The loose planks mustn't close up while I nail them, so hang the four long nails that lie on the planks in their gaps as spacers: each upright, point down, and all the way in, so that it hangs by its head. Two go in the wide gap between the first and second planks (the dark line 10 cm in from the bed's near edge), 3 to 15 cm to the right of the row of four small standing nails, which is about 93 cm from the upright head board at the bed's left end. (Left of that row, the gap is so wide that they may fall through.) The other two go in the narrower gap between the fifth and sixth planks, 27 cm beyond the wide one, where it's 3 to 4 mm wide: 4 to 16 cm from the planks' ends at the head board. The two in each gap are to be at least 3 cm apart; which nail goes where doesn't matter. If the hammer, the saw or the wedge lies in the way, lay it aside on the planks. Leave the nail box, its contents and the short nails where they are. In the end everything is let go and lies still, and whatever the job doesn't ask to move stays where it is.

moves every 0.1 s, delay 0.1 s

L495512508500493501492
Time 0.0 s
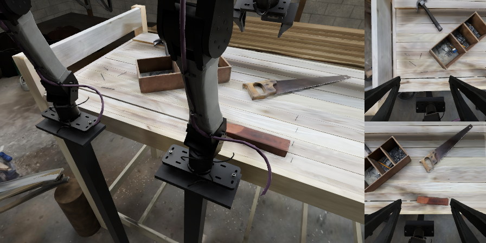C541 R551553403519589541591500458090 L428554461521589539590498456090

L491525515500487501492
L489528517501485502500
L487527521502481501492
L486525525505479501492
L486522524504480501500
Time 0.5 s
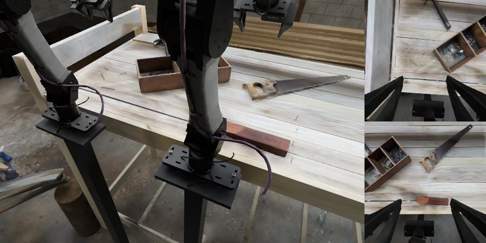C541 R551553403519589541591500458090 L426564464515591539595498468077

L485526525504478501492
L484527528504477500492
L484526525503478500500
L483528526503477500492
L483528527504477501492
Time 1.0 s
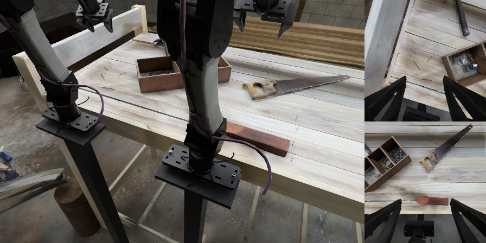C541 R551553403519589541591500458090 L422577472504591542600500490066

L484526524503479501500
L483528525503478501492
L482529526504476501492
L483527522503478501500
L482529522503477501492
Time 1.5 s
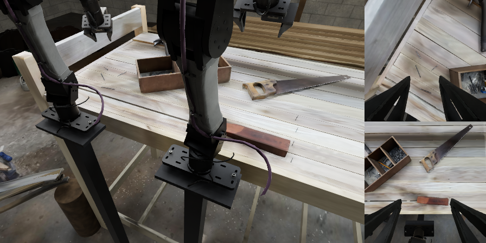C541 R551553403519589541591500458090 L418589480493591542599501514053

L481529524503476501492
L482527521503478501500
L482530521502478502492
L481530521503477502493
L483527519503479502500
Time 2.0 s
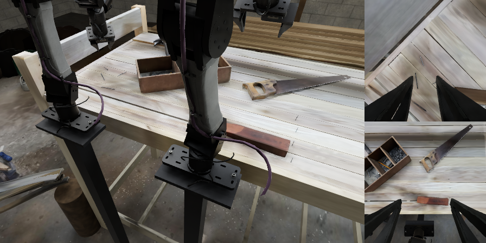C541 R551553403519589541591500458090 L414602488483591539593501537040

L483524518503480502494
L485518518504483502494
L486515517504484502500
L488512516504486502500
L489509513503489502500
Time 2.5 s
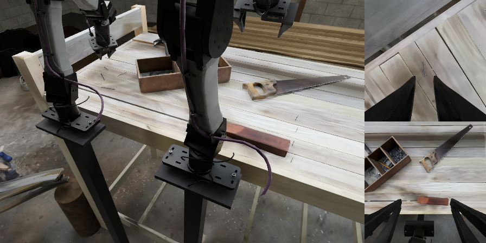C541 R551553403519589541591500458090 L410613493476591535584502554033

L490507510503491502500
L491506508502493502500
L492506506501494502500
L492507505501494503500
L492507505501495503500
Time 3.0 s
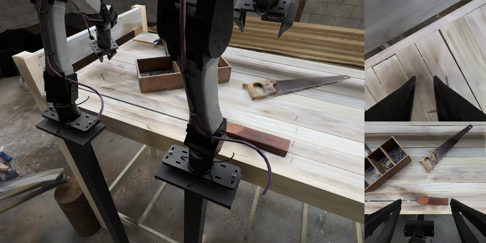C541 R551553403519589541591500458090 L409617495474590534580501560033

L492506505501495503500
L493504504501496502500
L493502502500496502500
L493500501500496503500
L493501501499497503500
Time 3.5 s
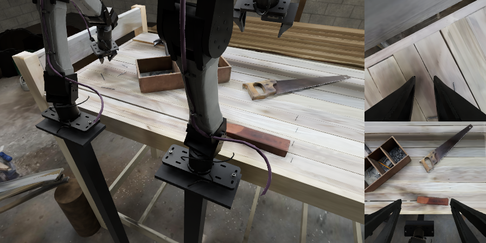C541 R551553403519589541591500458090 L409619496473590535579500561033

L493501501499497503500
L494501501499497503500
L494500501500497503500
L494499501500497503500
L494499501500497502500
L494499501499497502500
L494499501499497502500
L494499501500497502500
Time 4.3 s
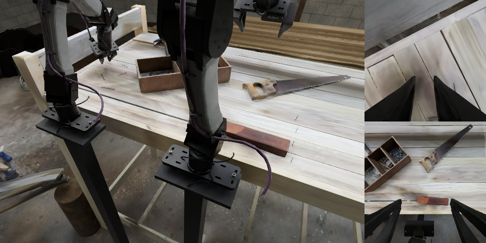C541 R551553403519589541591500458090 L408619497473590535579500562033

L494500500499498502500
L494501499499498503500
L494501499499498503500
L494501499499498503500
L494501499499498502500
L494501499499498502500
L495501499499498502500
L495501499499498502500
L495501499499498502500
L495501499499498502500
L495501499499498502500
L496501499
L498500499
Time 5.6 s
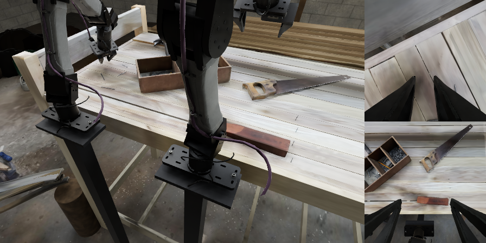C541 R551553403519589541591500458090 L407619497471589535578501563033

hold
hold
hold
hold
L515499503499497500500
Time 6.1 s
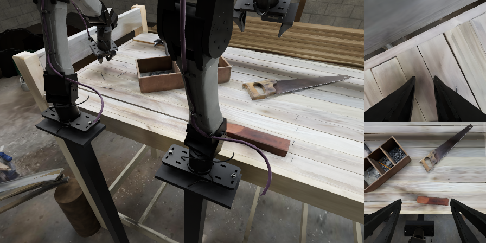C541 R551553403519589541591500458090 L407619497470589534577502563033

L529499507500493500500
L538499509500491500500
L539501504499490500500
L528502499498490500500
L513502494498491501500
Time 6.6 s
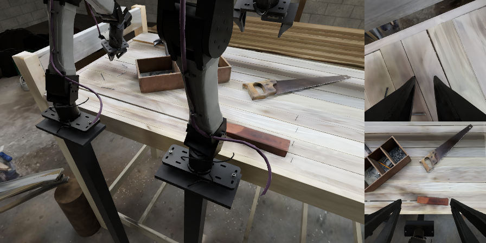C541 R551553403519589541591500458090 L419618502468588534573500568033

L509502493498492501500
L509502494498494501500
L512501498498495501500
L513502497498497501500
L511502497498497501500
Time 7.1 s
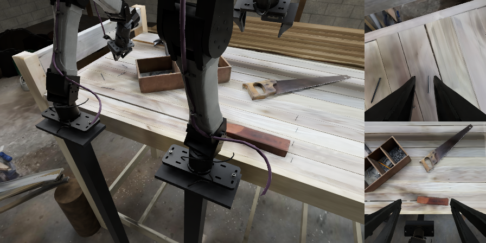C541 R551553403519589541591500458090 L424618502465589531567500574033

L508502495498497501500
L508502496498497501500
L509502496498497501500
L507502496
L504502495
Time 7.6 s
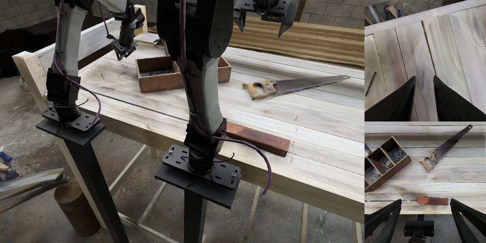C541 R551553403519589541591500458090 L427618503464589530564500577033

L501502494
L500502495
L501502497
L501502498
hold
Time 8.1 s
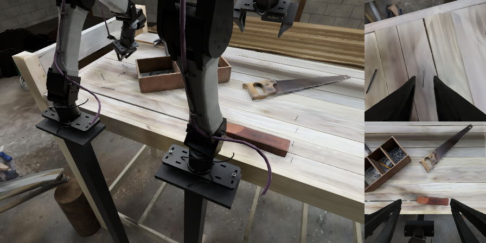C541 R551553403519589541591500458090 L428619502463589528563502578033

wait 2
L501503499500502500500
L501506498
L501506498
L501509497500503500500
L501510497500504500500
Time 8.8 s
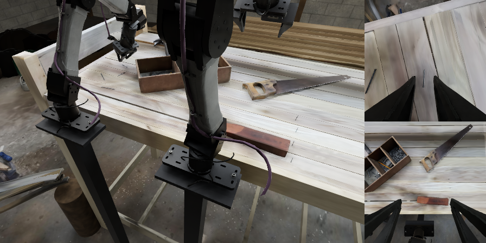C541 R551553403519589541591500458090 L428619502463589528563502577033

L501509497500504500500
L501509498500505500500
L502508498500505500500
L502508498500505500500
L502507499500504500500
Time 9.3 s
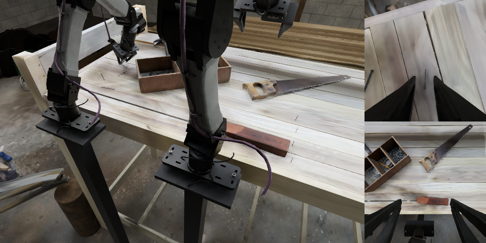C541 R551553403519589541591500458090 L428622500463589528565502576033

L502506500500503499500
L501507500500503499500
L501509499
L501510498
L500511498
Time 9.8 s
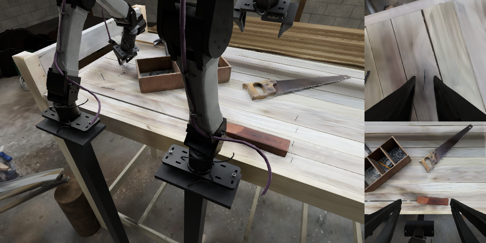C541 R551553403519589541591500458090 L428623501464588530566501575033

L500511498
L500512498
L500511498
L500511498
L500511498
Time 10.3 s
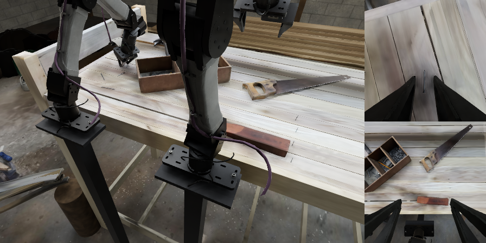C541 R551553403519589541591500458090 L428626501464588530566501575033

L500511498
L500511497
L500500500500500500500
L500500500
hold
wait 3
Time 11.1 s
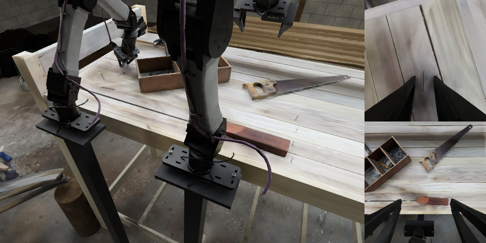C541 R551553403519589541591500458090 L428626501464588530566501575033

L502504497499501498492
L505507494497501497492
L504507494497501497489
L504507494497501497493
L504507495497501497500
L504507495497501497500
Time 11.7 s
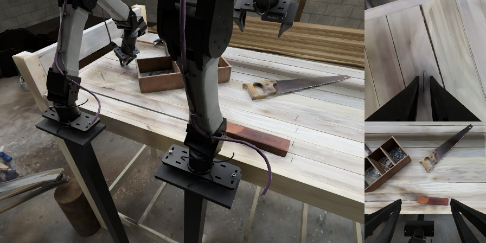C541 R551553403519589541591500458090 L428626501464588530566501575019

L505507495497501497500
L504507495497501497500
L504507495497501497493
L504507495497501497493
L504507495497501497500
L505507495497501496500
L505507495497501496500
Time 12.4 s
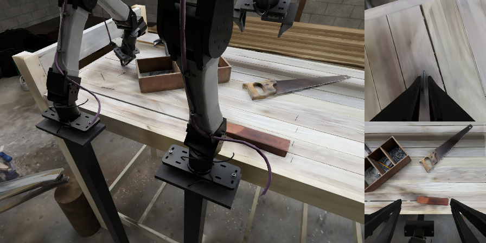C541 R551553403519589541591500458090 L428626501464588530566502575013

L504506495497501497500
L504506495497501497488
L504506495498501497488
L504506496498501497500
L504506497498501497500
L504506497498501497500
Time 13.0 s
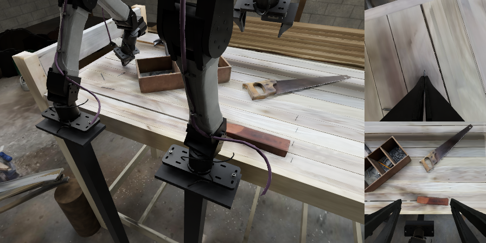C541 R551553403519589541591500458090 L428626501464588529566502575001

L504506497498501497500
L504506497498501497500
L504506497498501497500
L504506497498501497500
L504506497498501497500
L502486490500503499500
L500466484502506500500
L501459471501510500500
L502454466502513500500
L503459468503513500500
L503470464502515500500
L503478461501516500500
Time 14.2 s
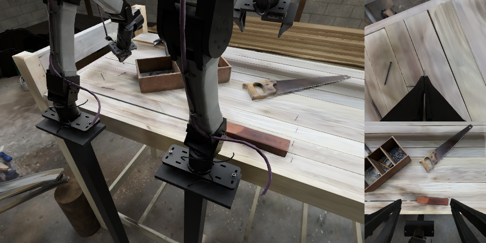C541 R551553403519589541591500458090 L429615489467589533574502568001

L504481458501517500500
L505482475503513499500
L507482477504514498500
L508484473503515498500
L509485462503518499500
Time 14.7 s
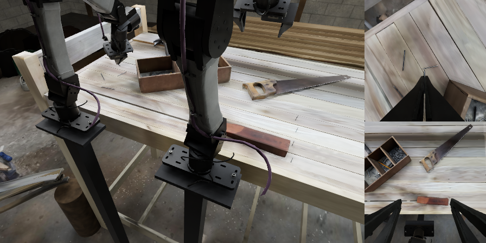C541 R551553403519589541591500458090 L429611474473589536584504554001

L512483460503519499500
L513484460503520499500
L511487462502518499500
L512490461501519499500
L513492460501519500500
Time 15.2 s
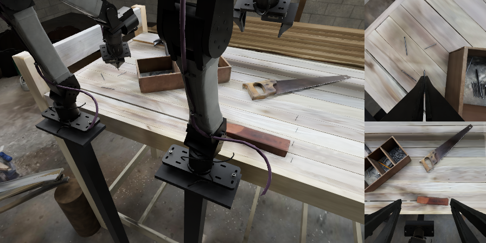C541 R551553403519589541591500458090 L434606457483589543594502533001

L513493464500518500500
L515494464500518500500
L516494464500519500500
L514496468501517500500
L516497469501516500500
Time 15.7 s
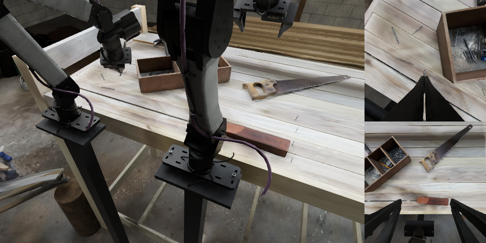C541 R551553403519589541591500458090 L442604442495589546600502507001

L519497470501517500500
L517497475501514499500
L519497477502514498500
L523497477502515498500
L521497481502513498500
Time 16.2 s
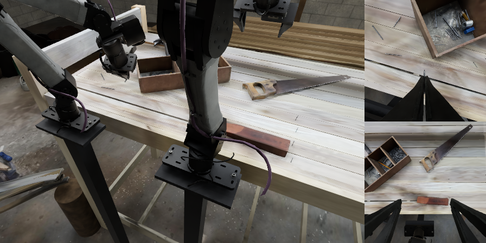C541 R551553403519589541591500458090 L450603430506589545598503482002

L526498483502514498500
L532497485502515497500
L532495488502514496500
L540493489502516495500
L545493490502518494500
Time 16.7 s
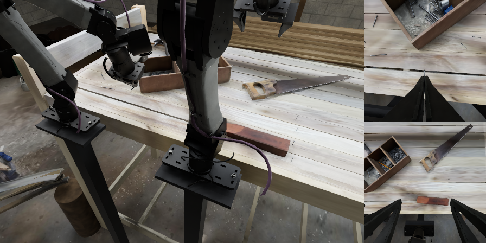C541 R551553403519589541591500458090 L459605421511590542592506462001

L543494490501517494500
L546494491501518494500
L549494493501519494500
L549494493501519494500
L552495494501520493500
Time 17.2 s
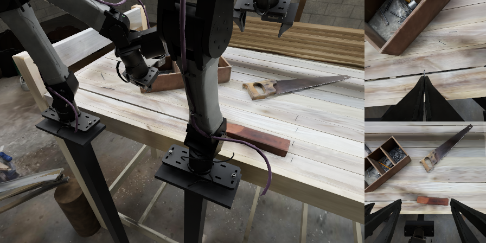C541 R551553403519589541591500458090 L472607417519590538583506444001

L553494495501520493500
L555494496501520493500
L556495498501521493500
L557495499500521493500
L557496500500521494500
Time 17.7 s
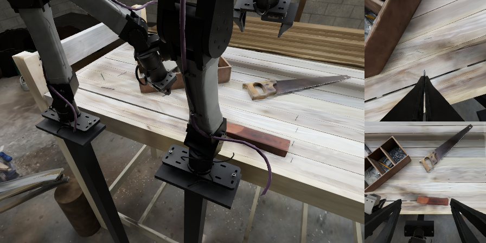C541 R551553403519589541591500458090 L489610414527591532568505427001

L558496501501521494500
L557497504501520493500
L556498506501519493500
L542495505501514493500
L542496506501514494500
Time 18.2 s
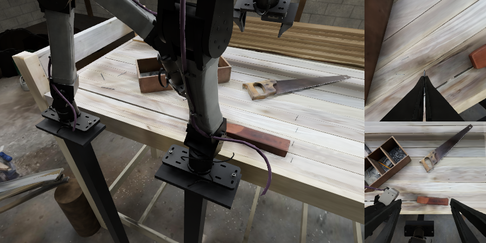C541 R551553403519589541591500458090 L507614414533591523551503414001

L542497506501514494500
L546499508501514494500
L533497506501511494500
L528496505501510494500
L526495505501509494500
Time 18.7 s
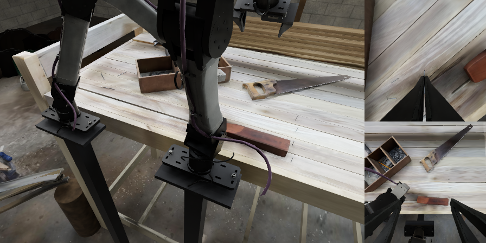C541 R551553403519589541591500458090 L518618415536591518538503408002

L529496507501508494500
L526497507500507494500
L522496506500506494500
L518496505501505494500
L516496504501504493500
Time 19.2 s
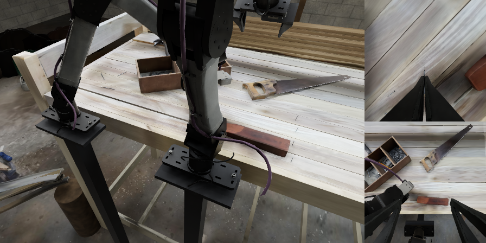C541 R551553403519589541591500458090 L524621416537592515532502405002

L515497504501503493500
L515498504501503494500
L514498504501503494500
L512496505501502494500
L513492505501502494500
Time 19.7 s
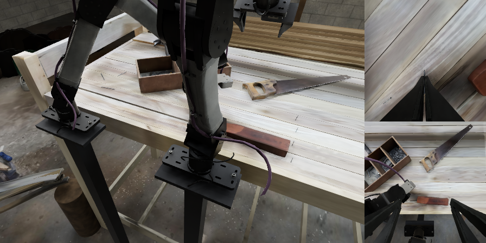C541 R551553403519589541591500458090 L525624416538592514530502405002

L512490505501502494500
L511490505501501494500
L511490505501501494500
L511490505501501494500
L511490505501501494500
L511490505501501494500
L511490505501501494500
L510491504501501495500
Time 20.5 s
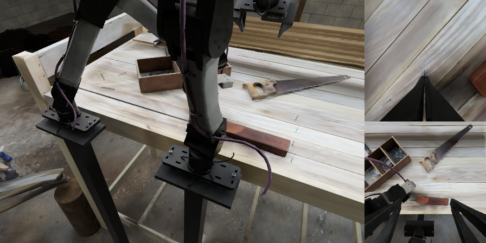C541 R551553403519589541591500458090 L526624416539591514530502405002

L508492503501501496500
L506493501500501497500
L504494500
L503495500
L503495500
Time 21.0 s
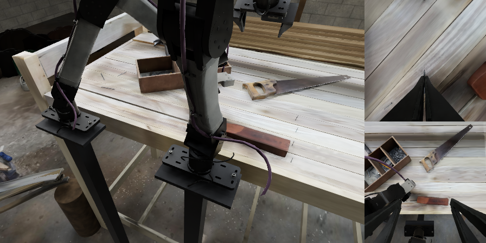C541 R551553403519589541591500458090 L527623417541590514529501404002

L503495500
L503495501
L503495501
L503495501
L502496500
L502496500
L502496500
L501496500
L501497500
L501497500
L501500500
L501503500
L501504500
L500506500
L498509500
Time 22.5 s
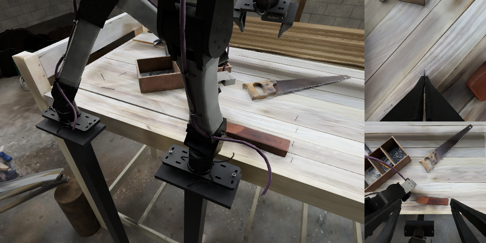C541 R551553403519589541591500458090 L529622417543589514529501404002

L497511499
L496513499
L495515499
L494516499
L493516498
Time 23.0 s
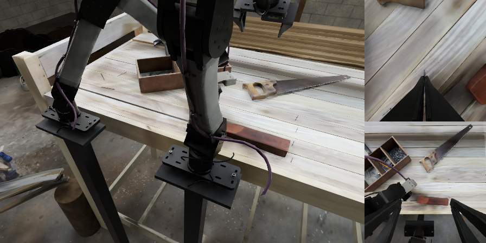C541 R551553403519589541591500458090 L530623417545588514529501404002

L493517498
L493517499
L493517499
L492517498
L492516498
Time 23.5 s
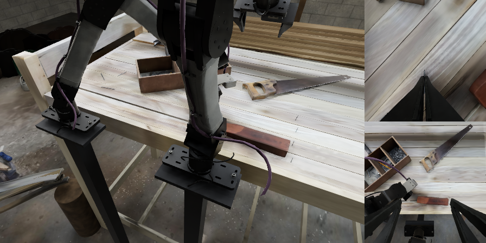C541 R551553403519589541591500458090 L530625417545588514529501404002

L492515498
L493513499
L492512498
L492511498
L492511499
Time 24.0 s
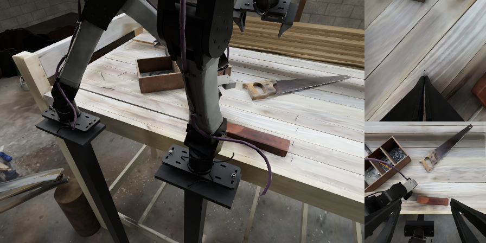C541 R551553403519589541591500458090 L530626417545588514529501404002

L492511498
L492511498
L492511498
L492511498
L492511498
L493511498
L492511498500500503500
L500500500500500500500
hold
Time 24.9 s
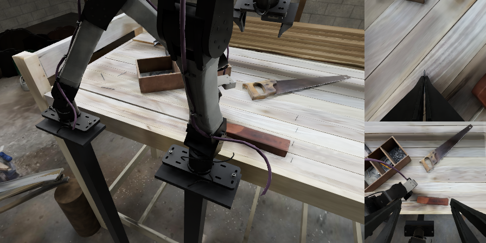C541 R551553403519589541591500458090 L530626417546588514529501404002

hold
hold
L500500500500500500517
L500500500500500500517
L500500500500500500513
hold
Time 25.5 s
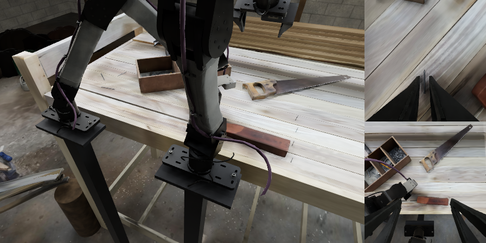C541 R551553403519589541591500458090 L530626417546588514529501404017

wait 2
L493489498500500500509
L487478497500499500509
L473474494500498501508
L463470492501497500500
L468469493501496498500
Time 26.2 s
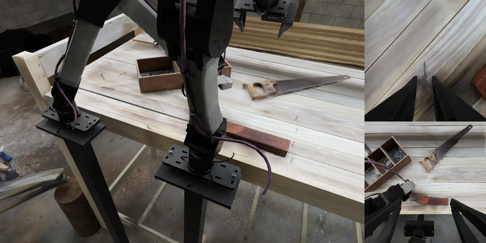C541 R551553403519589541591500458090 L525625416544589513528500404028

L468471495502495497500
L467476496502494497500
L461480495502493497500
L475480497502494496500
R497508502501503499494 L478479498502494495500
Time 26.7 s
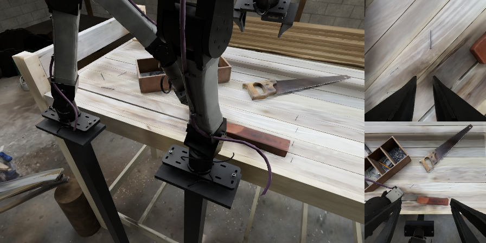C541 R551553403519589541591500458090 L507621413540590514532501405029

R494516504502506499494 L475480499502494494500
R492523505503509498500 L463483498502494496500
R495515505504509498500 L473483500502494495500
R498512507505511497493 L475482503502494495500
R499513509506512496493 L471485505502493496500
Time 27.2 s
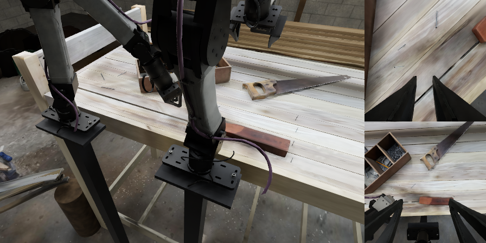C541 R547561404521589541588501453083 L494618412541590516535501406029

R496520509505512496500 L462487505502493497500
R499514507504511496500 L471487506502493497500
R500513507505512496493 L470489509502493497500
R500514508506513495493 L466491510501493498500
R497519507506513495500 L457492512501492499500
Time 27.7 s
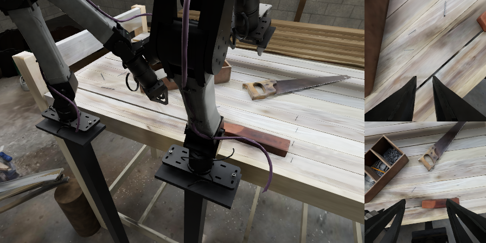C541 R545568406527587541583500444073 L482616413542589519540500408029

R500513506505511496500 L468491508501494499500
R502511507506512496493 L470492509501496499500
R501513508506513495493 L466495511501497500500
R497519508506514495500 L458496515500496501500
R499514506505512496500 L469496509
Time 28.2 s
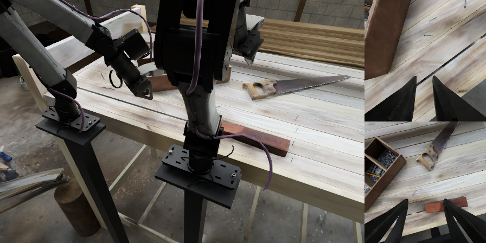C541 R542576408534585540577500436065 L467615419541588524550501413029

R501512506506513495493 L471496511500499501500
R501513507506514494493 L469499513500499501500
R497519507505514494500 L463499519500498501500
R500515505504512495500 L473497512
R502516505504513495493 L477497513500502500500
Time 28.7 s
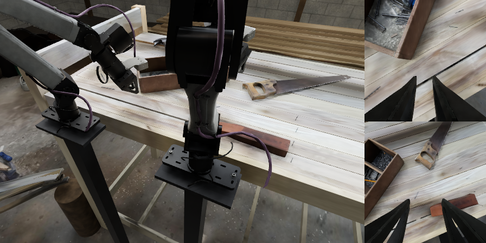C541 R538584411541583539570499428058 L454614428537588528558501418029

R502517505505514495493 L478498517499502500500
R498522506504514494500 L472498525499500500500
R500517504504512495500 L481498517
R501516504504512494494 L487495519501504499500
R501516504505513494494 L490491526502504498500
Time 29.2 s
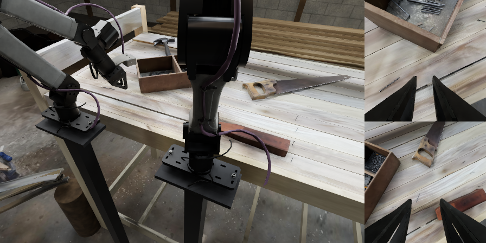C541 R536591413548581535561499421050 L442616436534590527563500422029

R498521505504514494500 L486489536503501497500
R499517503503512494500 L492488531504502497500
R500515503504512494493 L496487533505503497500
R500516502505512493493 L496487537505502497500
R499520502504513493500 L493487546505500497500
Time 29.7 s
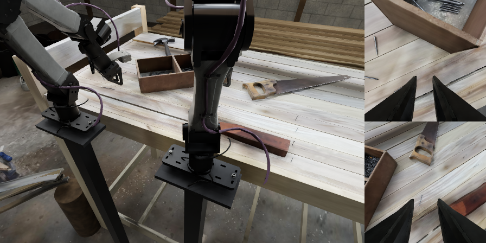C541 R534599415554578532552500414041 L436617446532591525565498424029

R501517500502511494500 L495487538506500497500
R502515500503511494495 L498487538506501497500
R501514501504511493495 L498488540505500497500
R499518501503511493500 L495489547504499497500
R500514499502509494500 L497489538505499498500
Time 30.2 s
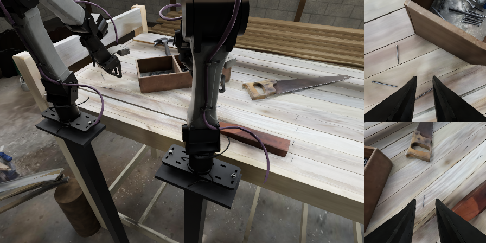C541 R532607417559576527542500409035 L432617460532591527568498426029

R502511499502508494500 L499490534505500498500
R503508500503507494500 L500491529504500498500
R502509500502506493500 L500492531503500498500
R502508500502506494500 L500492528503499498500
R502505499502505494500 L501491523504500498500
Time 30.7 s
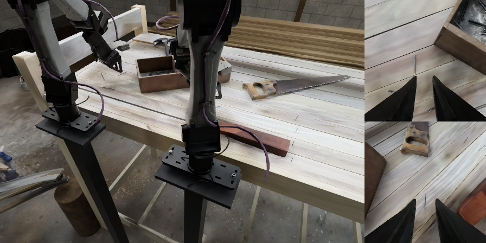C541 R530613417563574523535500406035 L430617472531591529570499428029

R503504500501504494494 L501493518503500498500
R503503500501503494494 L502495515503500498500
R503504499500503494500 L502496515503500498500
R503503500501503494500 L503496514503500498500
R503503500501503494500 L502495515504500498500
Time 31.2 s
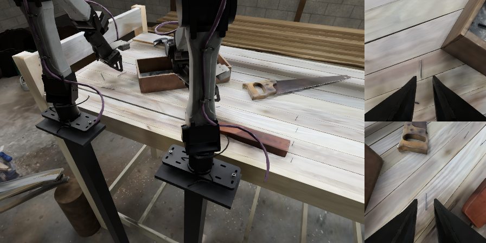C541 R530616418564573522532501405030 L429619476531591528570498429029

R503503500500502494500 L502495516504500498500
R503501499500502495500 L502493514504500498500
R503499499500501495500 L503492512504501498500
R503497499500501495500 L503490510504501498500
R503497499500501495500 L504490509504501498500
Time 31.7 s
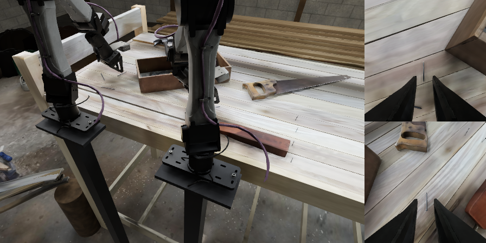C541 R530618418565573521530501405030 L429621478531591529571499429029

R503497499500501495500 L504490508503501498500
R503497498499500495500 L504490508503501498500
R503497498499500495500 L503490508503501498500
R503497498499500494500 L503490507503501498500
R503497498499500494500 L503491507503501498500
R504497498499500495500 L504491507503500498500
R504497498499501495500 L504491507503500498500
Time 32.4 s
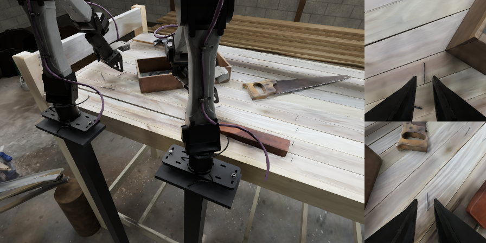C541 R529618418565573522530502405030 L429621478531591530571499429029

R504497497499501495500 L503491507502500498500
R504497497499500495500 L504491506502501498500
R504497497498500495500 L504491506502500498500
R504497497498500495500 L504491506502500498500
R504497497498500495500 L504491506502500498500
R504497497498500495500 L503491506502500498500
R504497497498500495500 L503491506502500498500
R504498497498500495500 L503492505
R503499497498500496500 L503493504
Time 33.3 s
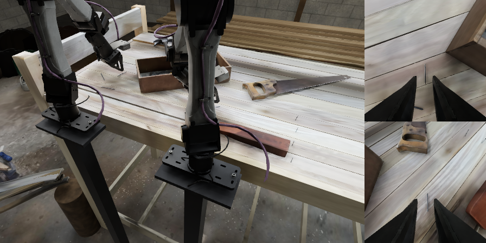C541 R530618418566572522530502405030 L429620479531590530571500429029

R502499498 L503493504
R501499499 L503494503
L502496501
L502496501
L502496501
R500503498 L502499501
R499506498 L502502500
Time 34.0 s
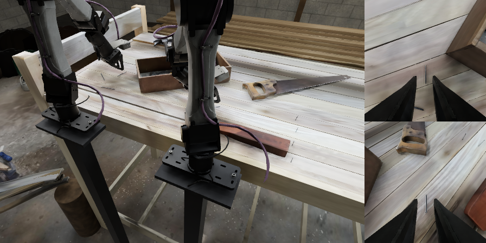C541 R530617418568570521530500405030 L429619480531590531570500429029

R499505498 L502502500
R499507498 L503505500
R499508498 L503508498
R499507498 L503508498
R499508497 L502509496499498499500
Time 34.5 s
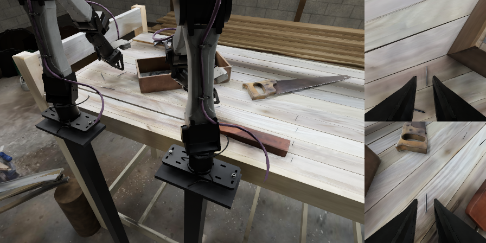C541 R530619418568570521530499405030 L430620481531589532570501429029

R500510495 L502510496
R500509495 L502508496
R500510494 L502508497
R500510495 L502507498
R500511495 L502508497
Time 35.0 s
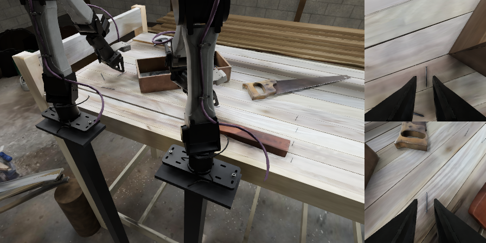C541 R529621418568570521530499405030 L430622480531589532571500430029

R500510495 L501509496
R500509496 L501509496
R501508496 L502509497
R501509496 L502508497
R501509495 L502508497
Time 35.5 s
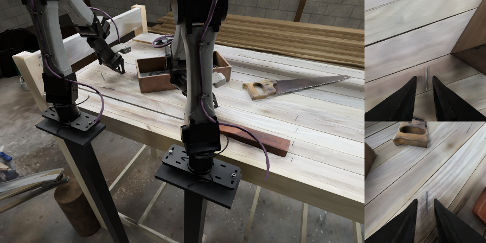C541 R529624418568570521530499405030 L430625481531589532571500430029

R501509495 L501508497
R501509495 L502509496
R501509496 L502509496
R501509496 L501509496
R501509495 L501509495
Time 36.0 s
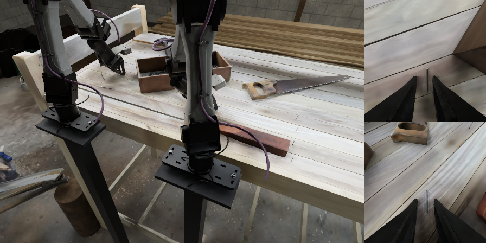C541 R529626418568570521530499405030 L430626481532589533571501430029

R500500500 L500500500500500500500
R500500500500500500500 L500500500
hold
hold
hold
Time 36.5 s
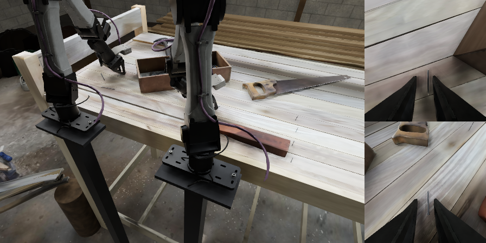C541 R529625419569569522530500405030 L430626482532588534571501430029

R497506498499500503495 L499504495497500501495
R495510497498499505495 L496507491495499502495
R495510497498499505491 L496507491496499502491
R495509497498499505493 L497507491496499502494
R495509496498500505500 L497507491496499502500
R496509495497500504500 L497507491496499502500
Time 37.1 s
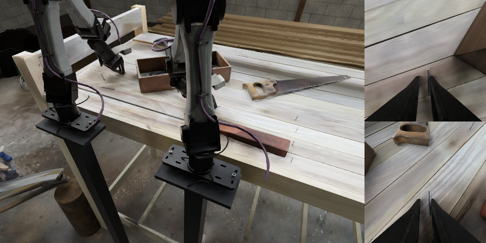C541 R529626419569569522530501405019 L430626482532589534571501430020

R496509495497500504500 L497507491496499502500
R496509495497499504500 L497507491496499502500
R496509495497499504493 L497507491496499502493
R496509495497500504493 L497507491496499502493
R496509495497500504500 L497507492496499502500
R496509495497500504500 L497506493497499502500
R496509495497499504500 L497506493497499502500
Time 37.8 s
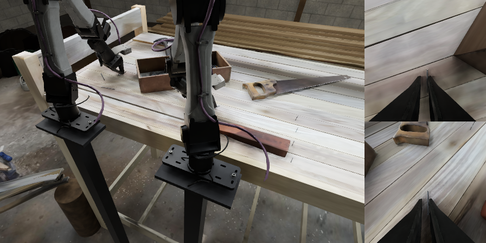C541 R529626419569569523530501405012 L430626482532589534571501430013

R496509495497499504500 L497506493497499502500
R496509495497500504488 L498506493497500501487
R496509495497500504488 L498506493497500501487
R496509494497500504500 L498506492497500501500
R496509494497500504500 L499506492496500501500
R496509494497500504500 L499506492496500501500
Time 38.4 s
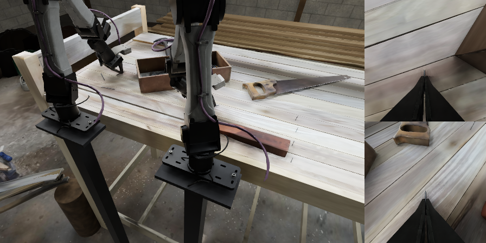C541 R529626419569569523530501405001 L429626482531589534572502430002

R496509494497500504500 L499506492496500501500
R496509494497499504499 L499506492496500501500
R496509494497499504499 L498506492496500501500
R496509494497499504499 L499506492496500501500
R496509494497499504499 L499506492496500501500
R502486493497501503499 L502488487498502499500
R508462491498502502499 L505471481500504498500
R516457485497504505499 L507467468500506498500
R523456484499506506499 L510465464503508497500
R525467485498506506499 L511472469505508497500
R525479481496506507499 L513481467504509496500
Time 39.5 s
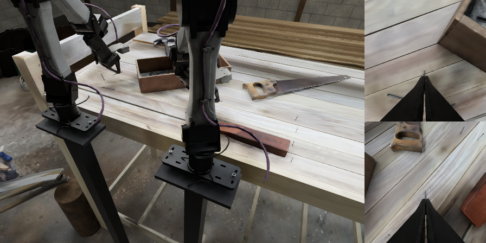C541 R532617415563575518526502403001 L429620471531591529570499428002

R525484480496506509499 L515485466504510496500
R528485479497507510499 L517485463505511496500
R521487485499504507499 L514485478506509496500
R520490484499503508499 L516485479506509496500
R523492481499504509499 L518487477506509496500
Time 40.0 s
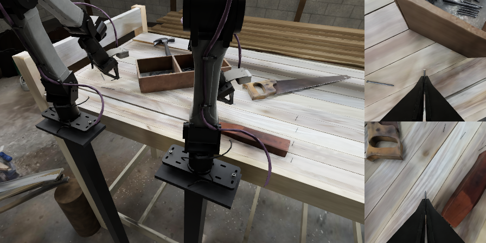C541 R541614406554584508515500401001 L432618455533591524563497422002

R529491477499506511499 L521488467506511496500
R522491483500504507499 L516487478506508495500
R520491484500502508499 L517488480505507495500
R521491484500502509499 L521489478504507496500
R529490479501505511499 L527490468504509496500
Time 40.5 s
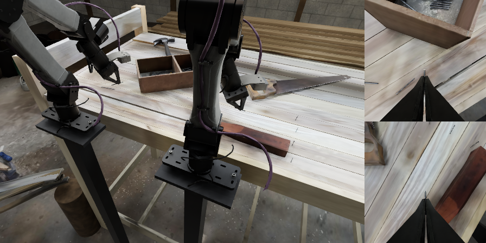C541 R549615398540591501506499400001 L437616442537591520553498415002

R523488487502503506499 L519490480504505496500
R523485491503502506499 L519492483504504496500
R525485490504502507499 L522493482504504497500
R533484484504505510499 L530493475504507496500
R535487480503506511499 L534491477504506496500
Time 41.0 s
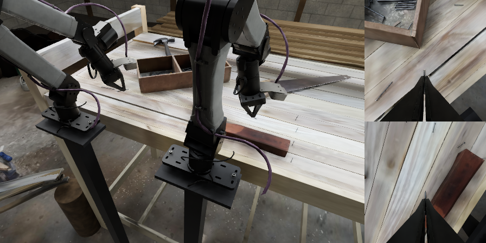C541 R557614389525597498495499400001 L445616429539591515540497408002

R531490480502504512499 L536491481504505495500
R530491479502503512499 L539491483504504495500
R529491478502503512499 L544490489505504494500
R530490478503504512499 L550488494505503492500
R530491477503504512499 L556483499506503490500
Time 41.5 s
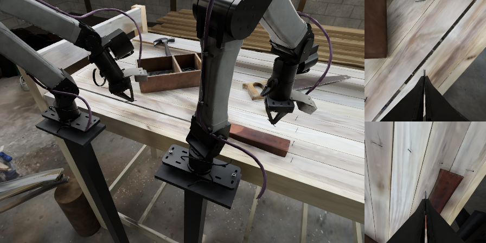C541 R569613379507600498482499402001 L455618415536593506525497403002

R529491476503504513499 L563480502506504488500
R528491475503504513499 L565479504505505487500
R527490474503504513499 L566481503505505487500
R517490481502502509499 L551481505504503487500
R516490481503502509499 L552481505504504488500
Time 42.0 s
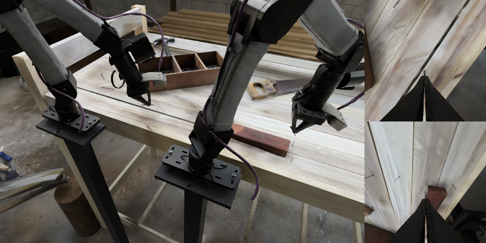C541 R582613369489599503471499404001 L471619410536593503515498401002

R517490479504503510499 L555482506503504489500
R524491476505505512499 L564483505503507489500
R517492478503504508499 L552483505503505488500
R512492480503503509499 L550482506503506488500
R511491481504502510499 L552483506503507489500
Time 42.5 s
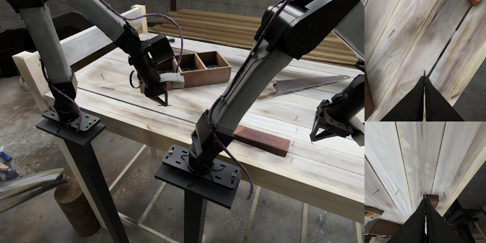C541 R590613361477597509463500407001 L485619410537593502509498400002

R519492479505504510499 L562484506503509490500
R512493481504503508499 L551484504502508490500
R506494482504503508499 L549484504502508490500
R504494486504502507499 L549484505501509491500
R510496486505502507499 L558486506501510491500
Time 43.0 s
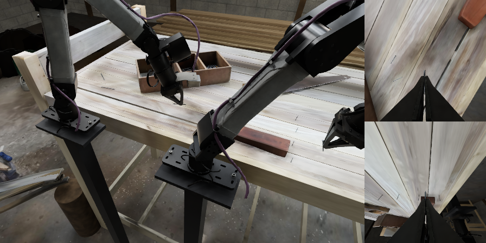C541 R597614356468593516458502409001 L499619412538592501503499400002

R506497488503501505499 L546486504500509492500
R502500488502501504499 L543488503500509492500
R498503492501500503499 L544489504500509493500
R500504493 L547490505500509493500
R500503494 L545492506500508493500
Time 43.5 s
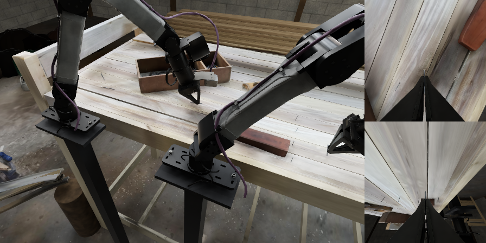C541 R599617353464591521455502411001 L514620415540592497495499400002

R501499495 L538492504500508493500
R502496495 L534493504500507493500
R502496495 L526491502500506493500
R502496495 L520493502500505493500
R502496495 L517495501500504493500
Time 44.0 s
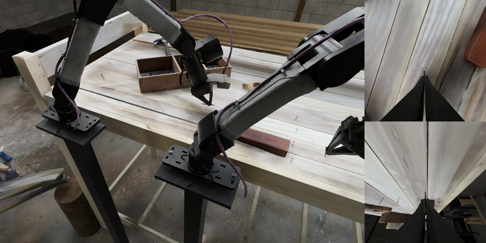C541 R598618354462590521455502411001 L524623416539592495490499401002

R502496495 L518496502500503493500
R502496495 L519496502500503492500
R502496495 L520494502500503491500
R502496496 L520493502501503491500
R501497498 L518496502501503491500
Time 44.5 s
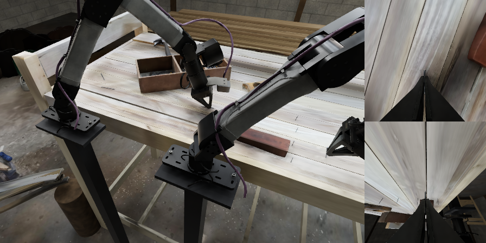C541 R599618353463590521456503410001 L524626416538592494488498401002

R500497499 L517498502500502492500
R500497499 L515498502500502493500
R500497499 L513498501500502494500
R500497499 L511498501500502494500
R500497499 L511498501500502495500
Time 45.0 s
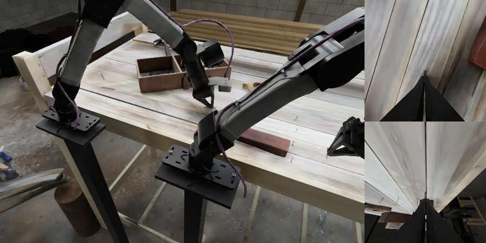C541 R599618352463590521456503410001 L525626416541591494488499401002

R500497499 L510498501500502495500
R500497499 L510498501500502495500
R499497499 L510498501500502495500
R499498499 L510498501500502495500
R499498499 L510498501500502495500
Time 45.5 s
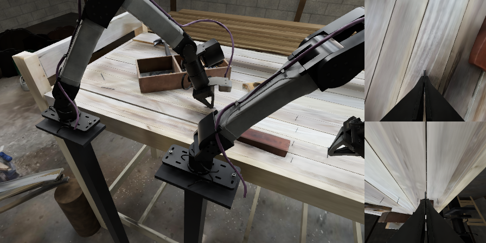C541 R599617352463591521456503410001 L526626416541591494488499401002

R499498499 L510498501500502495500
R499498499 L508498500500502496500
R499498500 L506498500500501497500
R499498500 L504498500
L503498500
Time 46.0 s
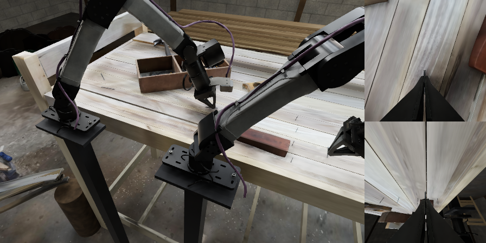C541 R599617352463590521456503410001 L527626416544590493487499401002

L502498500
L502498500
L502498501
L502498501
L502498500
L502498500
L502498500
L502498500
L502498500
L501498501
L501498501
R499502500500500501499 L501498500
R499504500 L501498500
R498507500500499503499 L501498500
R497510500500499504499 L501498500
R496513500500500504499 L501498500
R495516500500500505499 L501498500
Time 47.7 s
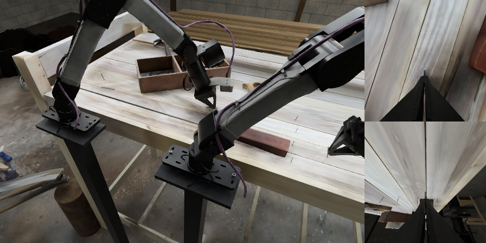C541 R599617352463590521456503410001 L528626416544590493487499401002

R493519500500500506499 L501498500
R492522500500500507499 L501498500
R492523500500500508499 L501498500
R492523500500500508499 L501498500
R492522500500500508499 L501498500
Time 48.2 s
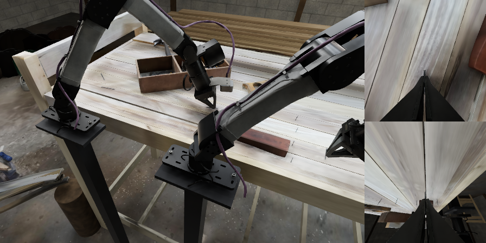C541 R598619352460589521456502410001 L528626416544590493486499401002

R492521500500500507499 L501498500
R493520500501499506499 L501498501
R494520500501499505499 L501498501
R495519500501499505499 L501498500
R495522500501499505499 L501498500
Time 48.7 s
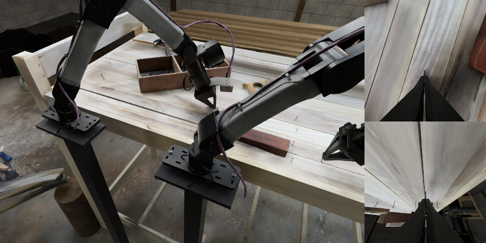C541 R597622352457588521456500410001 L528626416544590493486499401002

R495525501501499506499 L501498500
R500500500500500500499 L501498501
L501498500
L501498500
L501498500
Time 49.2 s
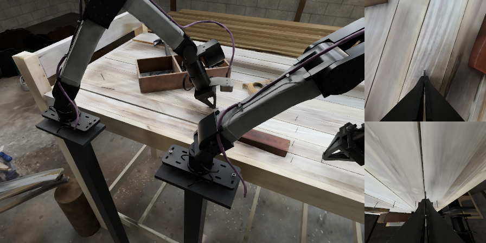C541 R597622352457588521456500410001 L528626416544590493486499401002

R503501500500501498499 L501498501
R506500500500501496499 L501498501
R507500500500501496499 L501498501
R510501500501502495499
R510502500501502495499
R510502500501502495499 L501498500
R512503499501502494499
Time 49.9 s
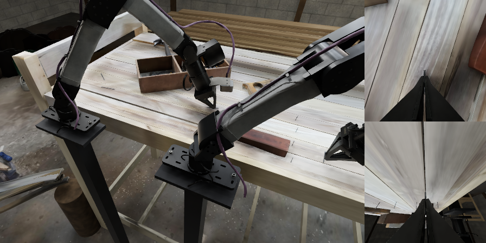C541 R599622352459589521456501410001 L528626416544590493486499401002

R514504499501503493499 L501498500
R514504500501503493499
R515504501501503493499
R516505502502503492499
R517505502502503492499
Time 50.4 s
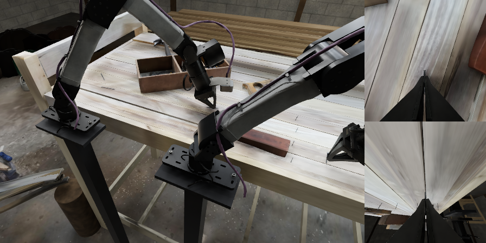C541 R600622352462590522455502411001 L528626416544590493486499401002

R519505503503504491499
R518506504503504492499
R518506504504504492499
R517506503503504493499
R517506502503504492499
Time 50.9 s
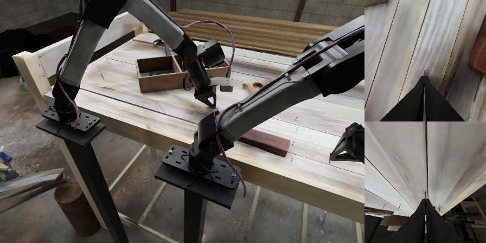C541 R602622352465591523453505412001 L528626416544590493486499401002

R514508501501503494499
R511510499500502496499
R507512497499501498499
R505514496498501499499
R502514496498501501499
R499514497498500502499
R496514497498500504499
R493515497498500505499
R490515497498499507499
R487515497498499509499
R487515497498499509499
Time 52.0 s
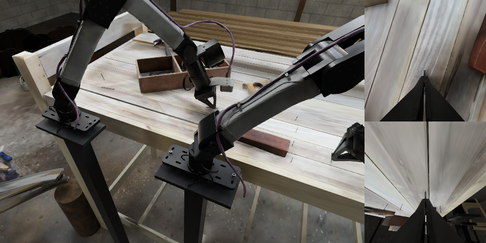C541 R603622352467591524452506412001 L528626416544590493486499401002

R487518498499499509499
R488520499499498509499
R488522500499498509499
R487524501500498509499
R485527500500497510499
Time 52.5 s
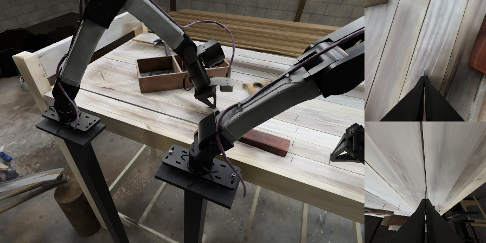C541 R602622351464591523452504412001 L528626416544589493486499401002

R484528500500497511499
R483531501500496511499
R481533502500496512499
R480535502500496512499
R479537502500496513499
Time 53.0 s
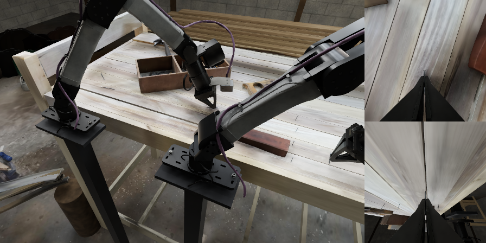C541 R602622351464590523454504412001 L528626416544589493486499401002

R500500500500500500499
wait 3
R500504498499500500499
R501505495498500500499
R501506495
R502507493496500499499
R503507491495500499499
R505508489493500498499
R506509487492500498499
R506510485491500498499
R507510484492501497499
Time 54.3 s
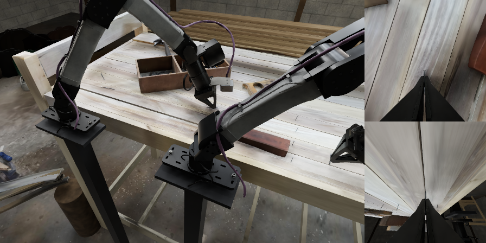C541 R602622350464591521454502411001 L528626416544589493486499401002

R504509484492501499499
R502508483492501500499
R501507482491502500499
R500508480490502501499
R501508480491502500499
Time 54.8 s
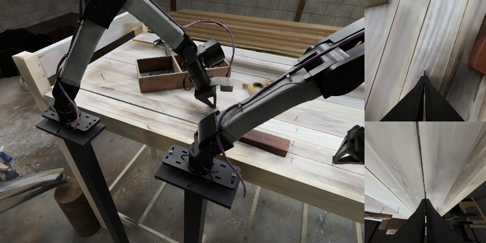C541 R604623350466592519453501412001 L528626416544589493486499401002

R502508479491502500499
R503509482493503500499
R504510485494503500499
R505511487496503499499
R505511488497503499499
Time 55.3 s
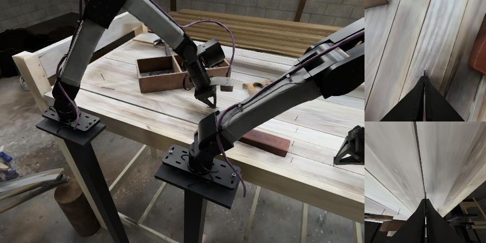C541 R605623349467593519452501412001 L528626416544589493486499401002

R503511491499503500499
R499511495500503502499
R497512498501502503499
R496512501503502504499
R495512503504502505499
R493515503503502506499
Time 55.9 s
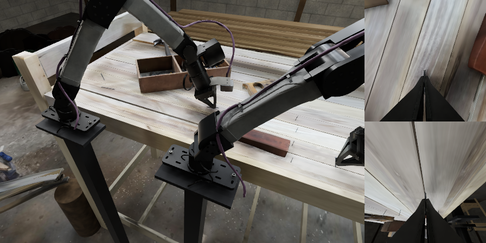C541 R605624349469593520451502413001 L528626416544589493486499401002

R491518504503501507499
R490518504503500507499
R489519504503499508499
R489519505503499508499
R488519505502498508499
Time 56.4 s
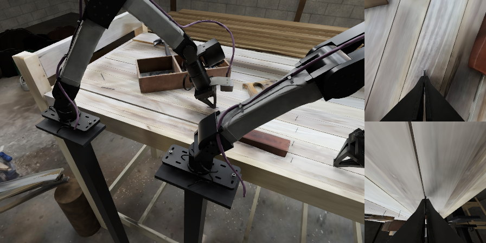C541 R605625349467592521450502413001 L528626416544589493486499401002

R488519504502498508499
R488518503502497508499
R487519503502497508499
R486521503502497509499
R484524504502496510499
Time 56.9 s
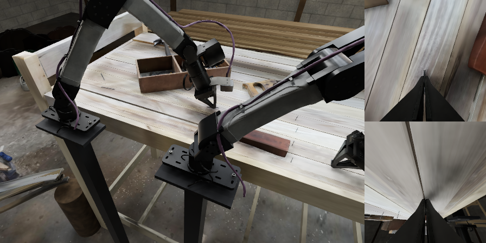C541 R604627349465591522451502413001 L528626416544589493486499401002

R483525504502496510499
R482527505502496511499
R480530506502496512499
R479531506502496512499
R479534506501496512499
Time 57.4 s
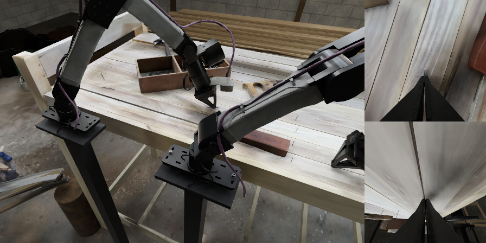C541 R604627349464591522453502412001 L528626416544589493486499401002

R479537506501496512499
R479538506501497512499
R500500500500500500499
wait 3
R499500501
R499498501
R497498502
R494498503
R494498503
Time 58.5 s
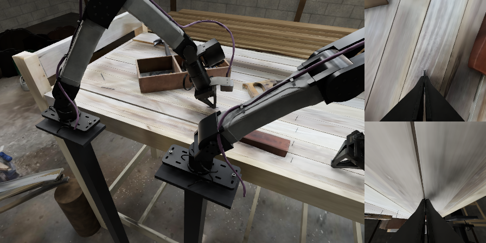C541 R604627349464591522453503412001 L528626416544589493486499401002

R492498504
R491498505
R492498504
R492498504
R493499504
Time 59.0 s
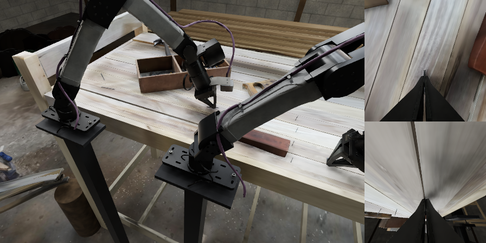C541 R601626351464590523453503412001 L528626416544589493486499401002

R494499503
R493498504
R493499504
R493499503
R496499502
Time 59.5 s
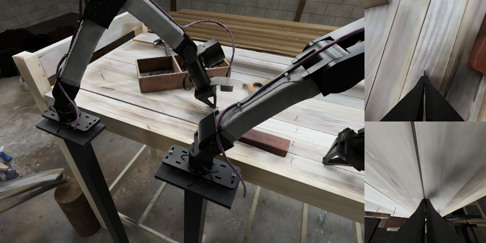C541 R599626352463590523453504412001 L528626416544589493486499401002

hold
hold
hold
hold
hold
hold
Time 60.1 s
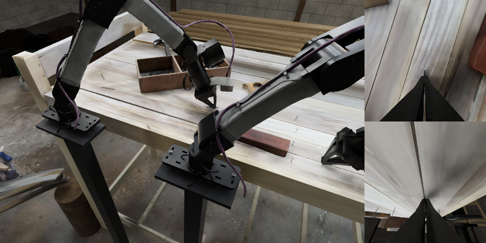C541 R598626352463590523453503412001 L528626416544589493486499401002

hold
hold
hold
hold
R500499500500500500517 L500500500500500500517
R500499500500500500517 L500501500500500500517
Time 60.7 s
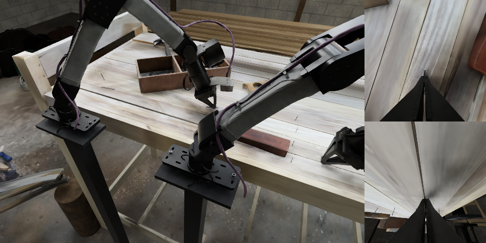C541 R598626352463590522453503412003 L528626416544589493486499401003

R500499501500500500513 L500500500500500500513
R500500501
hold
hold
R496480506498499497508 L495489499500498501509
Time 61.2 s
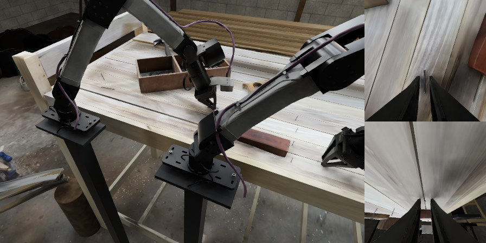C541 R598626352463591521453502412017 L528626416544589493486499401018

R492460510495499494508 L490477499500496502509
R485456516496498494507 L477471498500491504508
R480462520497497496500 L465471499500486506500
R480482514 L465486499500487508500
R477497514498499504500 L456499497499485512500
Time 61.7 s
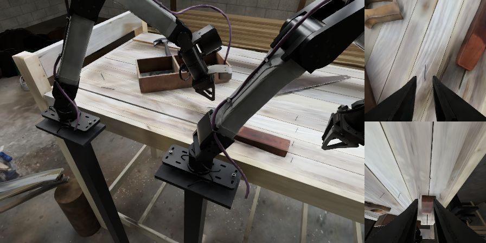C541 R594612357471594516457503410028 L525613416547588497492500400029

R477501515499499504500 L451507497498482514500
R479499516 L450509496498482514500
R481497521500498500500 L449504498498480513500
R481499523501498500500 L449501500498479512500
R482501522 L452504500498481512500
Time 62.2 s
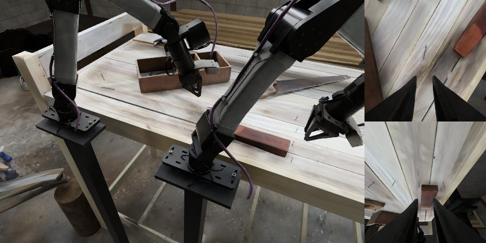C541 R584611364466593513461498408028 L511609415539592502510498401029

R480503524502498501500 L449506502498480513500
R478503527503498501500 L447507504498478514500
R480502525503498501500 L450509504498480513500
R479502528504499501500 L448508505497479513500
R478502529504499501500 L445508508497477514500
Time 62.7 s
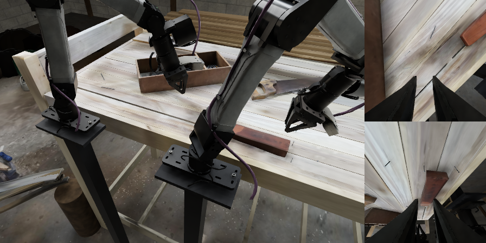C541 R574611372463593509467496406028 L497606415531595506530497405029

R481502525503500501500 L450509507497480513500
R479502528504499501500 L448509507497479514500
R477502530504499501500 L445509508496478514500
R479502526503500502500 L451510507496481513500
R478504528503499502500 L449509508495480513500
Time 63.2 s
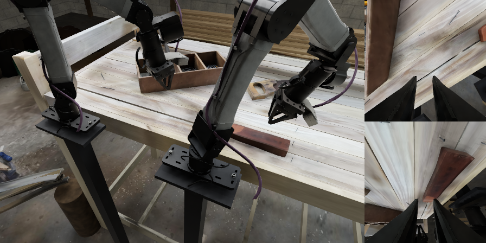C541 R564611382462592508472497404028 L483605419522597508552496414029

R477507529503500503500 L447509508494480514500
R479507525503500503500 L452510506495482513500
R477505528504500503500 L450510506494481513500
R476502530504500502500 L448510506492480513500
R479501527504500502500 L454510504493483512500
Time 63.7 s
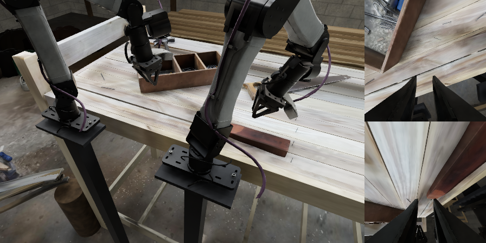C541 R554613391459591506477496403028 L471604424514599508569496428029

R476503529504499503500 L452509506491482512500
R475506530503500503500 L451509505490481512500
R478507526503500503500 L456510502491484511500
R475506528503500504500 L454510504490483511500
R474505529503500504500 L453510504489482510500
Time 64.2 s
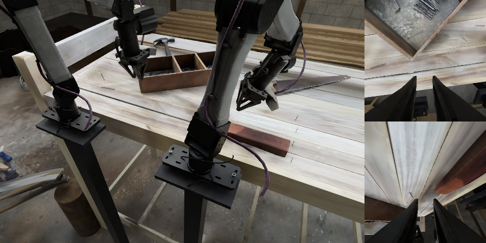C541 R544614400458591505483498402028 L458604432506600504585497447029

R478504525502500504500 L459509502489485509500
R477506525502500505500 L458510504488484509500
R479507525501501505500 L458510504486484509500
R483508522501501504500 L464510502487487508500
R483510522501500504500 L464510506486486508500
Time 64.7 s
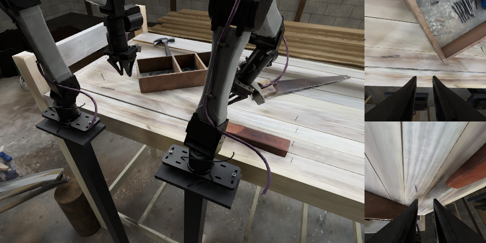C541 R535614408457590505486499401028 L445605439503600497595496470029

R486511523501500504500 L464509508486486507500
R489511520501501504500 L470508506487488506500
R490513519501501504500 L467508508486487505500
R492514517502501503500 L468508508485487504500
R494514515502501503500 L472508506485488504500
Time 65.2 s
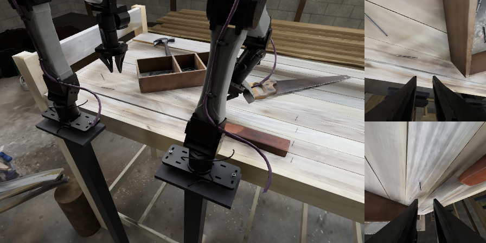C541 R530616413455589504488498401028 L434606448502599490599497490029

R496511512501501503500 L470510507485487503500
R497509509501501504500 L470510508484486502500
R498508507500501504500 L475509505484488502500
R498507506500501504500 L474510508484486501500
R498507506500501503500 L475510508483486500500
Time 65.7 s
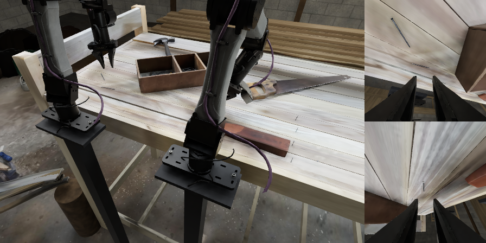C541 R529618415455589505488499401028 L423608460505598483599497511029

R499506506501501503500 L478510505483487500500
R498506506501500503500 L476512507483485500500
R498506506500500503500 L478513506482485499500
R498506506500500503500 L482512505482485498500
R498506506500500503500 L483514502482486498500
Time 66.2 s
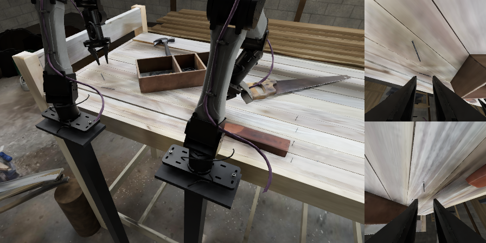C541 R529618415455589505488499401028 L415610472511597478596496529029

R498506506500500503500 L487514496483488498500
R498506506500500503500 L491514493483489498500
R499506506500501503500 L493513491484490499500
R499505505501501503500 L495512487485492499500
R500502504 L497513485485494499500
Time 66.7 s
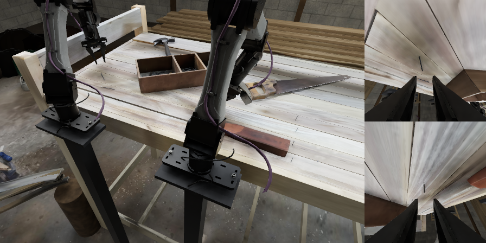C541 R528619416454589504488498401028 L409613480517595474591495541029

R500501504 L498514483486495499500
R500501503 L498516484486495499500
R500501503 L497516484486495499500
R501501502 L497517486487495500500
R501501502 L497516486487496500500
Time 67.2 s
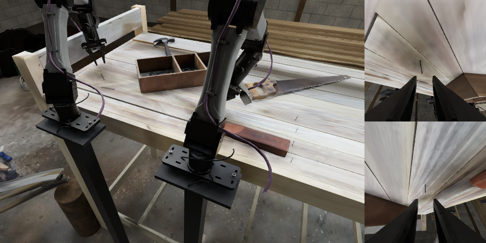C541 R528619416454588505488499401028 L409615481519594472589495544029

R501501502 L498514484488496500500
R500501502 L498512484488497500500
R500501502 L497511483489497501500
R501501502 L497511484489497501500
R500501502 L497511483489497501500
R501501502 L497511483489497501500
R501501502 L497511483489497501500
R501501502 L497511483489497501500
R501501502 L497511483489497501500
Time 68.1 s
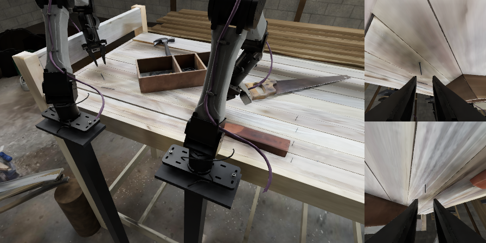C541 R528619416454588505488499401028 L409616481520594471589495546029

R500501502 L497510484490498501500
R500500500500500500500 L500500500500500500500
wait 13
R500503500 L500503498
R499505499 L500505496500501501500
R499506499 L501506495
R499509499 L501507493
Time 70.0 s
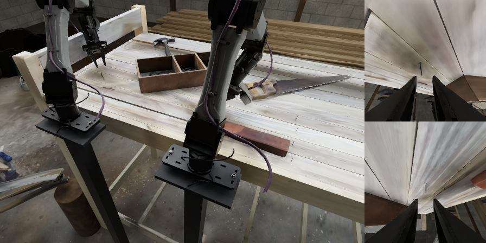C541 R528619416453588505488500401028 L409617481520593470588496547029

R498511498 L501508491498502501500
R497511497 L501508489497502501500
R497512496 L501509487496503502500
R497512497 L502510484496503502500
R497511497 L502510484495503502500
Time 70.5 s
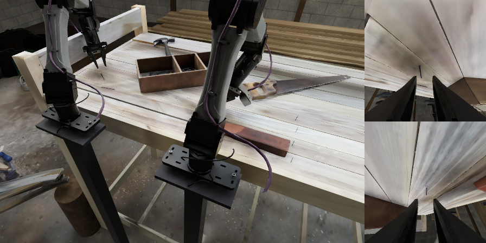C541 R528621417454588506487500401028 L409619481519594473589495546029

R497510497 L502510482495503501500
R497510497 L502510482495503501500
R497509497 L501509484495503501500
R497509497 L501509483495503501500
R497509497 L500510483495503501500
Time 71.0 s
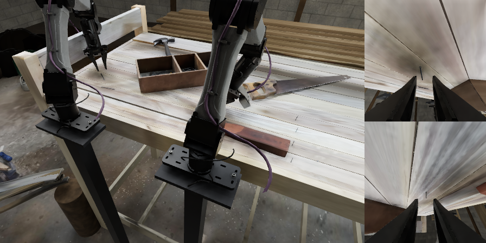C541 R528623417454588506487500401028 L409621479517594472590497544029

R497509497 L500509485496503501500
R497509496 L499508489497502501500
R497510497 L499506494
R497510497 L500506496
R497511497 L500508496
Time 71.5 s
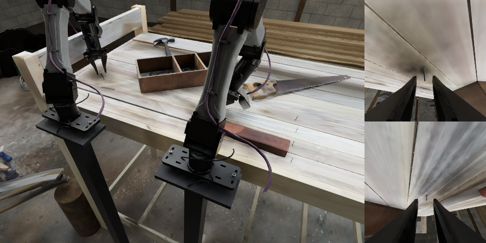C541 R528625417454588506487500401028 L409623476516594469590499544029

R497511496 L500509496
R497511496 L500509496
R497510497 L500510495
R497510497 L500512495
R500500500500500500500 L500500500500500500500
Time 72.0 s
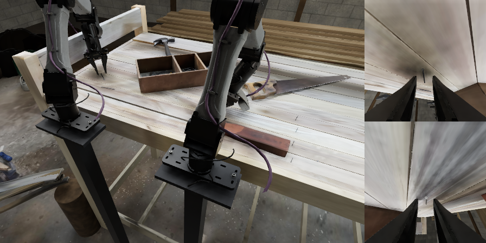C541 R528627416454588506487500401028 L409624476516594470590499544029

L500500500
R500499500
hold
L500501497499501500500
L500503494498502500500
L500503493497502500500
L500505493497502500500
L500507493497502500500
L500509493497502500500
L500510493497502500500
L500512493497502500500
L500513493497502500500
L500514493497502500500
L500514494498502500500
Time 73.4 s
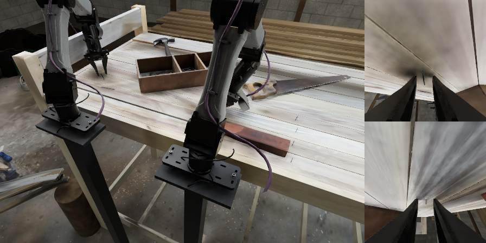C541 R528627416454588506487500401028 L409626476516594470590499544029

L500500500500500500500
hold
L500499500
hold
R502503501500500497500 L499501504502500501495
R504506501500499495500 L498504508505501502495
R504506501500499495490 L499504508505501502491
R503505502501500496490 L499503507505501501494
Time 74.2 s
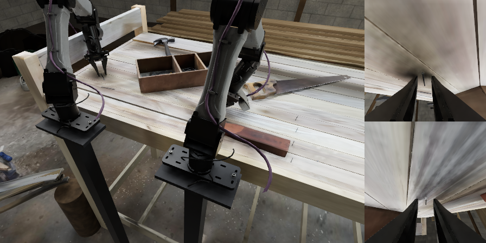C541 R528627416454589505488499401026 L409626476515594470590499543024

R503505503501500497494 L499503507505500501500
R503505503502500497500 L500503507504500501500
R503505503502500497500 L500503507504500501500
R503505503502500497500 L500503507504500501500
R503505503502500497493 L500503507504500501493
R503505503502500497493 L500503507504500501493
R502505503502499497500 L500503507504501501500
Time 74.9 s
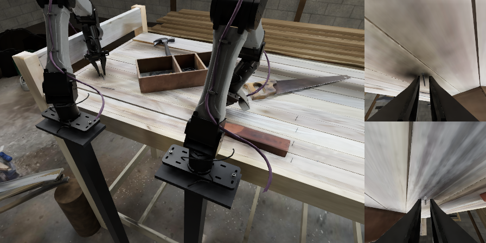C541 R528627416455589505487499401014 L409626477515594470590499543015

R502504503501499497500 L500503506504501501500
R502504502 L500503505504501501500
R502504502 L500503505503501501500
R502504503502500498488 L500503505503501501487
R502504503502500498488 L500503505503501501487
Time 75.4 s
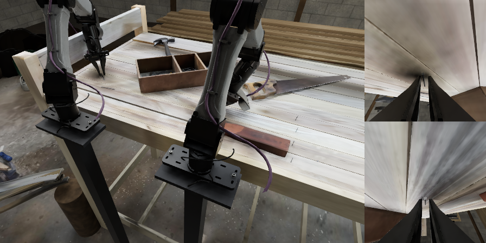C541 R528627416455589505487499401007 L409626477515595471590499544008

R502504503 L500503504
R502504503 L500503504
R502504502 L500503504
R502504502 L500503504
R502504502 L500503504
R502504502 L500503503
R502504502 L500503503
R502504502 L499503502
R507486495500501497499 L505488499502499502500
R513468488499502495499 L511472496503497503500
R523463480499503490499 L514469500508495505500
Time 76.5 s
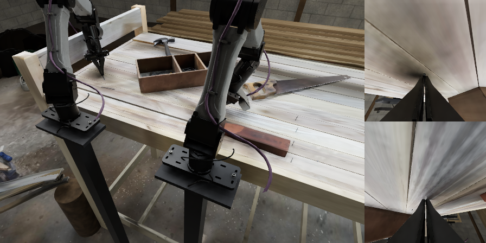C541 R529626416457590505487500401001 L409626477514595473590499544002

R528462472497504487499 L518467502511494507500
R527473471495504488499 L514474501510494507500
R527482466492503487499 L511481503510493508500
R527488461491503486499 L508486506511492509500
R527489462492503486499 L507487506511492509500
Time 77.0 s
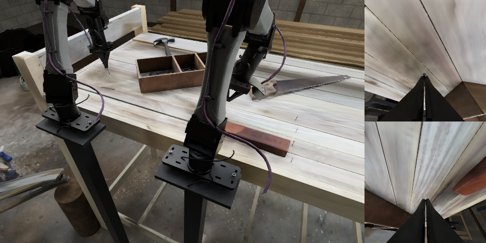C541 R540615411474596508482504402001 L415618480508599488587499549002

R530487462493503485499 L507484511512491510500
R533488463493503483499 L505482515513490511500
R530490465493502485499 L503484514512490510500
R532491464493502483499 L502483516512489510500
R535490465493502482499 L501482518512488511500
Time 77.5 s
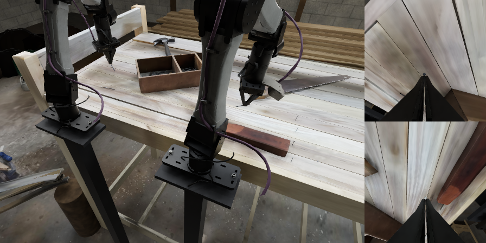C541 R551611399495600503477502403001 L418616486497600505582500557002

R533491468493502483499 L501481517511488511500
R535491468493502482499 L502478522512488511500
R537492467493502481499 L501476527512487512500
R534492469493502482499 L500479525511487511500
R536491469493503481499 L499484524509487513500
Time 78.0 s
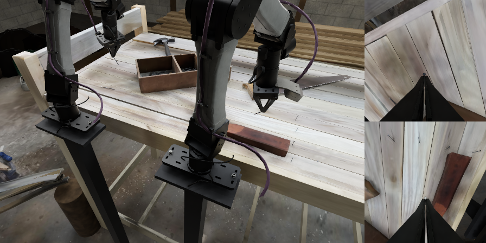C541 R563609387516599496472500404001 L420610495484597519574499567002

R538491469493502480499 L497489520507486514500
R536492470493503482499 L496491517505487514500
R538491469493503481499 L496489514506488515500
R540490470493502480499 L495488512506488516500
R537491472493502481499 L495489510505489516500
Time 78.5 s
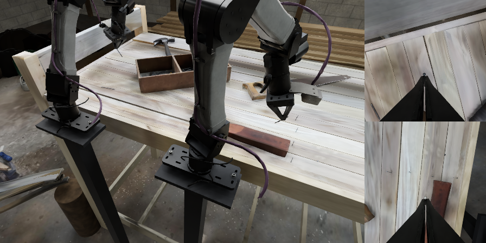C541 R575607376535593487467500406001 L422606506468590529564498577002

R539490471492502480499 L494490510505490517500
R541490471492502479499 L493490508506490518500
R538490472493503480499 L493491506505491517500
R540490472493503479499 L493490506506491518500
R543489472493503477499 L493489507507491519500
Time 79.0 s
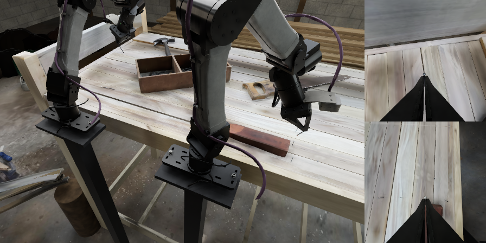C541 R587608365552583478463499407001 L423603513451580535555497583002

R540489474493503479499 L493490505506492518500
R541491473493503478499 L494492503507492519500
R541494475494503479499 L495493502507492519500
R534496478495503482499 L495493500506494517500
R532496482496503483499 L495497499505495515500
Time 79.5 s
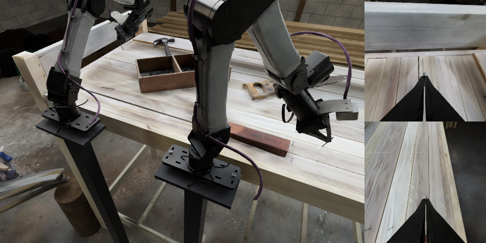C541 R598609355567568470459501409001 L423602518436566539548495588002

R529494486497502484499 L494498497504495513500
R526497486497502485499 L495501497504496512500
R519496488497502488499 L496501497502497510500
R514496492498501491499 L497503496501499508500
R511496495499501493499 L497505495499499507500
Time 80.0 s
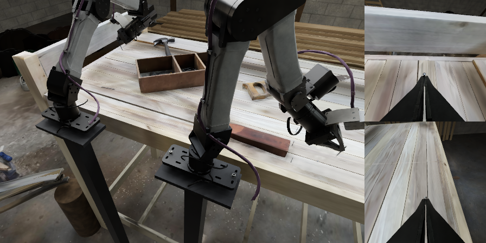C541 R605611351575558467457504410001 L422603519428557540544492590002

R509499494499502495499 L497508493498500507500
R506503493499502497499 L497509493497500506500
R505504493498502497499 L497511492497500506500
R504504492498502497499 L498511493497500506500
R504503493498502497499 L498510493497500506500
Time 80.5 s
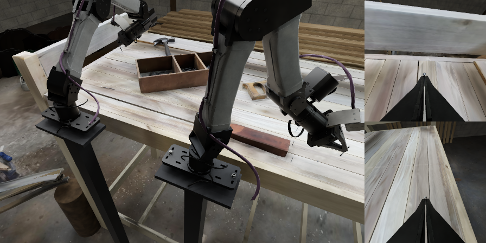C541 R607612351577555467458505410001 L422605518427555541543491590002

R504501493499502498499 L498508493497500506500
R504498493 L498505493496500505500
R503498494 L498503493496501505500
R503498494 L498503493496501505500
R503498494 L498503493496501505500
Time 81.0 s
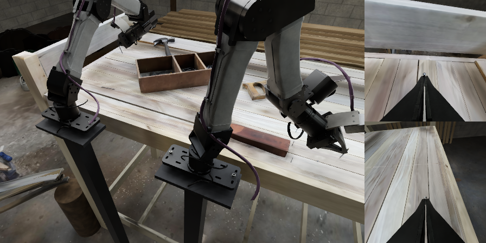C541 R607613350577554467457506410001 L421607518427554541543490590002

R503498495 L498501494496501505500
R503498495 L498499494496501505500
R503498494 L498499494495501505500
R503498495 L498499494495501505500
R503498495 L498499493495501505500
R503498495 L498499493495501505500
R503498495 L498499493495501505500
R503498495 L498499493495501505500
R503499495 L498500493495501505500
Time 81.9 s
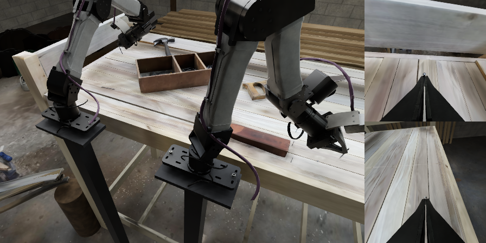C541 R607613350577554467457506410001 L421608518427554541543490590002

R502499496 L498500494496501505500
R501499498 L498500495496500504500
L498500495496500504500
L498501496496500504500
L499500497497500503500
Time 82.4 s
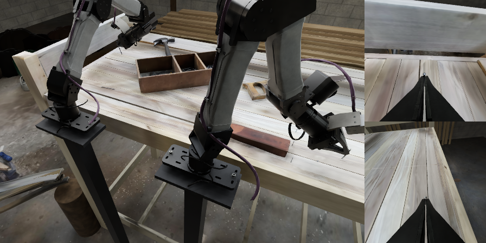C541 R608612349577553466456506410001 L421607517425553540543492590002

L499500498498500503500
hold
hold
hold
R500503499
R499506499500500501499
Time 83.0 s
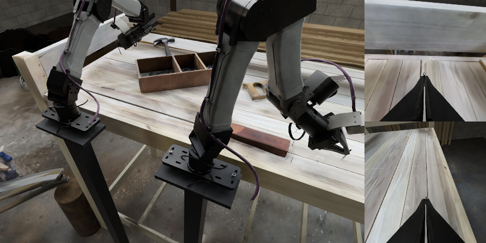C541 R608612349577553465456505410001 L421608516425553539543494590002

R498509499499500502499
R497511499499500504499
R496511499499500504499
R496511499499500504499
R495512499499500504499
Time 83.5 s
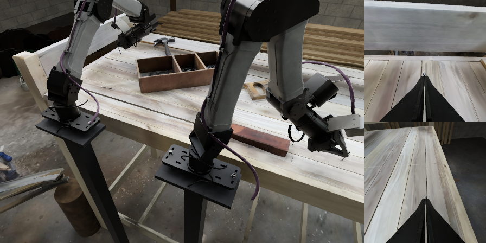C541 R608614349576554465456504410001 L421607516424552539543496590002

R495513499499500504499
R495513499499500504499
R495513499499500504499
R495513499499500504499
R495512499499500504499
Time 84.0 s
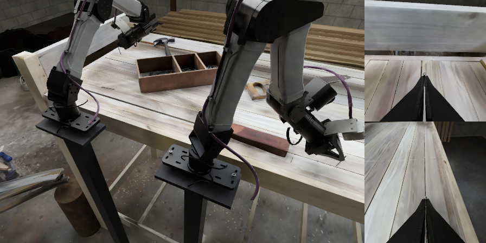C541 R607618348574557464456501410001 L421607516424552539543496590002

R496509499499500503499
R496510499499500503499
R496512499499500503499
R496512499499500503499
R496512499
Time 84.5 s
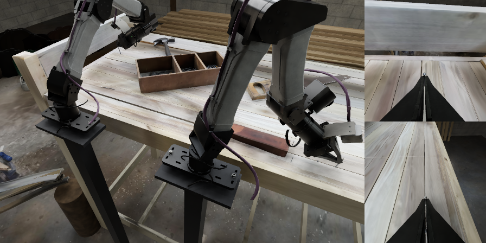C541 R607621348573558464456500410001 L421607516424552539543496590002

R496512499
R496511499
R496511499500501502499
R496511499
R496511499
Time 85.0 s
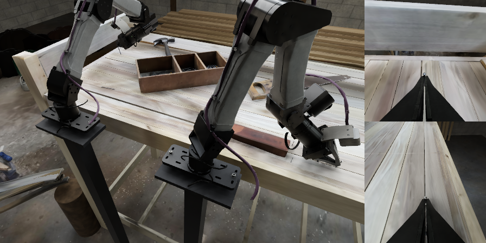C541 R607624348573558464456499410001 L421607516424552539543496590002

R496512499
R496512498
R496511499
R495513499500501503499
R500500500500500500499
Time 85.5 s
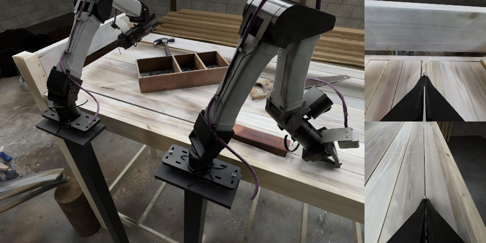C541 R607625348573557463455500411001 L421607516424552539543496590002

R500500500
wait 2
L500502498
L499504496499499500500
L497506494498498500500
L497507492498497500500
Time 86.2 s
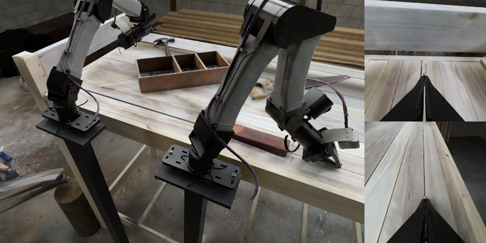C541 R607625348574556463455500411001 L421607516424552539543495590002

L497509492497498501500
L497509493496499501500
L498507495497499501500
L498508495496500501500
L498510495496500501500
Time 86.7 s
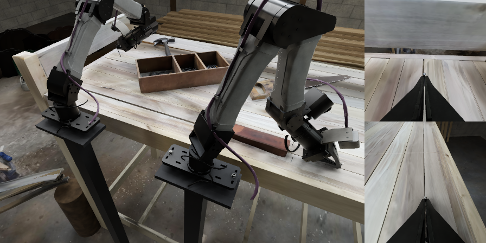C541 R607625348573557463455500411001 L420610515423552537541497591002

L498508495496500501500
L498509495496500501500
L498510495496500501500
L498509495496500501499
L498510495496500501500
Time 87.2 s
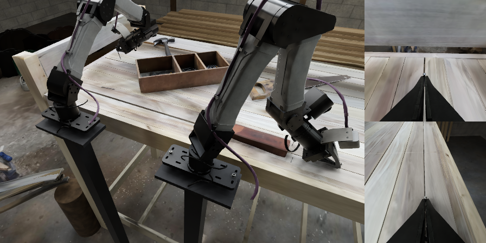C541 R607625348573557463455499411001 L420613514422552536541499591002

L498510495496500501500
L498509495496500501500
L498510494496500501500
L499511494495500501500
L498513494495500500500
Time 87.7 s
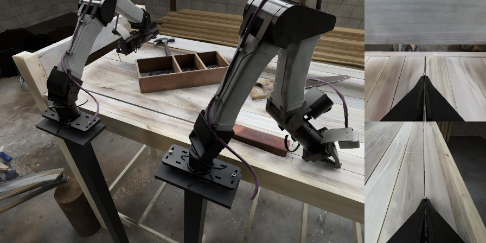C541 R607625348573557463455499411001 L420614514422552535541500591002

L500516493494500500500
L501518492494500499500
L503520491493500499500
L503521490493500498500
L504523489493500497500
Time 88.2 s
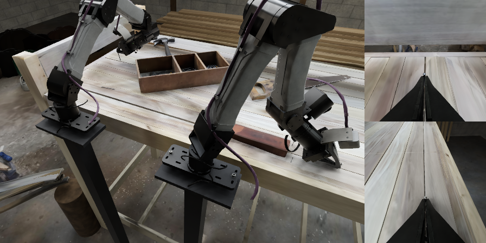C541 R607625348573557463455499411001 L420614514421550535542502591002

L506525488492500496500
L507525488492500495500
L509527488492501495500
L511528487492501495500
L510527487492501494500
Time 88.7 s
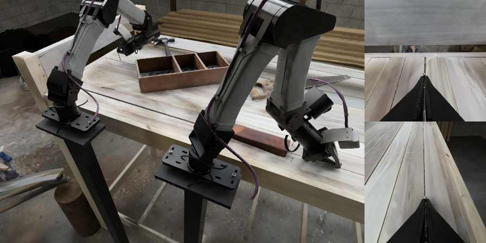C541 R607625348573557463455500411001 L420614514420548536542502591002

L513528488492501494500
L514529488493501493500
L516529490494502493500
L517529491495502492500
L517528493496502492500
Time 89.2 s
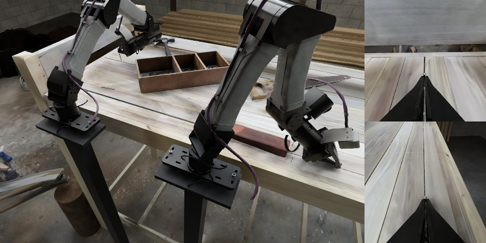C541 R607625348573557463455500411001 L422614514419546537543501590002

L515528495497501492500
L511530492495501493500
L509532490492501493500
L508532489492500493500
L507534489493500494500
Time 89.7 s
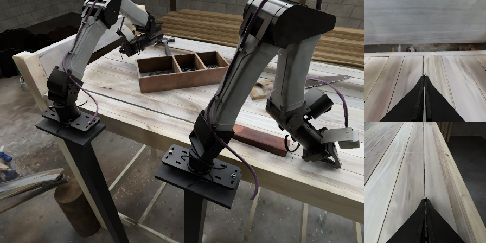C541 R607625348573557463455500411001 L423614514420545539544501590002

L506536489493499494500
L505539489493499494500
L505542489493498493500
L504542489492498491500
L504545489492498490500
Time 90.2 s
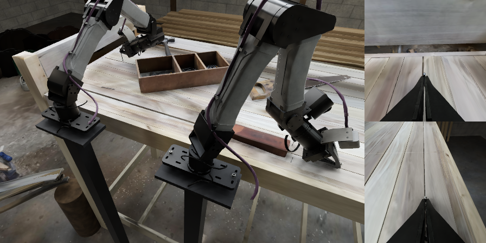C541 R607625348573557463455500411001 L424614514418541540544501590002

L500500500500500500500
hold
L500502499
L500503499
L498505499498500499500
L496507498496499499500
L494508497495499499500
L493509496495499499500
L492510494493499499500
L490511493492498499500
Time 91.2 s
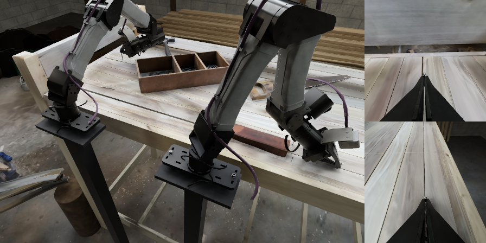C541 R607625348573557463455500411001 L424614514418541540544501590002

L488512493492498499500
L487512492491498499500
L486513491490498500500
L487513490489498500500
L487514489489498500500
L486514489488498500500
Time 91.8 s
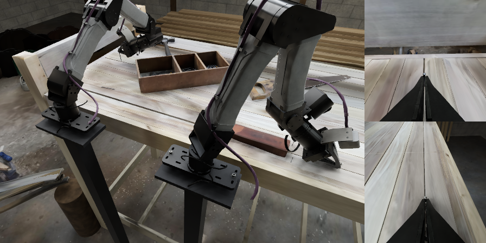C541 R607625348573557463455500411001 L422614514417541538542502590002

L487515490489498500500
L487515491490498499500
L490515493491498499500
L491516494493499499500
L492516494493499499500
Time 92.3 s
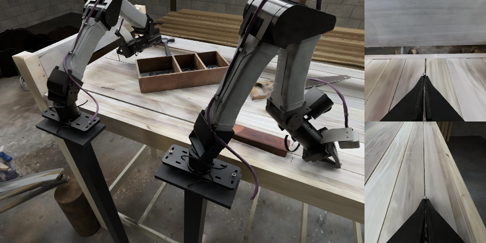C541 R607625348573557463455500411001 L420616514417542536541503591002

L495514495495499499500
L498514497497499499500
L498513498498500499500
L499513497497500498500
L500512496497500497500
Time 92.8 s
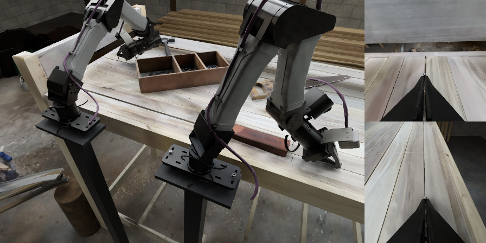C541 R607625348573557463455500411001 L419619515417542535541504591002

L501512495497500496500
L502515494497499496500
L503517494496499495500
L502516494496499495500
L503516494496500495500
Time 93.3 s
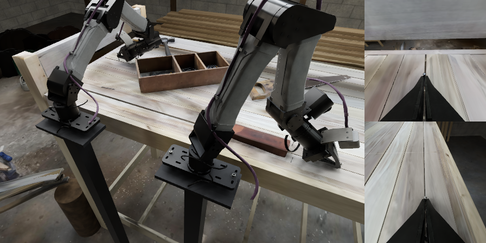C541 R607625348573557463455500411001 L420621514417544535540503592002

L504515493495500495500
L504515493495500496500
L504517493495500496500
L505517492495500496500
L505516492496500495500
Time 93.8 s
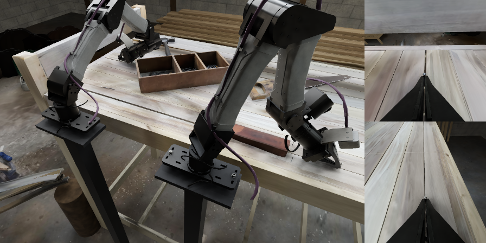C541 R607625348573557463455500411001 L421624514418547534540503592002

L505515492496500495500
L505516492496500495500
L505516492496500496500
L504518492496500496500
L504521492496499496500
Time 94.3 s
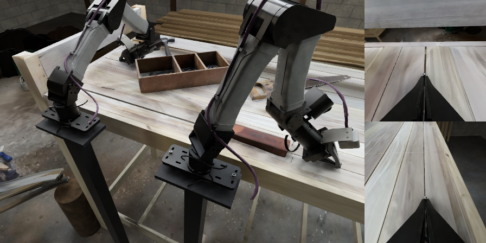C541 R607625348573557463455500411001 L421625513419549534540503592002

L504522492496500496500
L504525492495500496500
L504528492495499495500
L504528492495499495500
L504531492495499495500
L504534492495499494500
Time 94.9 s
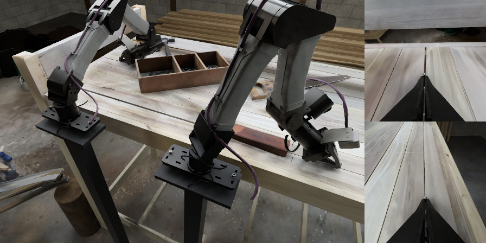C541 R607625348573557463455500411001 L421625513418546535540503591002

L504534492495499493500
L504537492494499492500
L503540492494499492500
L504541492494499491500
L503544492494499491500
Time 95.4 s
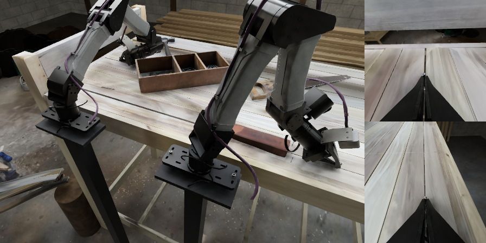C541 R607625348573557463455500411001 L422625513417543535541503591002

L500500500500500500500
hold
L501502500
L500503501
R500500500500500499517 L500503501500500499517
R500500500500500499517 L500503501500500499517
R500500500500500499513 L500503500500500499513
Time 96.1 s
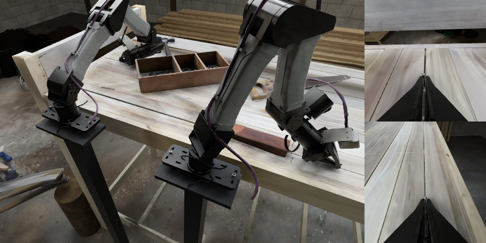C541 R607625348573557463455500411011 L422625514417543536541503591011

L500503499
L499503499
L500503499
R499487497500501501515 L499492496498500497509
R497474494500501502515 L499481493497499495509
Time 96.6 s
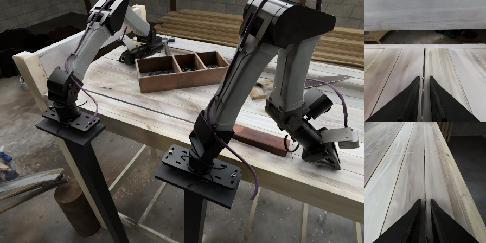C541 R607625348574557464455500410021 L422625514417543536541502591020

R491463488502501505531 L498478486495499490508
R487457481503501507523 L497475479493499486500
R488471483502501507512 L498477482494499487500
R484479483502500511523 L500482479493499483500
R482481482502499514523 L498490474491499480500
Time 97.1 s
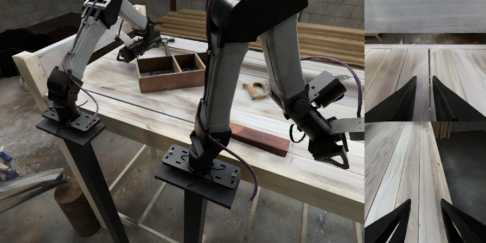C541 R604613343571562466454503411060 L422620510421551534540501592029

R484476482503499512524 L496495465488498477500
R488473484503499509513 L498493466489498473500
R492485493501498507507 L501492468491498471500
R494493497500498505500 L503494467491499470500
R498495499499499503500 L504496467491499470500
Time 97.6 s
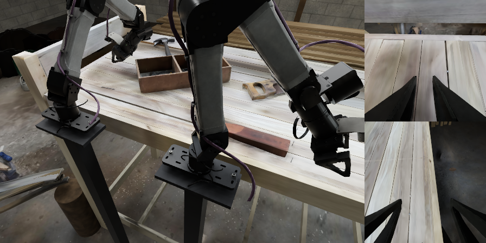C541 R598607338562572469454501411089 L419618498436573523537503593029

R502491499 L505497466490500470500
R505488498 L506497466490500470500
R507487498499500497500 L507497465491500470500
R508486498499500496500 L508496465492500469500
R508486498499501496500 L509495465492501469500
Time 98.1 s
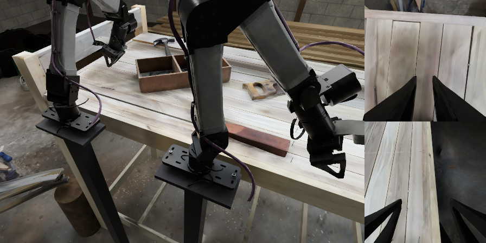C541 R596609338559575470455499411089 L417618485461592510533504594029

R508485498499501495500 L510494466493501469500
R508485498499501495500 L511494466493501469500
R509485498499501495500 L511494465493501469500
R508485498498501495500 L511494464494501469500
R508486498499501495500 L511493463494501468500
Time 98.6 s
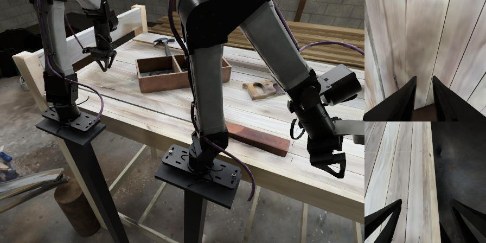C541 R596609338559575470455499410089 L416618473492600499529503596029

R508485498499501495500 L512491462494502468500
R508485497499501496500 L513491463494502468500
R508485498499501495500 L513491464495502470500
R508485498498501495500 L514491471496503476500
R509485498498501495500 L514491475498503479500
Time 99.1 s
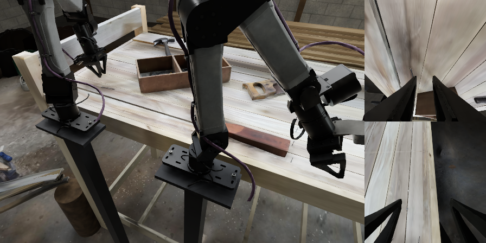C541 R596609338559575470455499410089 L414618461523597490526504596029

R509485498499501495500 L514492479499503481500
R509485497499501495500 L512493478499502482500
R509485497499501495500 L510492482499501485500
R509485498499501495500 L510494486500501488500
R509485498498501495500 L510497488500501489500
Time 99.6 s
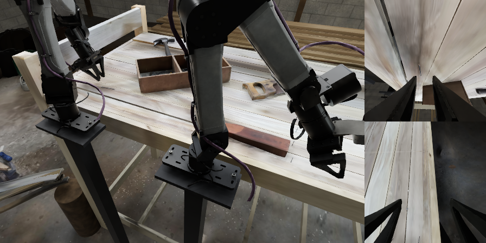C541 R596609338559575470455499410089 L415618456537592487528503596029

R508485498498501495500 L510500488500500490500
R509485498499501495500 L508501489500500491500
R509485497499501495500 L508501491500500492500
R509485497499501495500 L508500494501500492500
R509485498498501495500 L508499495501500493500
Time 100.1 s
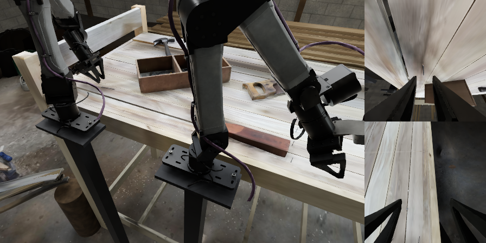C541 R596609338559575470455499410089 L416619454541590486528502596029

R509485498498501495500 L508499495500500493500
R509485498499501495500 L507498495500500494500
R508485497499501495500 L507498495500500494500
R509485497499501495500 L507497495500500494500
R509485498498501495500 L507497495500500494500
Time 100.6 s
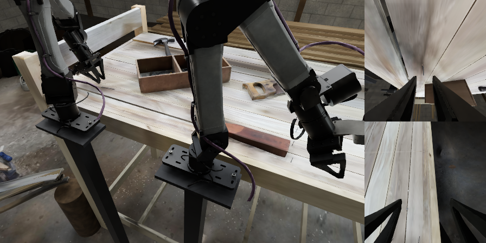C541 R596609338559575470455499410089 L416619453542590486528502596029

R508485498498501495500 L507497495500500494500
R509485498499501495500 L507497495500499494500
R509485497499501495500 L507497495500499494500
R509485497498501495500 L507497495500499494500
R509485498498501495500 L507497495500499494500
R509485498499501495500 L507497495500499494500
R509485498499501495500 L506498496500500495500
R509485497499501495500 L505497498501500497500
R509485498499501495500 L503498499
R509485498498501495500 L502498499
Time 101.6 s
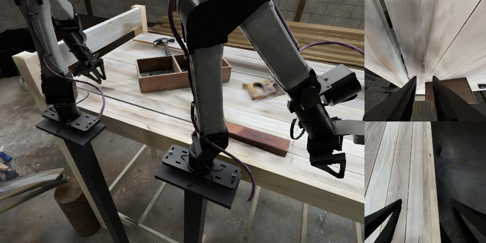C541 R596609338559575470455499410089 L417619452546588486528501596029

R509485498499501495500 L501498500
R509485498499501495500 L501497501
R509485497498501495500 L501497501
R509485498499501495500 L501497501
R509485498499501495500 L500497501
R509485498499501495500 L501498501
R509485498499501495500 L501498501
R508485498498501495500 L500498501
R508486498499501496500 L500498500
R506488498498501496500 L500498500
R505491497498501497500 L500498500
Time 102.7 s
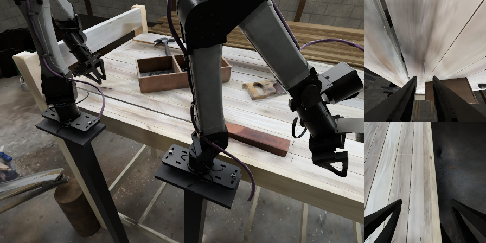C541 R597608338561574470456500410089 L417619452546588485528502596029

R503493497 L500497501
R503493497 L500497501
R503493497 L501500501
R503493497 L502503500
R503493497 L502504500
R503493497 L503506500
R503495498 L503506501
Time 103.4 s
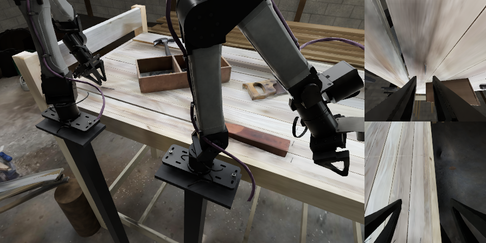C541 R597607338561573470455500411089 L418620451546588486528501596029

R503496499 L503506500
R503497499 L503507500
R503497500 L504509500
R503497500 L504508500
R503497500 L503508500
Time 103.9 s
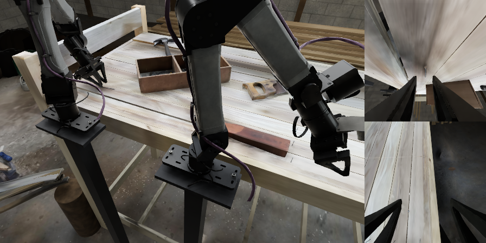C541 R597606337561572469455500411089 L418622451546588487528499596029

R502498500 L503508500
R502498500 L502509499
R502498500 L503509499
R502498499 L503509499
R502498500 L502509499
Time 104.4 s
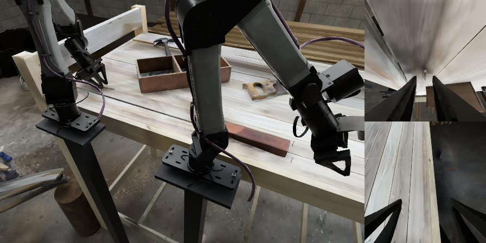C541 R597606337562572469455500411089 L418624451546588488528499596029

R502499500 L502509499
L502509499
L502509499
L502509499
L502511499
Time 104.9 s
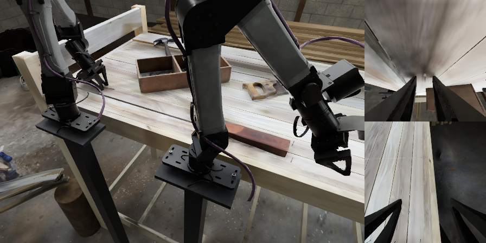C541 R598606337562572469455500411089 L418626451546588488528498596029

L500500500500500500500
hold
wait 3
L498503501501500502495
L496505503502501505495
L496505503502501505491
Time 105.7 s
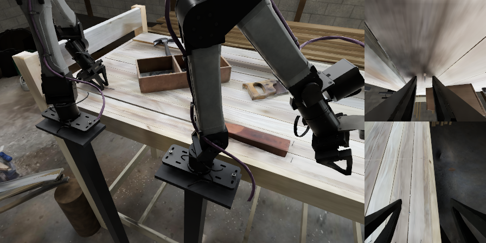C541 R598605337562572468455500411089 L418626451546588488528498596027

L496505504502501505493
L496505505502501504500
L496504505503500504500
L496504505503500504500
L496504505503500504500
L496504506502500504493
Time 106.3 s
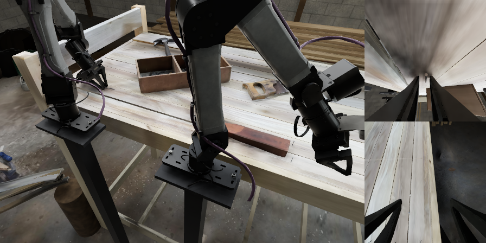C541 R598605337562572468455500411089 L418626451546588487528499596019

L496504505502500504493
L496504506502500503500
L497504505502500503500
L497504505502500503500
L497504505502500503500
L497504505502500503488
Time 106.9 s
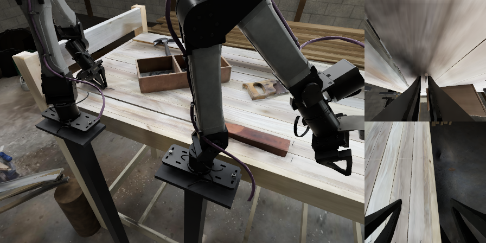C541 R598606337562572468455500411089 L418626451546588487528499596013

L496504506502500503488
L496504504502500503500
L496504503501500503500
L496504503501500503500
L496504503501500503500
L496504503501500503500
L496504504501500503500
L496504503501500503500
L496504503501500503500
L497488509501500505500
L499473514500500507500
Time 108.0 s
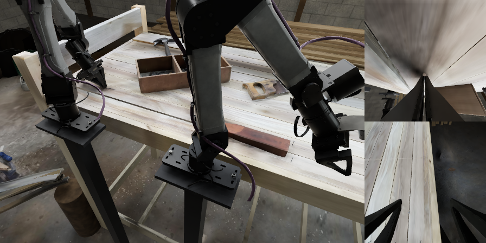C541 R598606337562572468455500411089 L419626451546588488529498596001

L497467525502501513500
L496466530502501517500
L493475529501500521500
L491482528500499524500
L488487529501498526500
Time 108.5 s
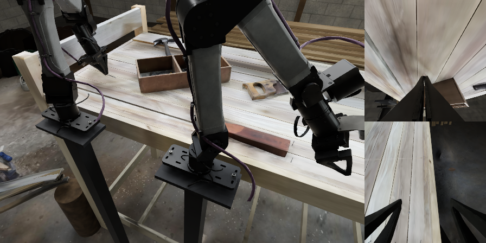C541 R598606337562572468455500411089 L419616465529596495534494594001

L487491531501498528500
L485492532502498528500
L484491533503498529500
L483490534504499529500
L482489535505499529500
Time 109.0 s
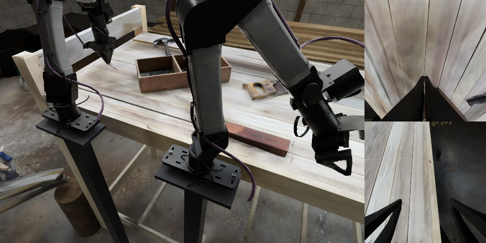C541 R598606337562572468455500411089 L418612480498600504537497593002

L482488536506499530500
L482487536506499530500
L482486537507499530500
L482486537507500530500
L481485537508500530500
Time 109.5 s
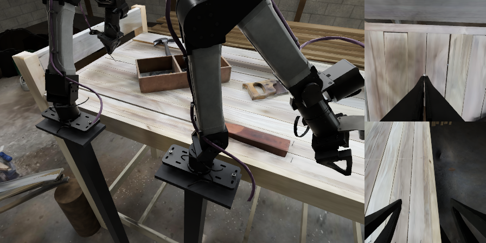C541 R598606337562572468455500411089 L416608497467593516540499592002

L482484537508500531500
L483484538509500530500
L484483538510500530500
L484485535511500528500
L485486533512500525500
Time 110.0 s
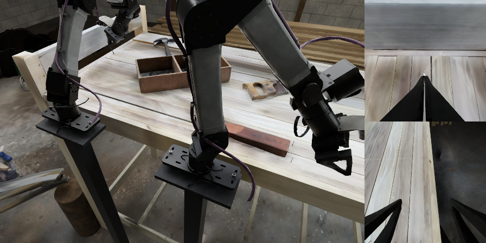C541 R598606337562572468455500411089 L413605512441575528542499591002

L488488525510501519500
L490493522509501517500
L492496520509501515500
L494501516507501513500
L495507509503501510500
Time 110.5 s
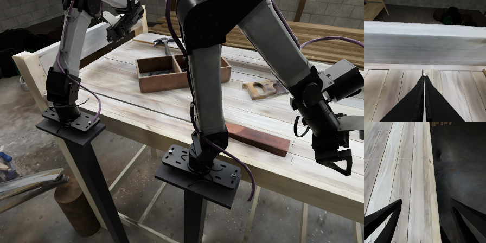C541 R598606337562572468455500411089 L410603521429559537542494590002

L496510503501500508500
L496511501500500506500
L496512500499500506500
L496512499499500505500
L497512499499500505500
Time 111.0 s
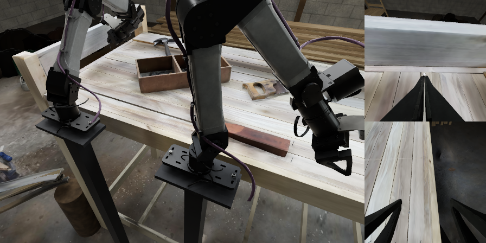C541 R598606337562572468455500411089 L409605522427555539543493590002

L497511499499500505500
L497508500499500505500
L497506500498501505500
L497505500498501505500
L497504499498500505500
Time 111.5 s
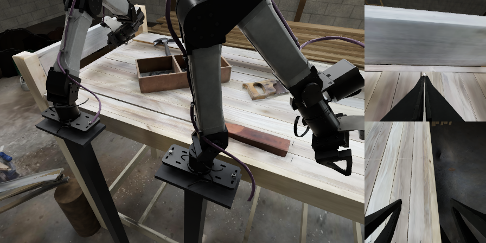C541 R598606337562572468455500411089 L409608521426555540543493590002

L497503499498500505500
L497502499498500505500
L497503500498500505500
L497503499498500504500
L497503499498500504500
L497503499498500504500
L497503499498500504500
L497503499498500504500
L498503499498500504500
L498503499498500503500
hold
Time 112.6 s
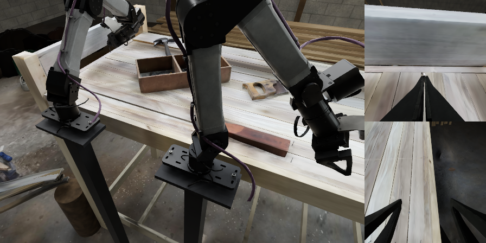C541 R598606337562572468455500411089 L408608521425553539543495590002

hold
hold
hold
L499501499499499501500
L498503496
L498505494499497500500
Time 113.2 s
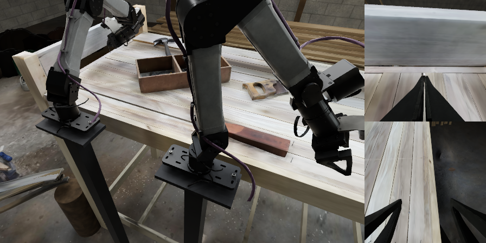C541 R598606337562572468455500411089 L408609521424552539543496590002

L498504494499497500500
L498507494498497500500
L498508496
L499505497
L499504498500499500500
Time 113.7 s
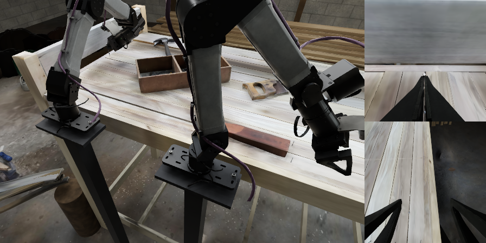C541 R598606337562572468455500411089 L407612519423553536542499591002

L499505498499499500500
L499506498
L499508497
L499509497498499500500
L499507498
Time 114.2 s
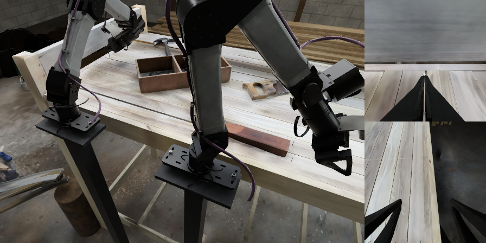C541 R598606337562572468455500411089 L407614519423553535542501591002

L499509497
L499508497498499500500
L499507498
L499509497
L500513496497499498500
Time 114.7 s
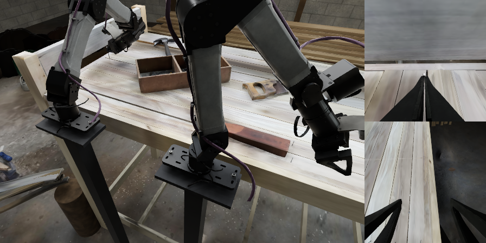C541 R598606337562572468455500411089 L407615519422552535542502591002

L501514496497499498500
L502517495496499497500
L504519494495500496500
L506521493495500495500
L506522493494500495500
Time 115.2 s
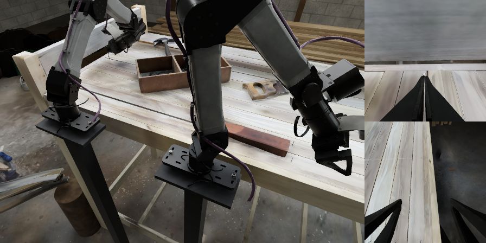C541 R598606337562572468455500411089 L407615519421550535542503591002

L508523493494500494500
L510525492494500493500
L511526492494501492500
L513527491494501492500
L515528491494501491500
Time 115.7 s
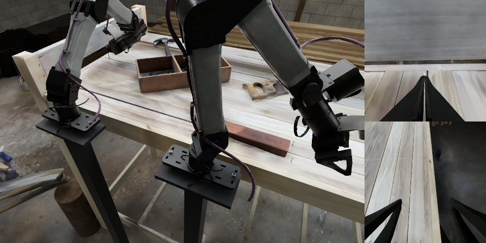C541 R598606337562572468455500411089 L407615519420548535541504591001

L515528491494501491500
L516529492494502491500
L518530492494502490500
L519530494495502490500
L519529495496502489500
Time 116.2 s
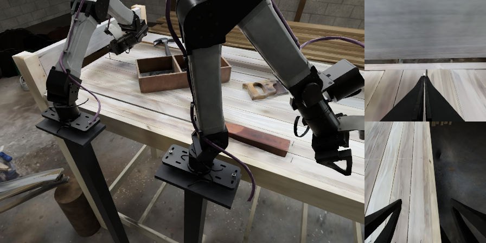C541 R598606337562572468455500411089 L408615519419547536542503591002

L519529497497502489500
L519529499498502488500
L516531497496502489500
L514532494493502490500
L510525493494501493500
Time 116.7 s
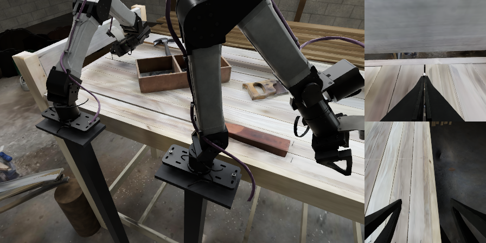C541 R598606337562572468455500411089 L412619518422550536544503590001

L504514495498499496500
L501512495499498497500
L501515495499498497500
L501517495499498497500
L501514495498498498500
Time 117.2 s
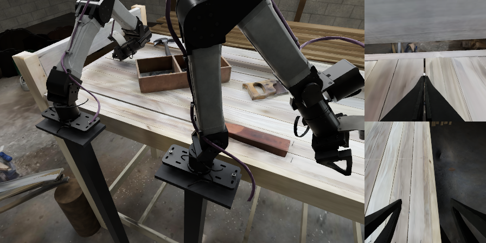C541 R598606337562572468455500411089 L412623518422552536544504590001

L501514495498499498500
L500513496498499498500
L500511496498499498500
L500514496498499498500
L500517496498499498500
L500517496498499497500
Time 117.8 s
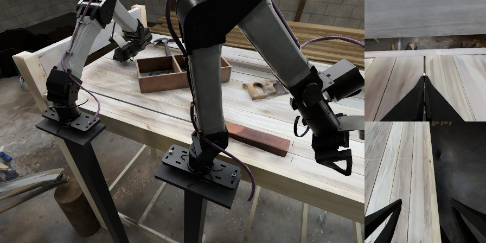C541 R598606337562572468455500411089 L413625518422551536543503590001

L500520495497499497500
L500523495497499496500
L500523495497499496500
L501526495497499495500
L502529495496499494500
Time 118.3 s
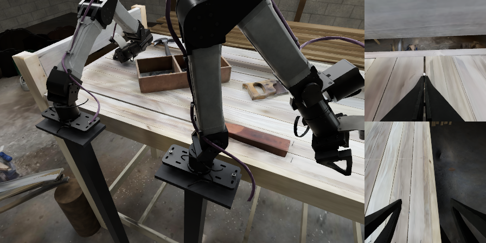C541 R598606337562572468455500411089 L413625518420549536543503590001

L502529495496499494500
L502532495496499493500
L501534495496499492500
L501535495495499492500
L500500500500500500500
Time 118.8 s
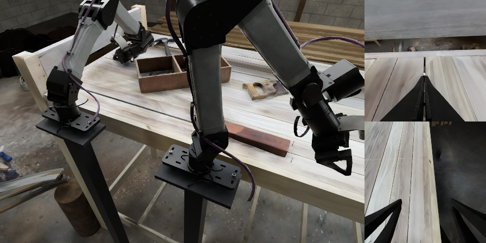C541 R598606337562572468455500411089 L413625518419545537543503590001

hold
L501502500
L500502500
L500502501500500498517
L499502501500500498517
L500502500500500498513
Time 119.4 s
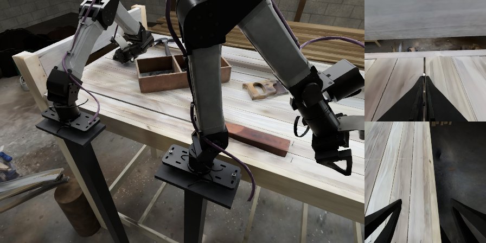C541 R598606337562572468455500411089 L413625518419545537543503590011

L499503499
L499503499
L499502499
L499489495498500496516
L499476491497500494516
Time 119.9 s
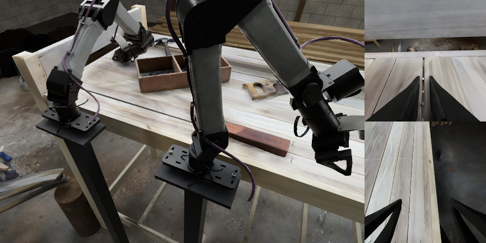C541 R598606337562572468455500411089 L413625518419544538543502590021

L498465482495500489531
L500455476494500483523
L500452472494499479533
L500457469493499476522
L500470469491499478525
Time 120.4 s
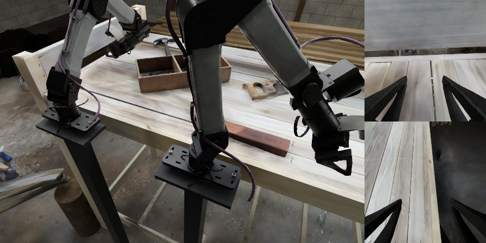C541 R598606337562572468455500411089 L412614512425555535544502590071

L500481469490499480514
L502490478492500485507
L502495484494500490500
L502495490496500493500
L502494493498500494500
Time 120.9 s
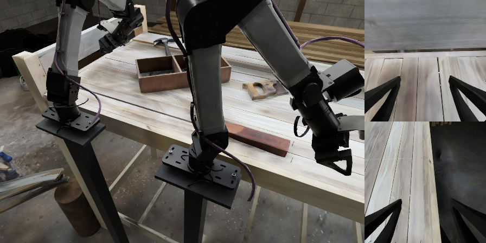C541 R598606337562572468455500411089 L412608505434569530544503590089

L501493494499499495500
L501492495499499495500
L500492495500499496500
L501491495500499496500
L500491496500499496500
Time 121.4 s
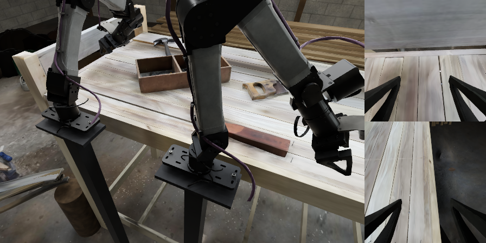C541 R598606337562572468455500411089 L412609504434570529544504590089

L500491496500499496500
L501491496500499496500
L501491496500499496500
L501491496500499496500
L501491497501499496500
L501491497501499496500
L501491498501499496500
L501491498501499496500
L500490498501499496500
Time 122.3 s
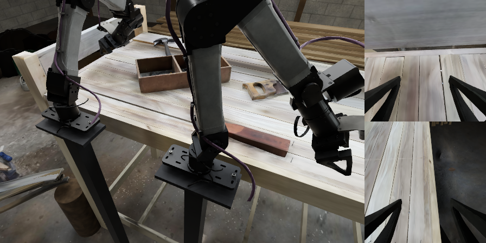C541 R598606337562572468455500411089 L412609504435570528544505590089

L500490499502499496500
L500490499502499496500
L500490499502499497500
L500490499502499497500
L500490499502499497500
L500490499502499497500
L500490499502499497500
L500491499502499497500
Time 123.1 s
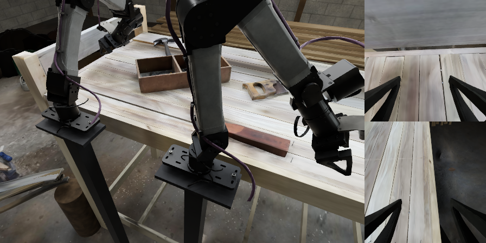C541 R598606337562572468455500411089 L412608503436571528544504590089

L499495499
hold
L500503499
L500503498
L500503498
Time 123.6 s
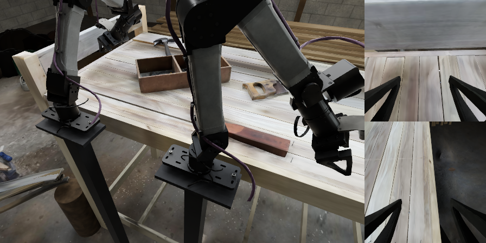C541 R598606337562572468455500411089 L412606504437572529544502590089

L500503498
L500503499
L500503498
L500502499
L500502499
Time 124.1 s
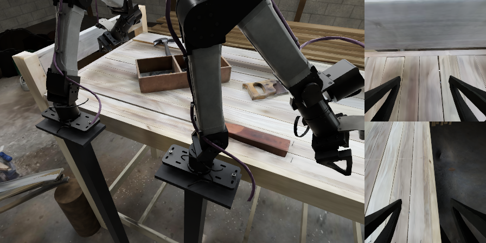C541 R598606337562572468455500411089 L412606504437572529544502590089

L500502499
L500502499
L500502499
L500502499
L500502499
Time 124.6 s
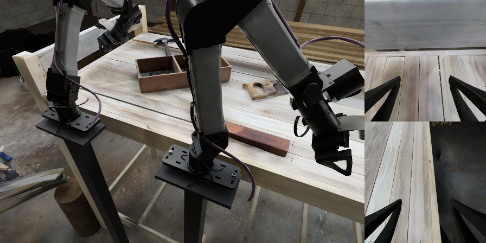C541 R598606337562572468455500411089 L412606503437572529544502590089

done
